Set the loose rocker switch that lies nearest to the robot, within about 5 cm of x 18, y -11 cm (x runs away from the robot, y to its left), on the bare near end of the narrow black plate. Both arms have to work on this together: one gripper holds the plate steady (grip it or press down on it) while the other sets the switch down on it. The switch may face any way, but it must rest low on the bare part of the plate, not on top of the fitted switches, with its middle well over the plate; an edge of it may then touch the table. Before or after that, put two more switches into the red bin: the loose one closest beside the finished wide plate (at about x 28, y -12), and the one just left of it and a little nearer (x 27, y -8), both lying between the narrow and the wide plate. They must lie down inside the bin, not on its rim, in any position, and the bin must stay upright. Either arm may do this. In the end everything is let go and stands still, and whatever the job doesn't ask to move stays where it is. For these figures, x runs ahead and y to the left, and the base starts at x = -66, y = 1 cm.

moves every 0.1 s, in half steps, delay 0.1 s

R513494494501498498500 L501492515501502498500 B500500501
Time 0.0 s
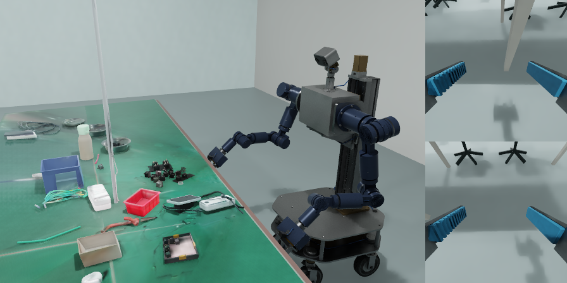C520 R486760817430568479472500596092e605718860 L568771616430566473467503594092e689721656 E500532

R529496489503494497500 L501480528501504498500
R556486472506486494500e502494539 L501464559502508494500
R579476459508480490500e497492547 L503450587501512490500
R590468456510478489500 L504442602502514488500
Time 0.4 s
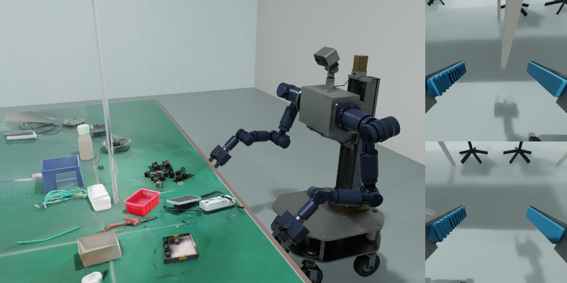C520 R496754810434571475464499593092e605717863 L569764628433570478472503596092e688721659 E500532

R599468451511478487500 L506440608502514488500
R600466447509476486500e484490522 L509440606502512488500
R600466447508476488500e471486524 L506438608504514489500
R602466448510476489500 L506440609504514489500
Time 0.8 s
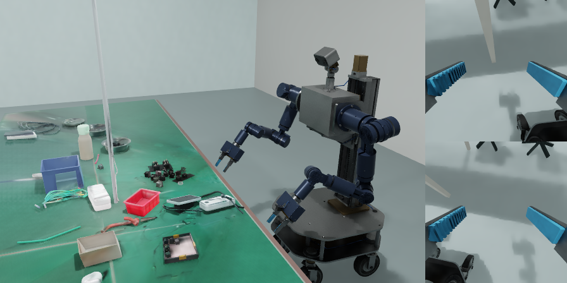C520 R515747799444577470450498587092e603716865 L571753649438577485481504598092e681722667 E500532

R599464449510476489500 L506438609504514489500
R598464446510476489500e458486482 L504436607502514488500
R601464445509476486500e446482478 L503436611502514488500
R599466451511476487500 L504438607504514489500
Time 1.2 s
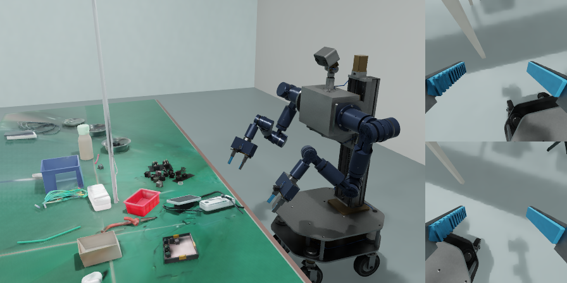C520 R536738787457584466436498577092e596714861 L572740673445583493492503600092e668719678 E500532

R601462445510476489500 L504436609504514489500e424466538
R594464447508476490500e468484437 L502440602504512489500e429462531
R587468455508478490500e467480441 L501442597503512491500
R558480471506484494500 L500458570502508494500
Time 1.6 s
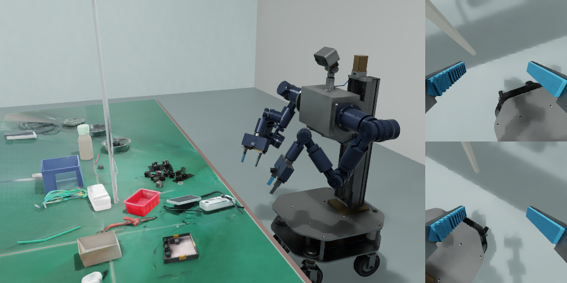C520 R558728774471589465423500564092e589711848 L573726699454589501503500600092e653711688 E500532

R537490483506490496500 L501474540501506496500
R519498494503496497500 L500488519e480494489
R506504500 L497498503e490502480
R503506503 L497500497
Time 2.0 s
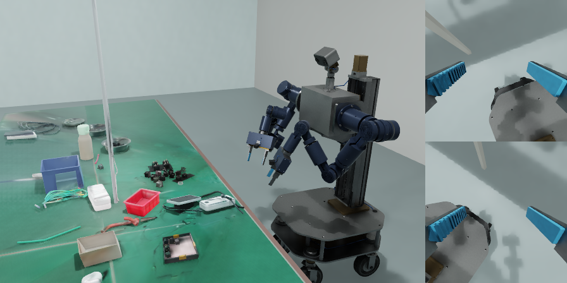C520 R563726771474590465420501560092e587709842 L574722704456590503505499600092e648707691 E500532

R503506503
R503506503
R503506503
R501504503e494498506
Re492496506
hold
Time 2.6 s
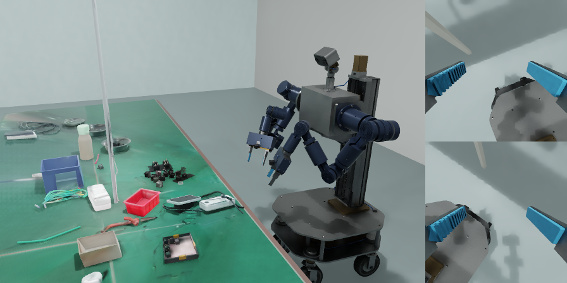C520 R563726772474590465420500560092e587709842 L574722704456590503506500600092e647707691 E500532

R502486501e497484501 L500486500e500486500
R502472501e497470501 L500472500e500472500
R498468499e504462508 L500468500e508464496
R500464500e504458508 L500464500e508460496
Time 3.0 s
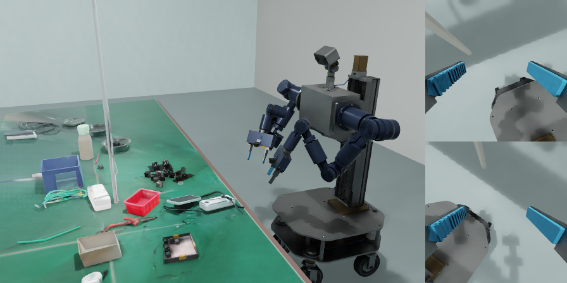C520 R563723772474590465420500560092e586706842 L574719704455589503506500600092e647705691 E500532

R500464500e501460504 L500464500e503462499
R500466500e506460508 L500466500e508462496
R499464502e505456510 L500462500e508458496
R499464502e500460506 L500464500e503462497
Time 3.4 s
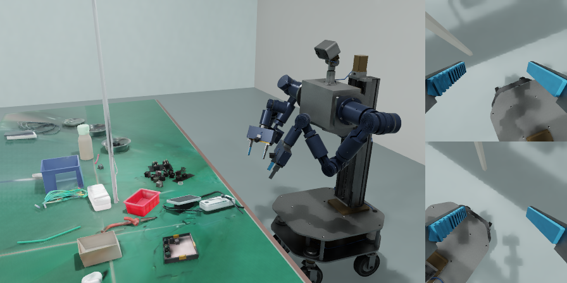C520 R563715771474590465420500560092e586698842 L574711704455589503506500600092e647697691 E500532

R500464500e499462502 L500464500e501464498
R500468500e504460508 L500466500e507462498
R500464500e504458508 L500464500e507460498
R500464500e499460502 L500464500e503462499
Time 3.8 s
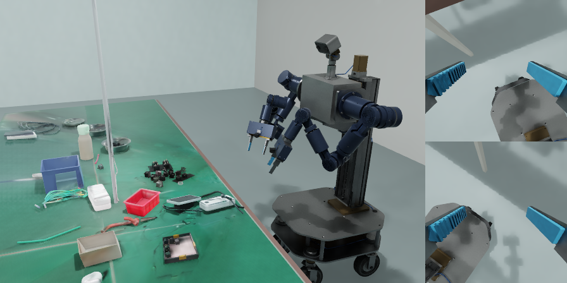C520 R563708772474590466420500560092e586691842 L574704705455589503506499600092e647689691 E500532

R500466500e504460508 L500466500e506462496
R500464500e506456508 L500462500e508458496
R500464500e501460504 L500464500e503462499
R500466500e499462504 L500464500e501464498
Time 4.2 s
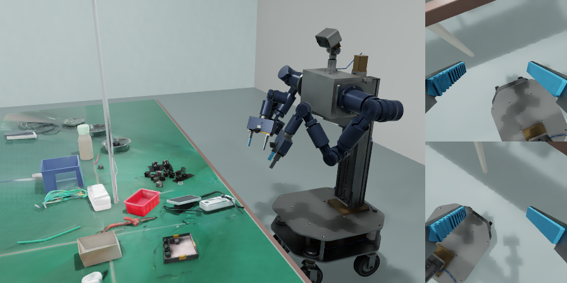C520 R563701772474590466420500560092e586683842 L574697704455590503506500600092e647682691 E500532

R500468500e504460508 L498466499e506462496
R499464502e504458508 L500464500e507460498
R500464500e499460504 L500464500e503462499
R500464500e497462501 L500464500e500464500
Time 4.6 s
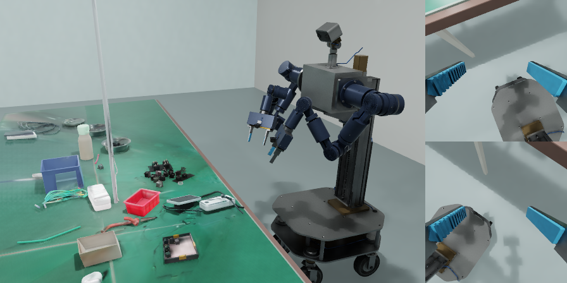C520 R563694772474590466420500560092e586676842 L574690704455589503506500600092e647675691 E500532

R500466500e504460508 L500466500e508462496
R500464500e504456508 L500464500e506460496
R500464500e501460504 L500464500e503462499
R500464500e497462501 L500464500e502464501
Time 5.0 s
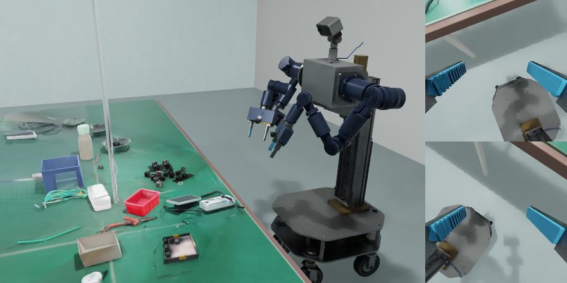C520 R563687772474590466420500560092e586670842 L574683704455589503506500600092e647669691 E500532

R500472500e504464508 L498470499e508466496
R499482502e504476508 L500482500e506478496
R500494500e499490502 L502494501e503492499
Re497498501 Le500500500
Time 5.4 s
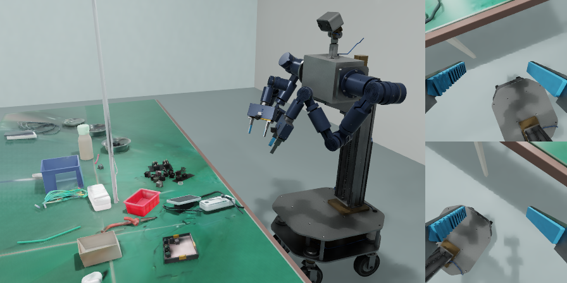C520 R563683772474590465420500560092e586666842 L574679704455589503506500600092e647664691 E500532

Re497498501 Le500500500
Re497498501 Le500498500
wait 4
B505499500
B509498500
B514496500
B517495500
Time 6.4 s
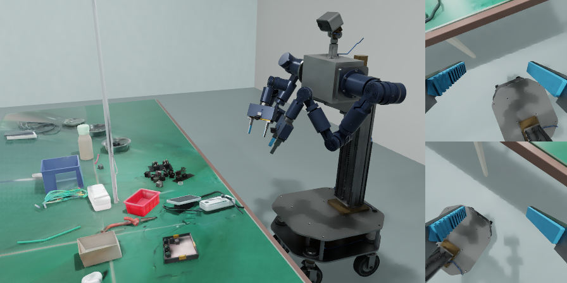C520 R562683771474590465420500560092e585666842 L572679704455589503506500600092e646664690 E500532

B519494500
B520494500
B520494500
B520494500
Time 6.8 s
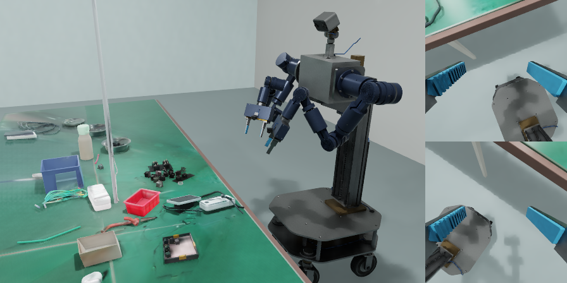C520 R557683771474590465420500560092e580666842 L568679704455589503506500600092e641664690 E500532

B519494500
B519494500
B519494500
B519493500
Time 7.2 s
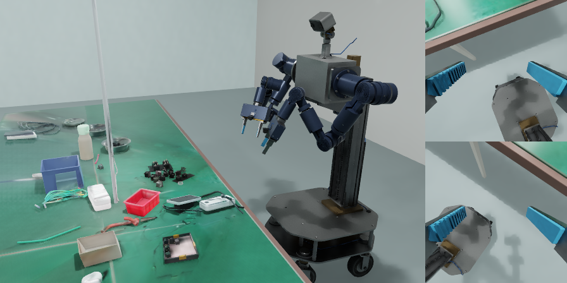C520 R553683771474590465420500560092e576666842 L563679703455589503506500600092e637664690 E500532

B520493500
B520493500
B520494500
B520494500
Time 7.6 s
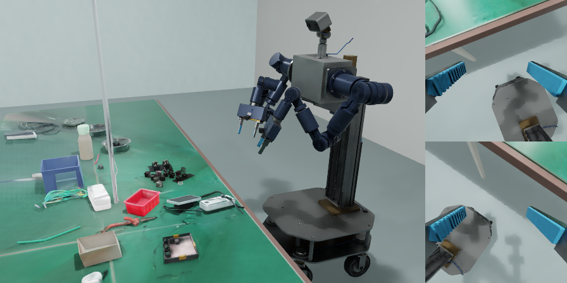C520 R547683771474590465420500560092e570666841 L557679703455589503506500600092e631664689 E500532

B519494500
B519494500
B519494500
B519494500
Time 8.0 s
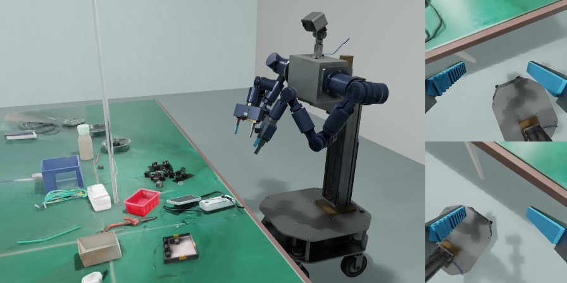C520 R543683770474590465420500560092e566666841 L553679703455589503506500600092e627664689 E500532

B519494500
B520493500
B520493500
B520493500
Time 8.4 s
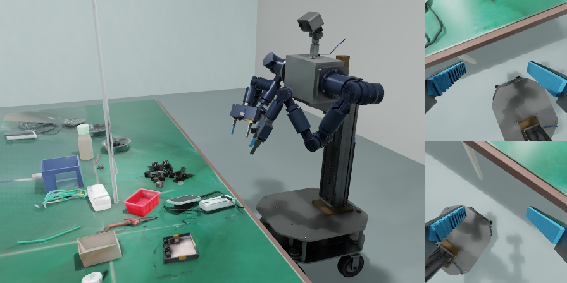C520 R538683770474590465420500560092e561666841 L548679703455589503506500600092e622664689 E500532

B520494500
B519494500
B519494500
B519494500
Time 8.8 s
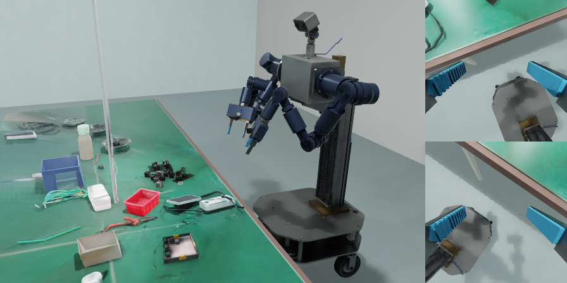C520 R532683770474590465420500560092e555666840 L543679702455589503506500600092e616664689 E500532

B519494500
B520494500
B520494500
B520493500
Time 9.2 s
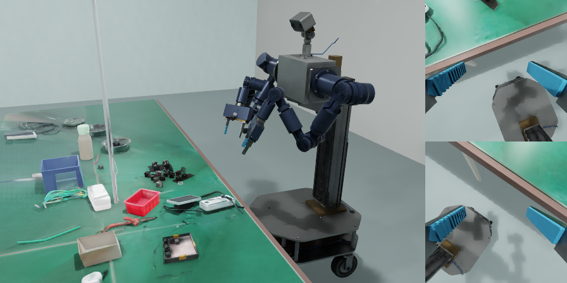C520 R527683769474590465420500560092e550666840 L538679702455589503506500600092e611664688 E500532

B519493500
B519493500
B519494500
B519494500
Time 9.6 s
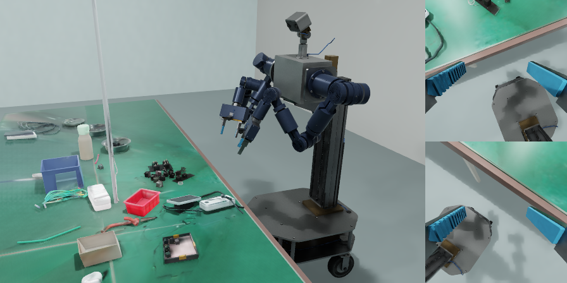C520 R523683769474590465420500560092e546666840 L533679702455589503506500600092e607664688 E500532

B520494500
B520494500
B520494500
B519494500
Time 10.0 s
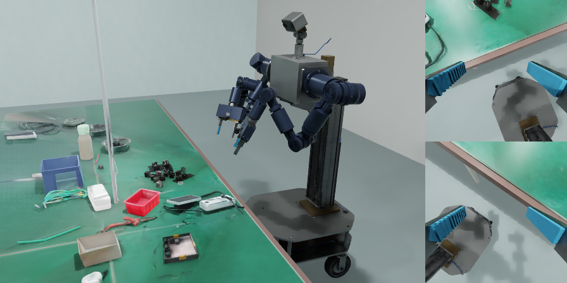C520 R517683769474590465420500560092e540666840 L527679702455589503506500600092e601664688 E500532

B519494500
B519493500
B519493500
B520493500
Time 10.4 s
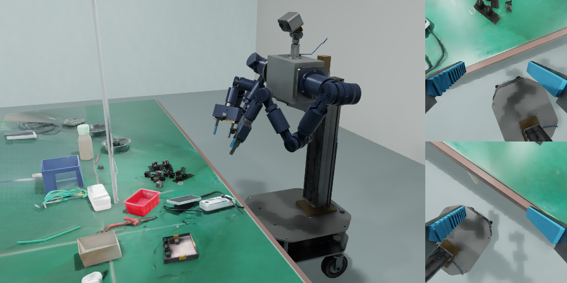C520 R512683769474590465420500560092e535666839 L523679701455589503506500600092e596664687 E500532

B520494500
B520494500
B520494500
B519494500
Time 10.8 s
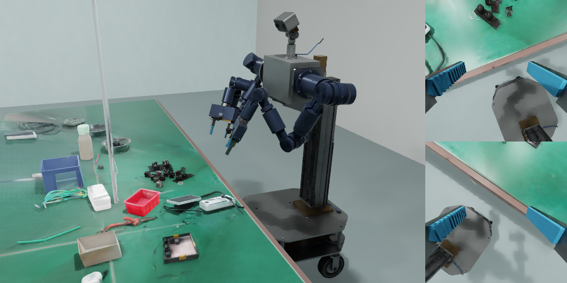C520 R507683768474590465420500560092e530666839 L517679701455589503506500600092e591664687 E500532

B519494500
B519494500
B519494500
B519493500
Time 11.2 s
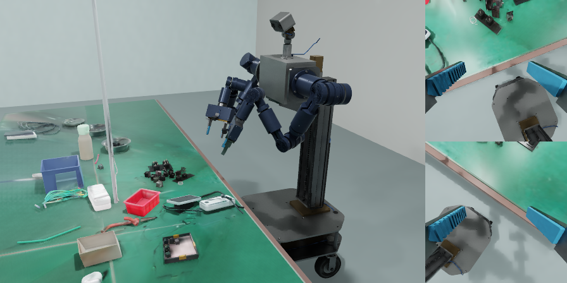C520 R502683768474590465420500560092e525666839 L513679701455589503506500600092e586664687 E500532

B520493500
B520493500
B520494500
B520494500
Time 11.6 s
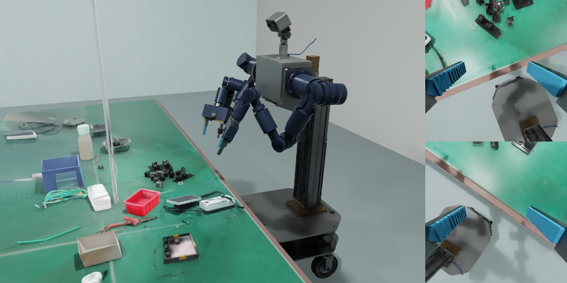C520 R497683768474590465420500560092e520666839 L507679701455589503506500600092e581664687 E500532

B519494500
B519494500
B519494500
B519494500
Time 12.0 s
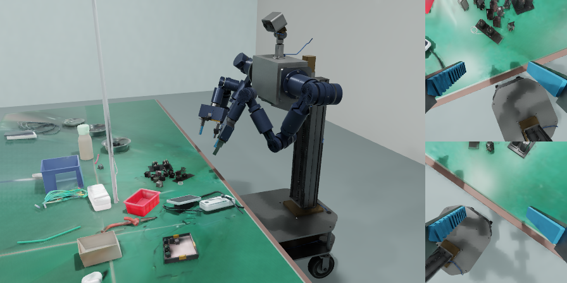C520 R493683768474590465420500560092e516666838 L503679700455589503506500600092e577664686 E500532

B519494500
B520493500
B520493500
B520493500
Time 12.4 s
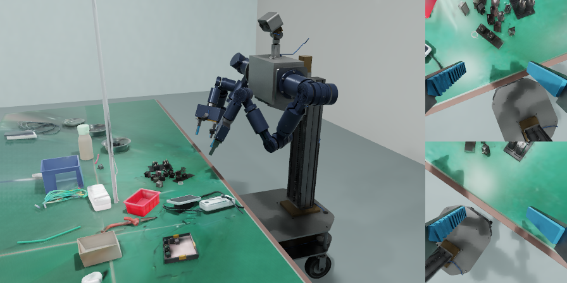C520 R487683767474590465420500560092e510666838 L498679700455589503506500600092e571664686 E500532

B520494500
B519494500
B519494500
B519494500
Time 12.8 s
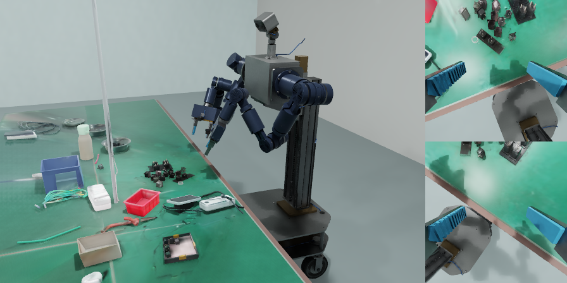C520 R482683767474590465420500560092e505666838 L492679700455589503506500600092e566664686 E500532

B519494500
B519494500
B519494500
B520493500
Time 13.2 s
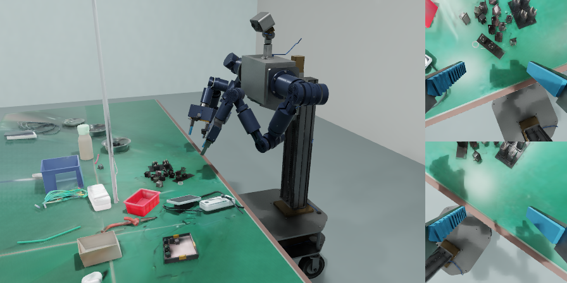C520 R477683767474590465420500560092e500666838 L488679699455589503506500600092e561664686 E500532

B520493500
B520493500
B520494500
B519494500
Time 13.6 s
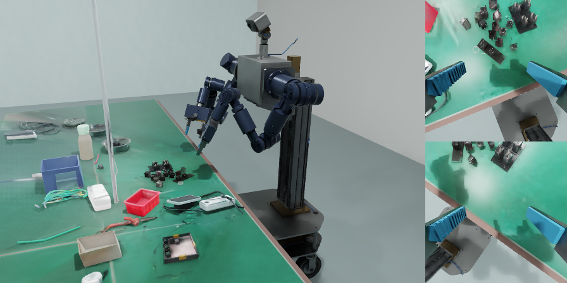C520 R473683767474590465420500560092e496666837 L483679699455589503506500600092e557664685 E500532

B519494500
B519494500
B519494500
B520494500
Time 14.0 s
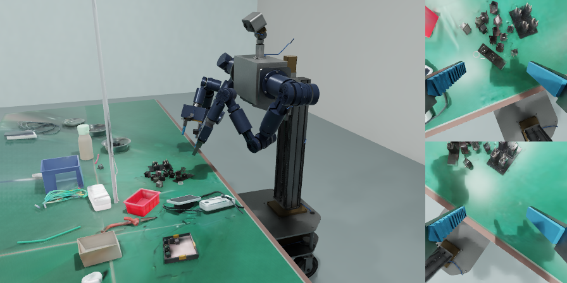C520 R468683766474590465420500560092e491666837 L478679699455589503506500600092e552664685 E500532

B520494500
B520493500
B520493500
B519493500
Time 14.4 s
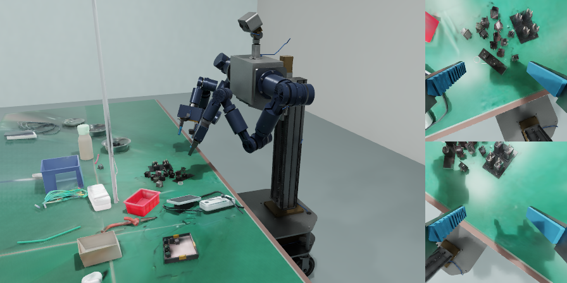C520 R462683766474590465420500560092e485666837 L472679699455589503506500600092e546664685 E500532

B519494500
B519494500
B519494500
B519494500
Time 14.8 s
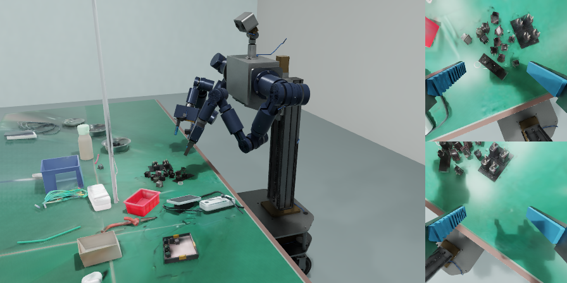C520 R458683766474590465420500560092e481666837 L468679698455589503506500600092e542664685 E500532

B520494500
B520494500
B520494500
B520493500
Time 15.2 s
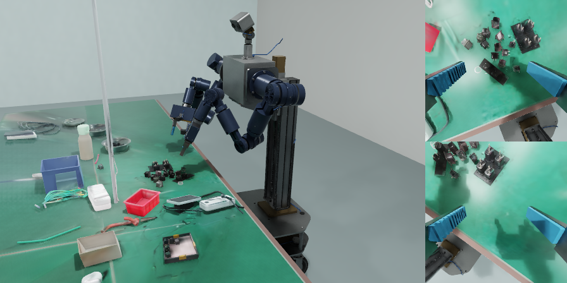C520 R452683765474590465420500560092e475666836 L462679698455589503506500600092e536664684 E500532

B519493500
B514495500
B510496500
B505498500
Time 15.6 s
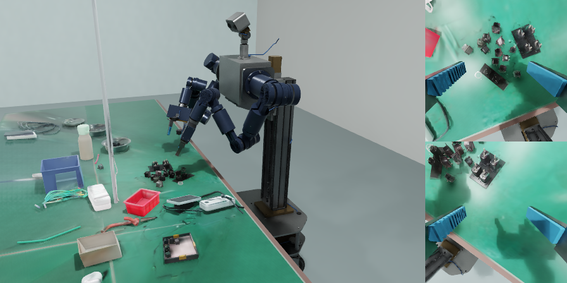C520 R448683765474590465420500560092e471666836 L458679698455589503506500600092e532664684 E500532

hold
hold
hold
L494502504498510499500
L489506509497518497500
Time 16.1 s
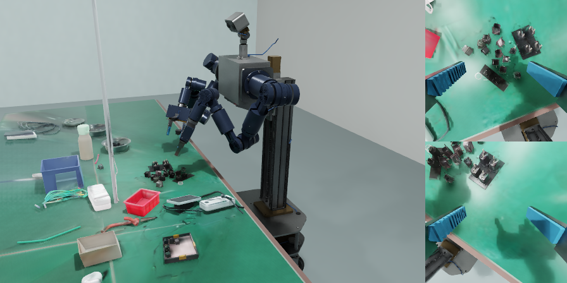C520 R447683765474590465420500560092e470666836 L457679699456589504509500600092e530664683 E500532

L481514519494536492487
L472522527491552489487e452484448
L466526531491560489485e441476436
L465526530489564488488
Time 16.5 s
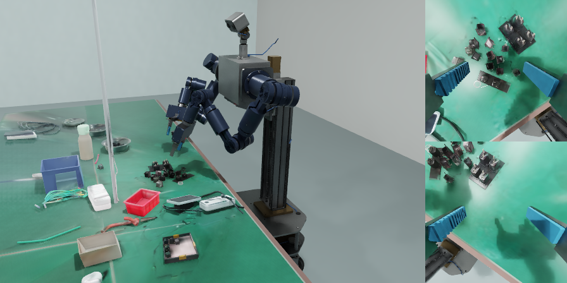C520 R447683765474590465420500560092e470666836 L453683703464593512539503592077e524661677 E500532

L465524530489562488485
L464526532490564486488e432442456
L465524530490564486485e430430458
L465526528490564486487
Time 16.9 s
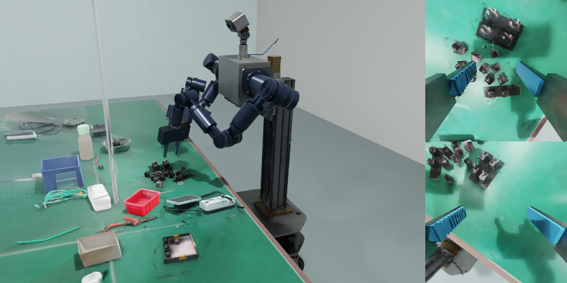C520 R447683765474590465420500560092e470666836 L445691711484597517583503556052e510650669 E500532

L468530525492550491489
L477540520494538492492
L488538511497520497500e479468493
L494532504e495496484
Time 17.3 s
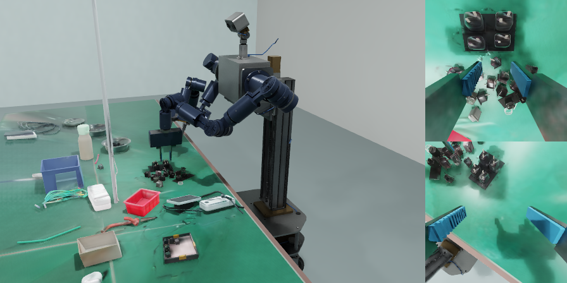C520 R447683765474590465420500560092e470666836 L440699716495598517596500530043e502639668 E500532

L498520499
L500504500
hold
hold
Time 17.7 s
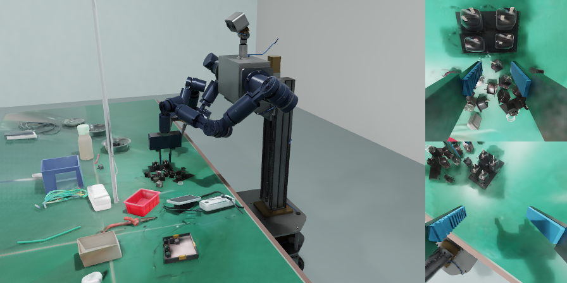C520 R447683765474590465420500560092e470666836 L440702716495598517595500530042e501639667 E500532

L500508500
L501514498
L503520499
L500522500
L500522500
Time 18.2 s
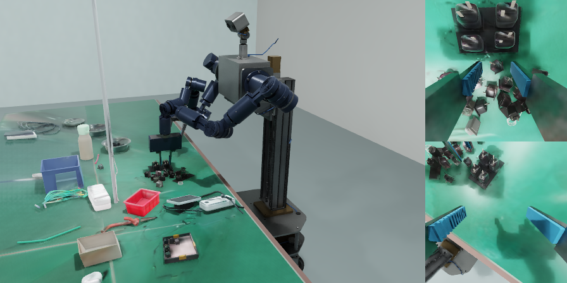C520 R447683765474590465420500560092e470666836 L440705716495598517595500530042e502640667 E500532

L500522500
L500524500
L500524500
L502520501
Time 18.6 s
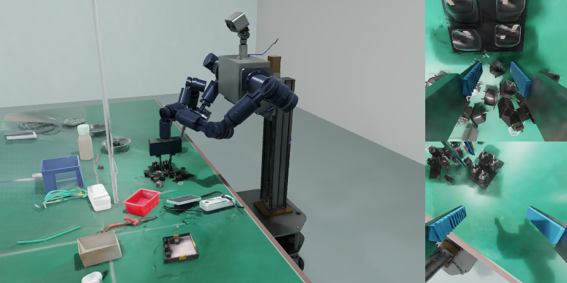C520 R447683765474590465420500560092e470666836 L440711715495598517595500530042e503641667 E500532

L502518501
L500512500500500500495
L500502500500500500495
L500498500500500500493
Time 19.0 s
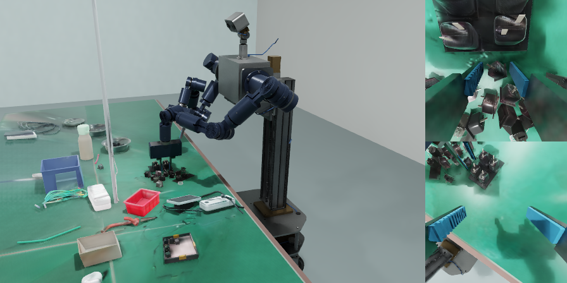C520 R447683765474590465420500560092e470666836 L440713715495598517595500530039e503642667 E500532

L500500500500500500493
L500500500500500500493
L500498500500500500493
L500500500500500500493
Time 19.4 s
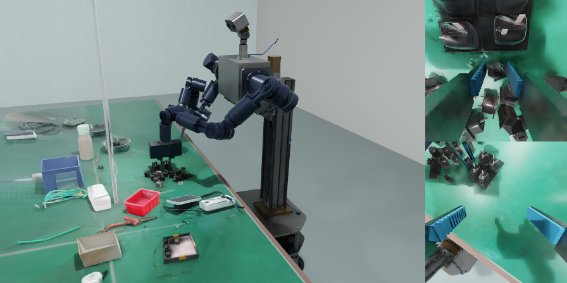C520 R447683765474590465420500560092e470666836 L440713715495598517595500530028e503642667 E500532

L500500500500500500493
L500500500500500500493
L500498500500500500495
L500498500500500500495
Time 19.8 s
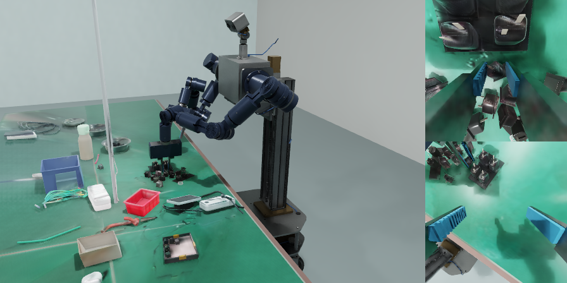C520 R447683765474590465420500560092e470666836 L440713715495598517595500530027e503642667 E500532

L500488500500500500507
L500476500
L500456500
L500438500
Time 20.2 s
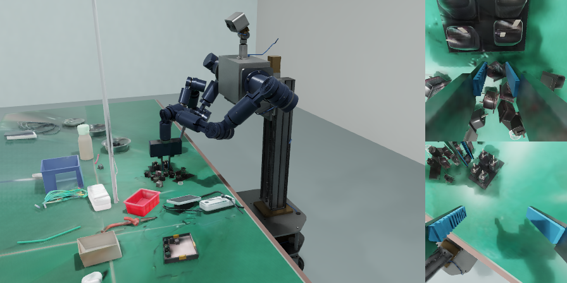C520 R447683765474590465420500560092e470666836 L440708715495599516596500529027e502641667 E500532

L500450500
L500466500
L500484500e492488491
Le494490492
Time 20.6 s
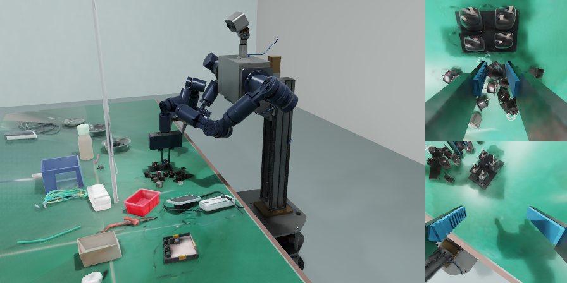C520 R447683765474590465420500560092e470666836 L440701715495598517596500530027e501638666 E500532

hold
hold
hold
L497494484500494500500
L495490471500490500500
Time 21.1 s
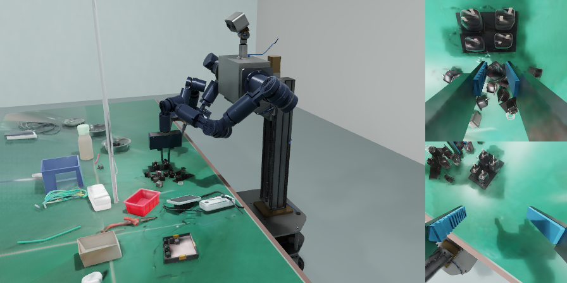C520 R447683765474590465420500560092e470666836 L440700715495598516595500530027e501638664 E500532

L491482438502482501500
L485474411504472501500
L483474393501468503500
L481474384501468503500
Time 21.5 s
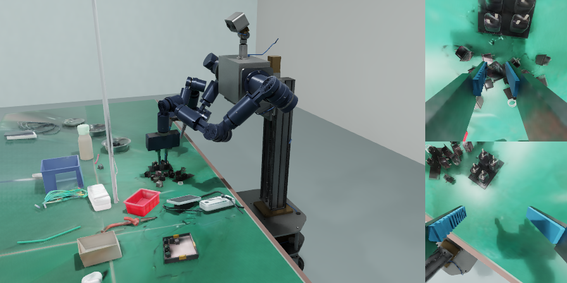C520 R447683766474590465420500560092e471666836 L437696701491598517589500545027e502640656 E500532

L482480382501468503500
L482486382501468503500
L481492380502470501500
L480494377502470501500
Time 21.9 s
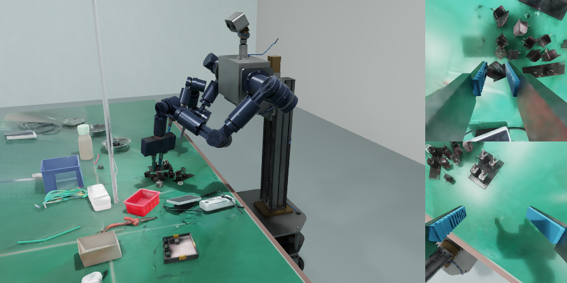C520 R447683766474590465420500560092e471666836 L433692672485598515574501567027e505642641 E500532

L481496380503470503500
L482496382503472503500
L481496378501472503500
L480496382501470503500
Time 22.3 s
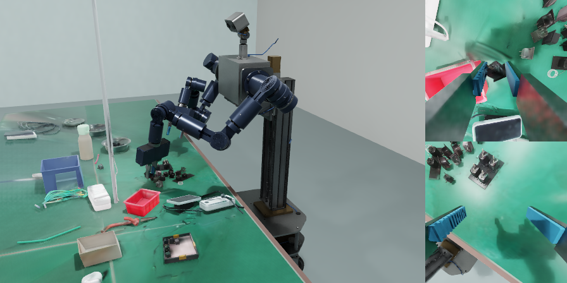C520 R447683765474590465420500560092e470666836 L429692649481597513559500581027e508640631 E500532

L480498382501470503500
L483500385502472501500
L487518413502480501500
L490536442501488503500
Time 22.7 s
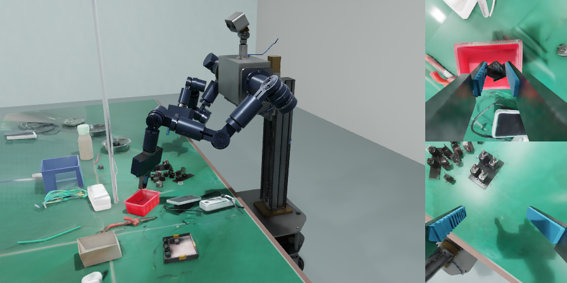C520 R447683765474590465420500560092e470666836 L425693623477597510539500592027e509636623 E500532

L496554473500494500500
L500566494
L500554500
L500542500
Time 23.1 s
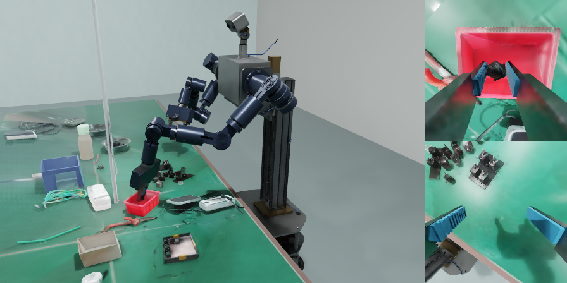C520 R447683765474590465420500560092e470666836 L424705619476597510537499593027e510637623 E500532

L501534503
L501530503
L500516500
hold
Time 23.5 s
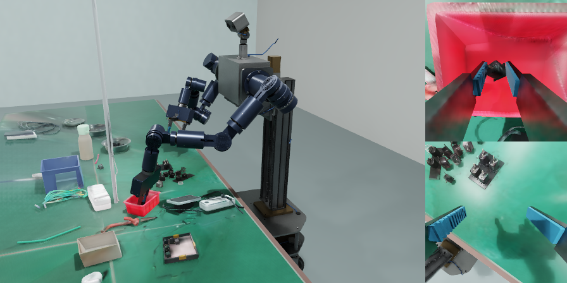C520 R447683765474590465420500560092e470666836 L424711620476597510537499593027e511639624 E500532

hold
hold
hold
L500500500500500500514
L500500500500500500511
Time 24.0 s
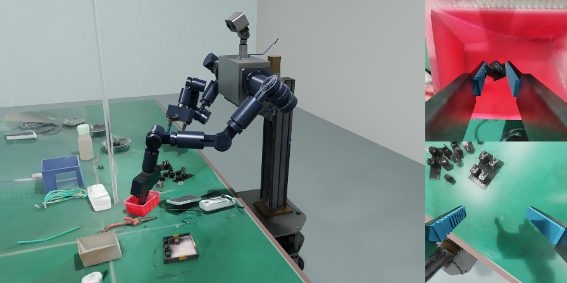C520 R447683765474590465420500560092e470666836 L424711620476597510537499593037e511639624 E500532

hold
hold
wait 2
L500484500
L500468500
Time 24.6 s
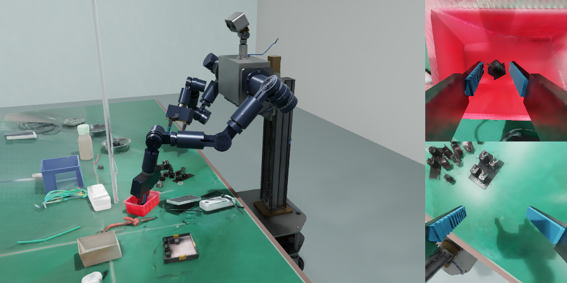C520 R447683765474590465420500560092e470666836 L424711620477597510537499593038e511638623 E500532

L502438501
L502416501
L508430526500512500500
L513446551498524499500
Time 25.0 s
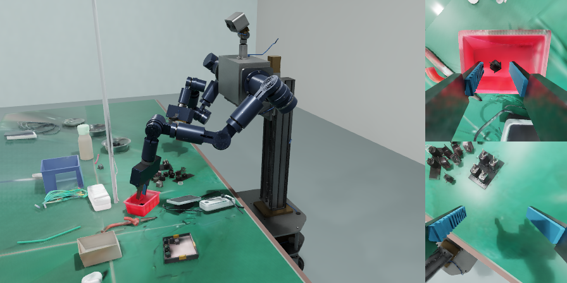C520 R447683765474590465420500560092e470666836 L425695622476597510540500592038e510637623 E500532

L521474583498536499500
L527496608498548499500
L530502618497552497500
L532504618497550497500
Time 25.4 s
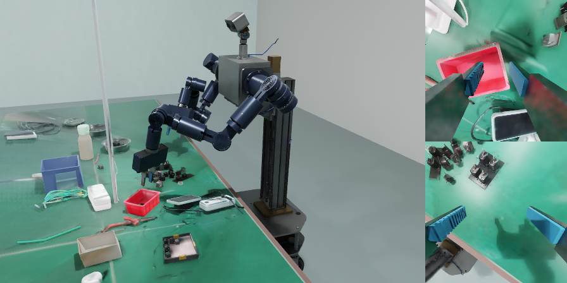C520 R447683765474590465420500560092e470666836 L429692639481597515564501576038e510639626 E500532

L532502618498552499500
L532504618498552499500
L530504618497552497500
L530502618497552497500
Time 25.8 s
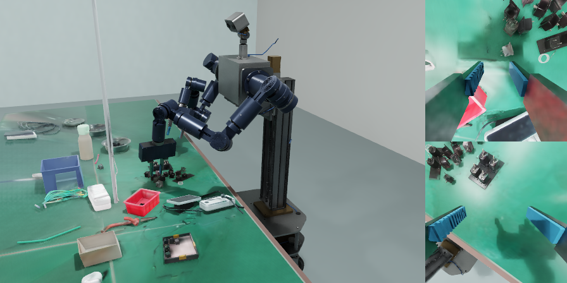C520 R447683765474590465420500560092e470666836 L436693665489598519589502545038e507641634 E500532

L530502618496550499500
L530502618496552499500
L532500620497554497500
L532500620499552497500
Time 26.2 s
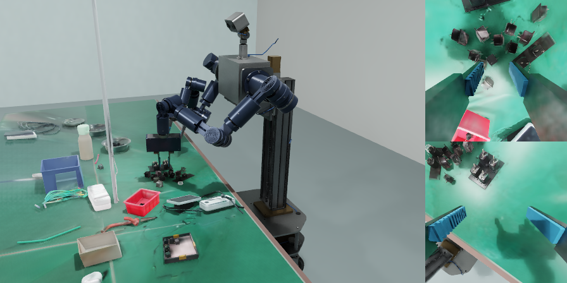C520 R447683765474590465420500560092e470666836 L444694694499598518600500501038e502639647 E500532

L524514592498538499500
L516528566498528499500
L508532534500514500500
L501534509e513520517
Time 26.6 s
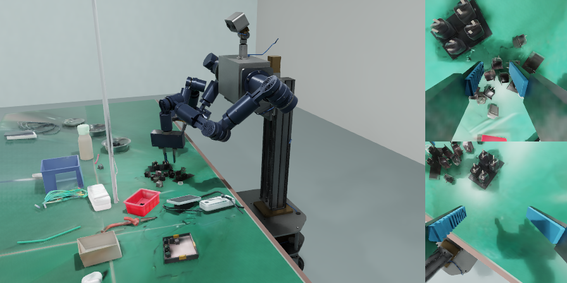C520 R447683766474590465420500560092e470666836 L448699710504598517597500478038e500637657 E500532

L500520500e510516514
L502504501
hold
hold
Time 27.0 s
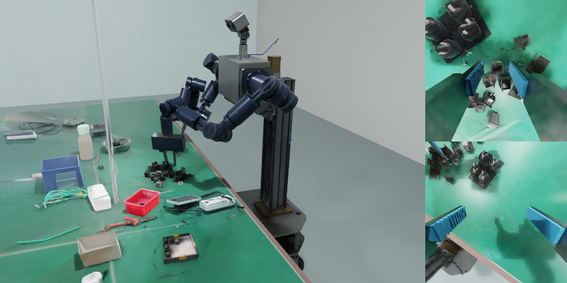C520 R447683766474590465420500560092e470666836 L448702709504598517598500478038e501640659 E500532

L498506499
L497514501
L497520501
L500522500
L500522500
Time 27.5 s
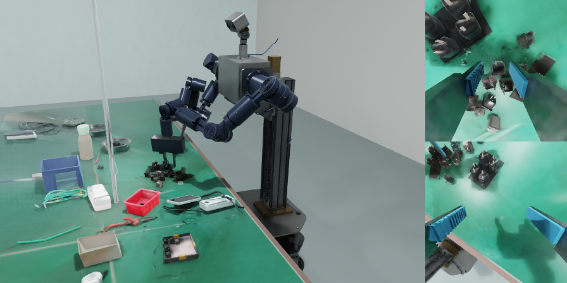C520 R447683766474590465420500560092e470666836 L447705710504598517598500478038e502640660 E500532

L500522500
L500522500
L500524500
L500522500
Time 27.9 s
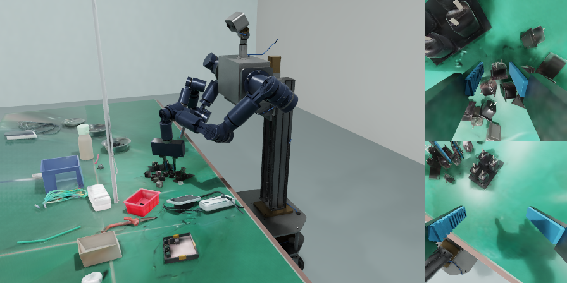C520 R447683766474590465420500560092e470666836 L447710709504598517598500478038e503642660 E500532

L500520500e508510513
L500510500500500500495e507508511
L502502501500500500495
L500498500500500500493
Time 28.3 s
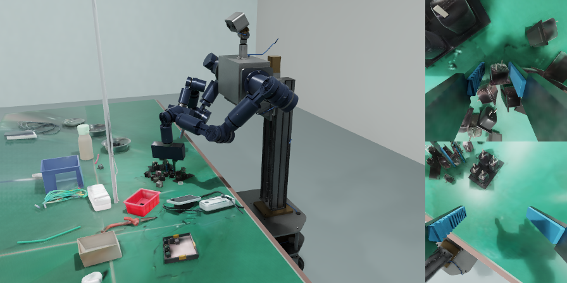C520 R447683766474590465420500560092e470666836 L447713710504598517598500478035e503643661 E500532

L500500500500500500493
L500500500500500500493
L501500498500500500493
L500498500500500500493
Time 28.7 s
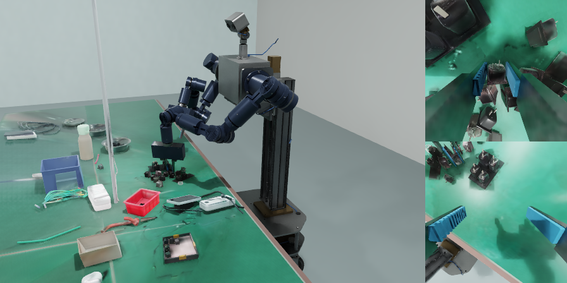C520 R447683766474590465420500560092e470666836 L447713710504598517598500478027e503643661 E500532

L500500500500500500495
L500500500500500500495
L500488500500500500507
L500476500
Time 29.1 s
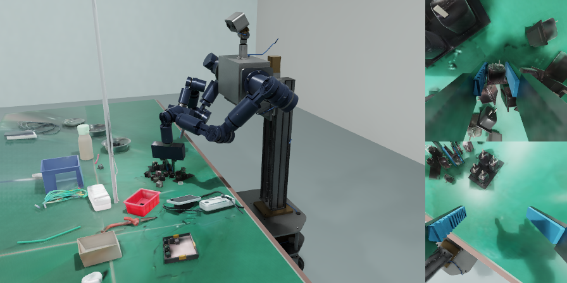C520 R447683766474590465420500560092e470666836 L447713709504599517597500478026e503643661 E500532

L500456500
L500438500
L500450500
L500466500
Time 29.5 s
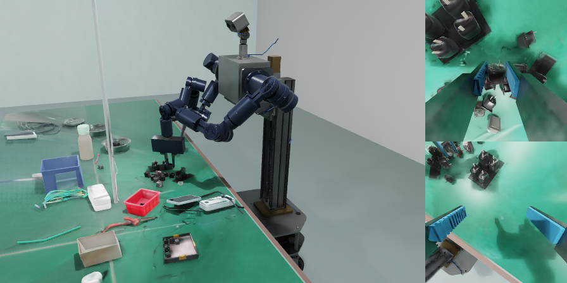C520 R447683766474590465420500560092e470666836 L447704709504599517597500478027e502641661 E500532

L498484499
L498496499
hold
hold
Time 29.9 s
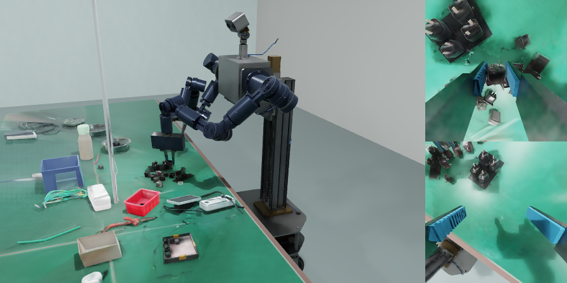C520 R447683766474590465420500560092e470666836 L447701709504599517597500478027e501640660 E500532

L496494488502494501500
L494490475502490501500
L485480442506480500500
L477470417510470501500
R504502489501504498500e490492492 L471470398509464503500
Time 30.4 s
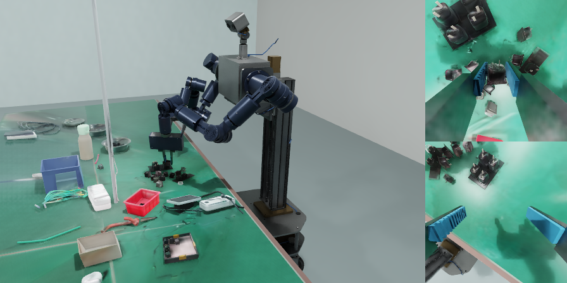C520 R447683766474590465420500560092e470665835 L444696698500598522600501493026e503642652 E500532

R508504475501508498500e492490480 L470474393511464504500
R514508450503514499489 L467480388512464502500
R521514431503520497489 L468488388510464501500
R526514422503520497488 L466492386509466503500
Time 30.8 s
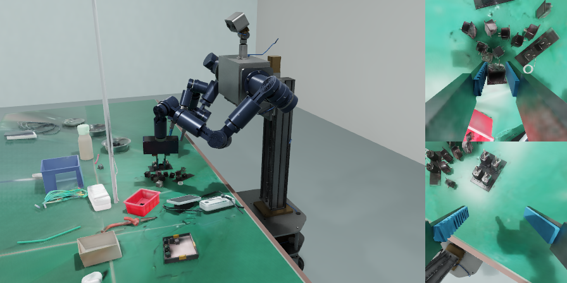C520 R450686756473592470428501569082e471663827 L437692675492595529598502520027e507643639 E500532

R524512422503520497490 L468496386511468504500
R524512422504522495489 L468496386511466504500
R526514422504522495491 L468496386510466501500
R526512422503520497489 L468496388510468501500
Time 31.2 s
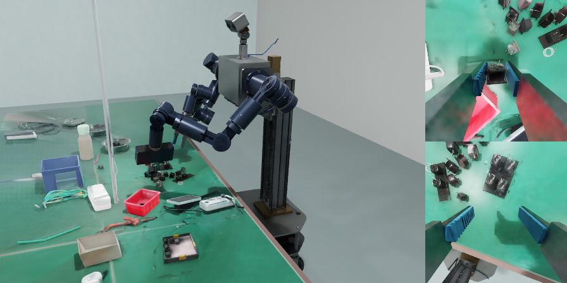C520 R456690739472593478440501580065e477659811 L430692650482593533589501545026e510641628 E500532

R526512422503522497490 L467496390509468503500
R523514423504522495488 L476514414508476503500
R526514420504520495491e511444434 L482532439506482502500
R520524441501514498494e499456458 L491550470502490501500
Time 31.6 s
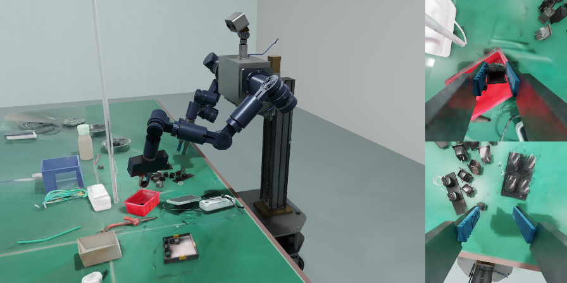C520 R461693722472595485455501589048e482652797 L425695631474590535579499561026e511637622 E500532

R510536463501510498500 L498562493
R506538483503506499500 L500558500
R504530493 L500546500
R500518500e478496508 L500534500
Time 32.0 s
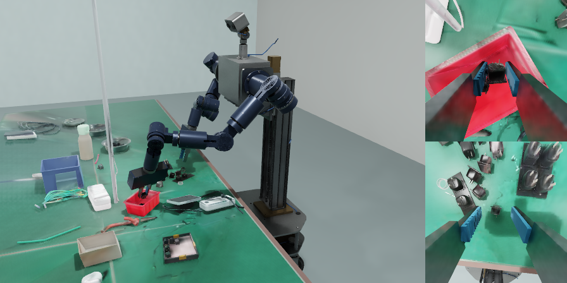C520 R463700717472595487458500591045e482647792 L425706630473590535578500562026e512639622 E500532

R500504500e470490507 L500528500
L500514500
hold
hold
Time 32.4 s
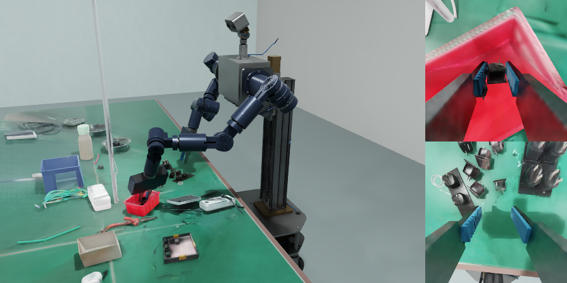C520 R463701717472595487459500591045e480646793 L425710630473590535578499562026e512639623 E500532

hold
R489490496500496500500
R475484494500492500500
R453474489500488500493
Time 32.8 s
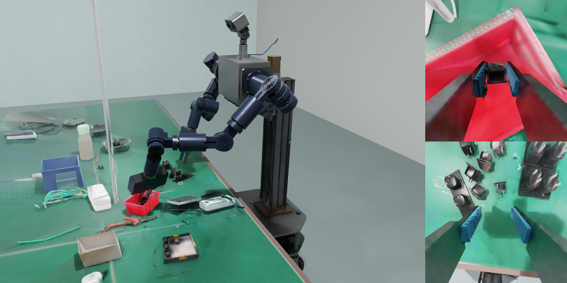C520 R461700716472595486456500590045e478645793 L425710630473590535578499562026e512639623 E500532

R436466483498484499493e445458501
R452490486498488499500e456470504
R471516492499494502500
R491526497
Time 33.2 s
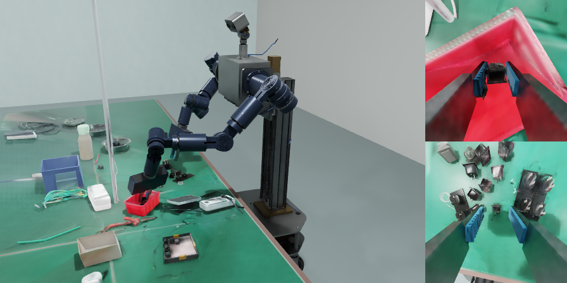C520 R450697713473595483448501585038e471640793 L425710630473590535578499562026e512639623 E500532

R498524499
R500512500e493496502
Re491492501
hold
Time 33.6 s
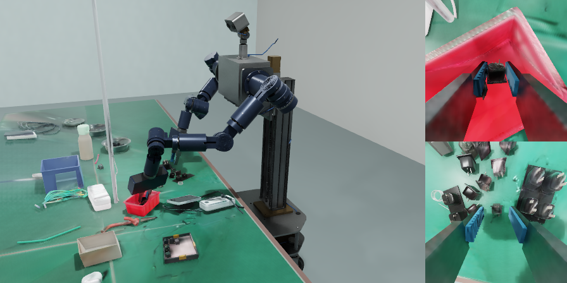C520 R450701713474595483448500585038e471641794 L425710630473590535578499562026e512639623 E500532

hold
hold
R499506502 L501500498500500500514
R499514502 L501500498500500500511
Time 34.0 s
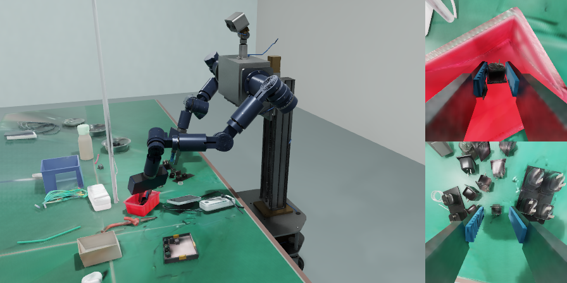C520 R450701713473595483447500585038e470641794 L425710630473590535578499562036e512639623 E500532

R500520500
R500522500
R499522502
R500524500e492496504
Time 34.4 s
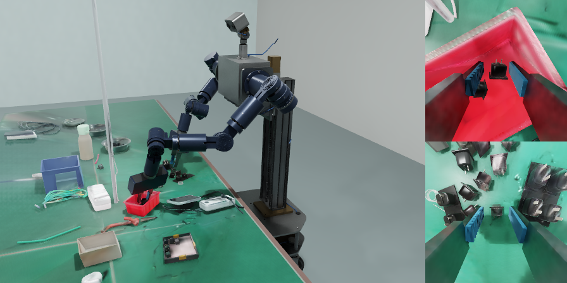C520 R450706713473595483447501585038e471642795 L425710630473590535578499562038e512639623 E500532

R500524500e491494501 L500484500
R497522501 L500466500
R500520500 L501440503
R500520500 L503416505
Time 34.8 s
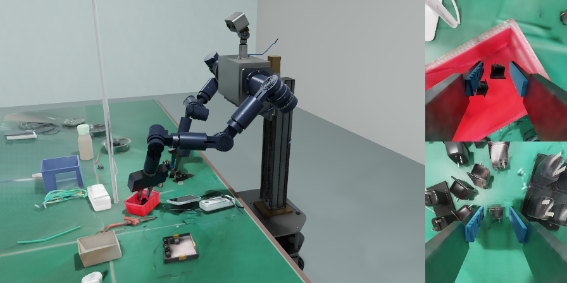C520 R450710713473595483447501585038e470642795 L425705630473590535578499562038e513639622 E500532

R500510500500500500495 L515430530501498503500
R500502500500500500495 L531454553503496503500
R500500500500500500493e487488500 L546482583505494504500
R500500500500500500493e485486499 L557502601505492504500
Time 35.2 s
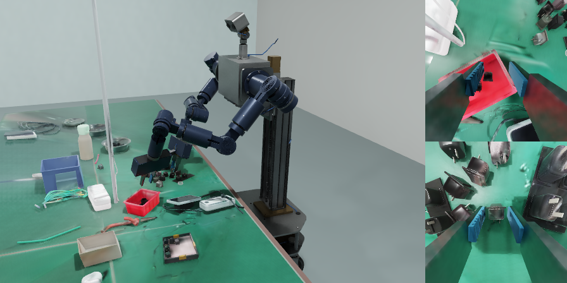C520 R451713713474595483448501585030e470642796 L430691641469588535576500565038e518647625 E500532

R499498502501500498493 L560506611506492506500
R499500502500500500493 L563510609507490504500
R500500500500500500493 L563508609507492504500
R500500500500500500493 L563506609504492506500
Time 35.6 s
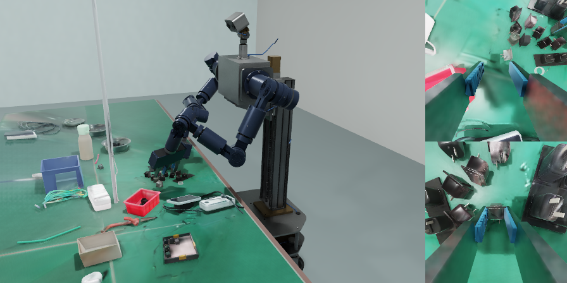C520 R450712713474595483447501585024e469641796 L441692661464586537571500570038e528662636 E500532

R502500501500500500495 L561504609504492506500
R500500500500500500507 L561510607507490504500
R500488500 L549520586506492502500
R500476500 L539534566504496501500
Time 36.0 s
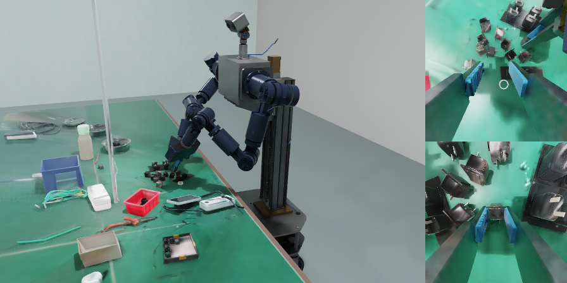C520 R450712713474595483447501585024e468640796 L455695686458583537566500575038e541673651 E500532

R500456500 L520536536
R500438500 L508540509
R498450499 L500522500
R498468499 L500504500
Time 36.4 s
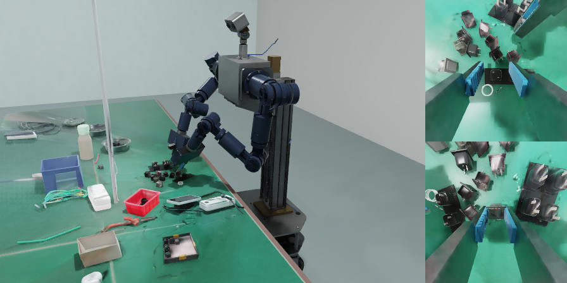C520 R450702714473595483447500585024e466638795 L458701691457582538566500575038e548676655 E500532

R500484500
hold
hold
hold
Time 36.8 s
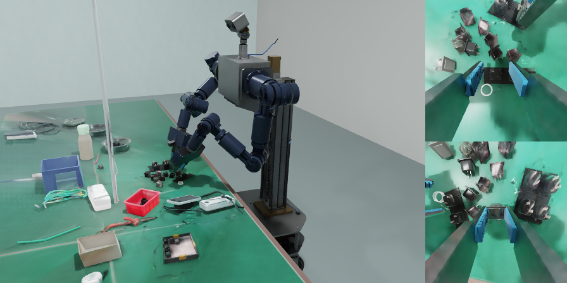C520 R450700714473595483447501585024e466637795 L458701691457582538566500575038e549676655 E500532

R518504491500488500500 L499508496500500500495
R537508483500474500500 L498516493500500500495
R547508478500472500500 L499522496
R553510475500474500500 L501526498
R549510479500484500500 L500526500
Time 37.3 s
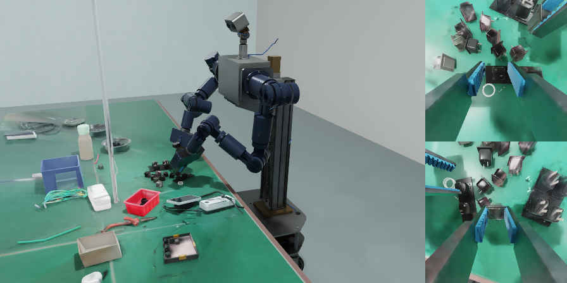C520 R457701710476595479434500575024e467637794 L457705690457582537565500576034e550676655 E500532

R539508484 L500526500
R520502490 L500514500
R507500498
hold
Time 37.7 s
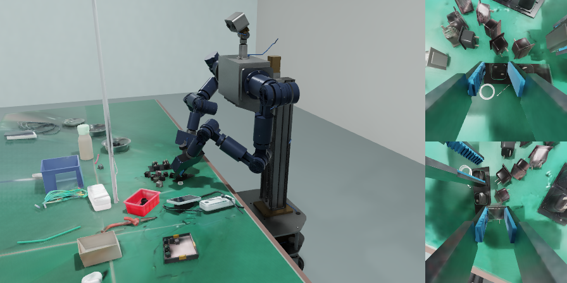C520 R465702707478595478430500572024e470637792 L457709690457582537565500576034e552677655 E500532

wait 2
R504500495500490500500
R511502493500480500500
R520504490497474501500 L504502501
R526506485497470501500 L506506502
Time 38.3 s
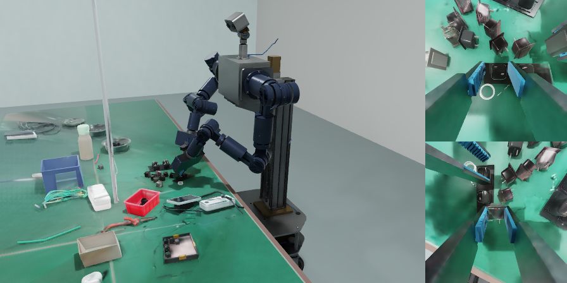C520 R467702705480594474421500562024e470638792 L457709690457582538566500575034e552677655 E500532

R523506489500484500500 L504512501
R520504490 L502514501
R513500494 L500508500502498501495
R504500499 L500502500502498501495
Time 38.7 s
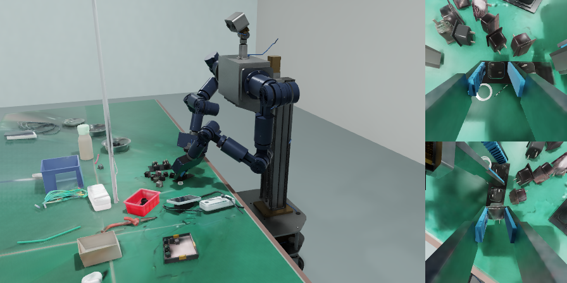C520 R470703703482594473417500556024e471638792 L458711690457582538565500576033e554677655 E500532

R500500500 L502500501500500500493
L500500500500500500493
L500500500500500500493
L500500500500500500493
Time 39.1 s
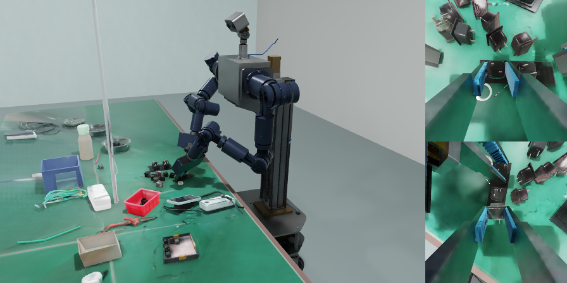C520 R471704703482594473417500556024e471638792 L458712690456582538565499576026e554677655 E500532

L500500500500500500495
L500498500500500500507
hold
hold
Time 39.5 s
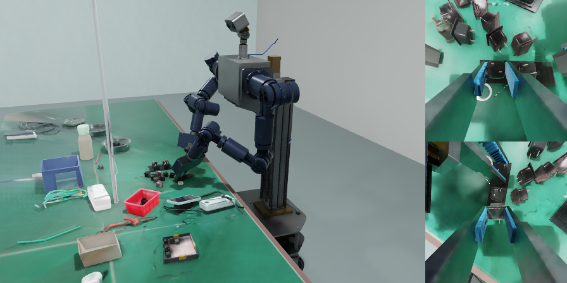C520 R471704703482594473417500556024e471638792 L458712690456582538565499576026e554677655 E500532

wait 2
R503514499
R504530499
R504530499
R500526500
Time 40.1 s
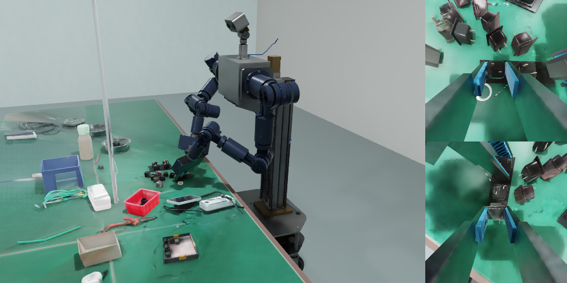C520 R472707703482595473417500556024e472639792 L458712690456582538565499576026e554677655 E500532

R500518500
R500514500
R500508500499500502516
R500502500499500502516
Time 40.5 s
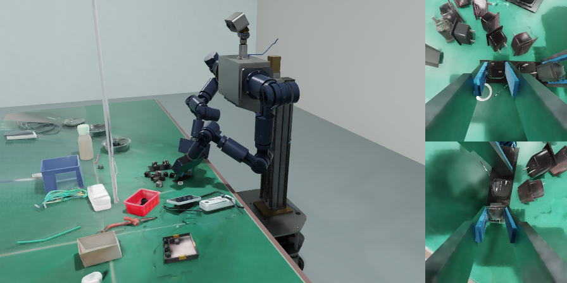C520 R472711703482594473417500556030e473640792 L458712690456582538565499576026e554677655 E500532

hold
hold
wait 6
R499486502
R500472500
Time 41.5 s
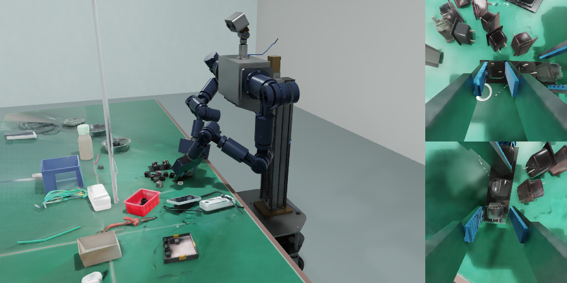C520 R472711703482594472417500556040e473640792 L458712690456582538565499576026e554677655 E500532

R499456502 L500500500500500500514
R496444507 L500500500500500500509
R489442528
R484444549
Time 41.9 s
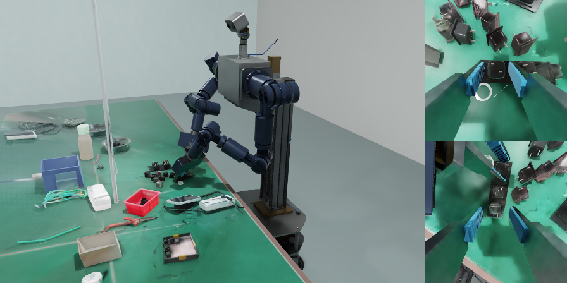C520 R471702705482594472417500556040e470638793 L458712690456582538565499576036e554677655 E500532

R473448573 L500482500
R466448590 L500466500
R466454590 L500446494
R471460581e478526554 L504434489
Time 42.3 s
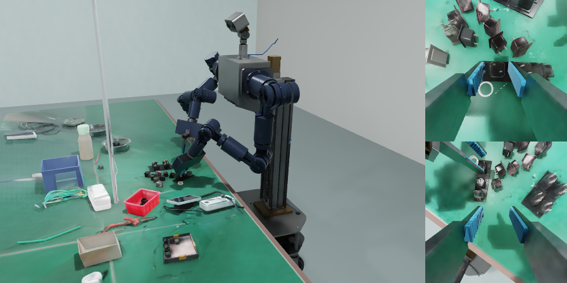C520 R466689723482594472417500555040e460641804 L458705689456582537564500577035e552677654 E500532

R478472558e494526538 L514430458
R486484535 L522434429
R493492515 L528440417
R497498503 L530440409
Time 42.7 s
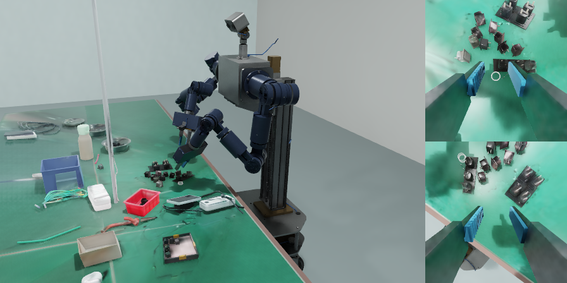C520 R462684732481594472417500556040e457643810 L462691677457582538565499576035e546674649 E500532

L520456433
Re511510499 L510474457
Re511510499 L506488481
L501498496
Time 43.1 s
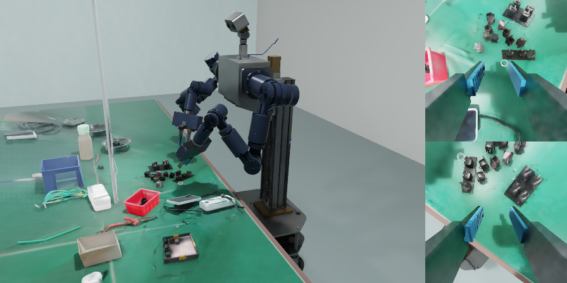C520 R462684732481594472417500556040e458644810 L466684666456582538565499576035e545673642 E500532

hold
hold
hold
hold
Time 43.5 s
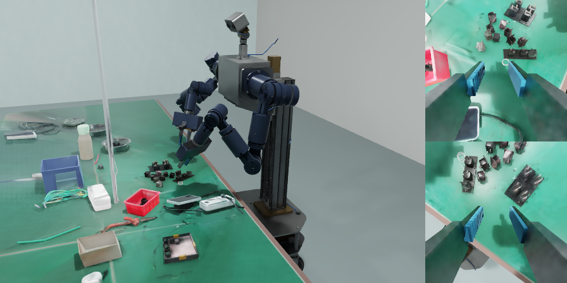C520 R462684732481594472417500556040e458644810 L466684666456582538565499576035e545673642 E500532

hold
hold
hold
hold
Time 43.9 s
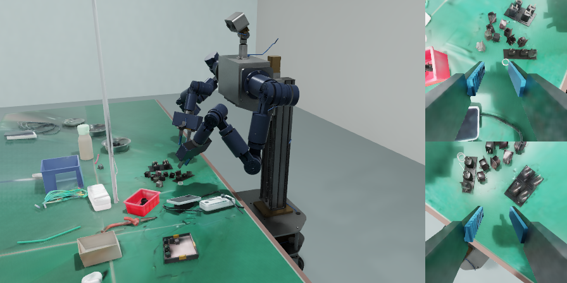C520 R462684732481594472417500556040e458644810 L466684666456582538565500576035e545673642 E500532

hold
hold
hold
hold
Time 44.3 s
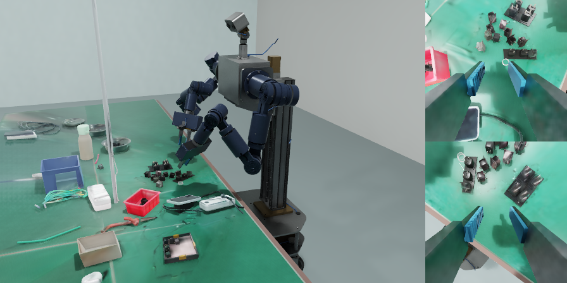C520 R462684732481594472417500556040e458645810 L466684666456582538565500576035e545673642 E500532

done
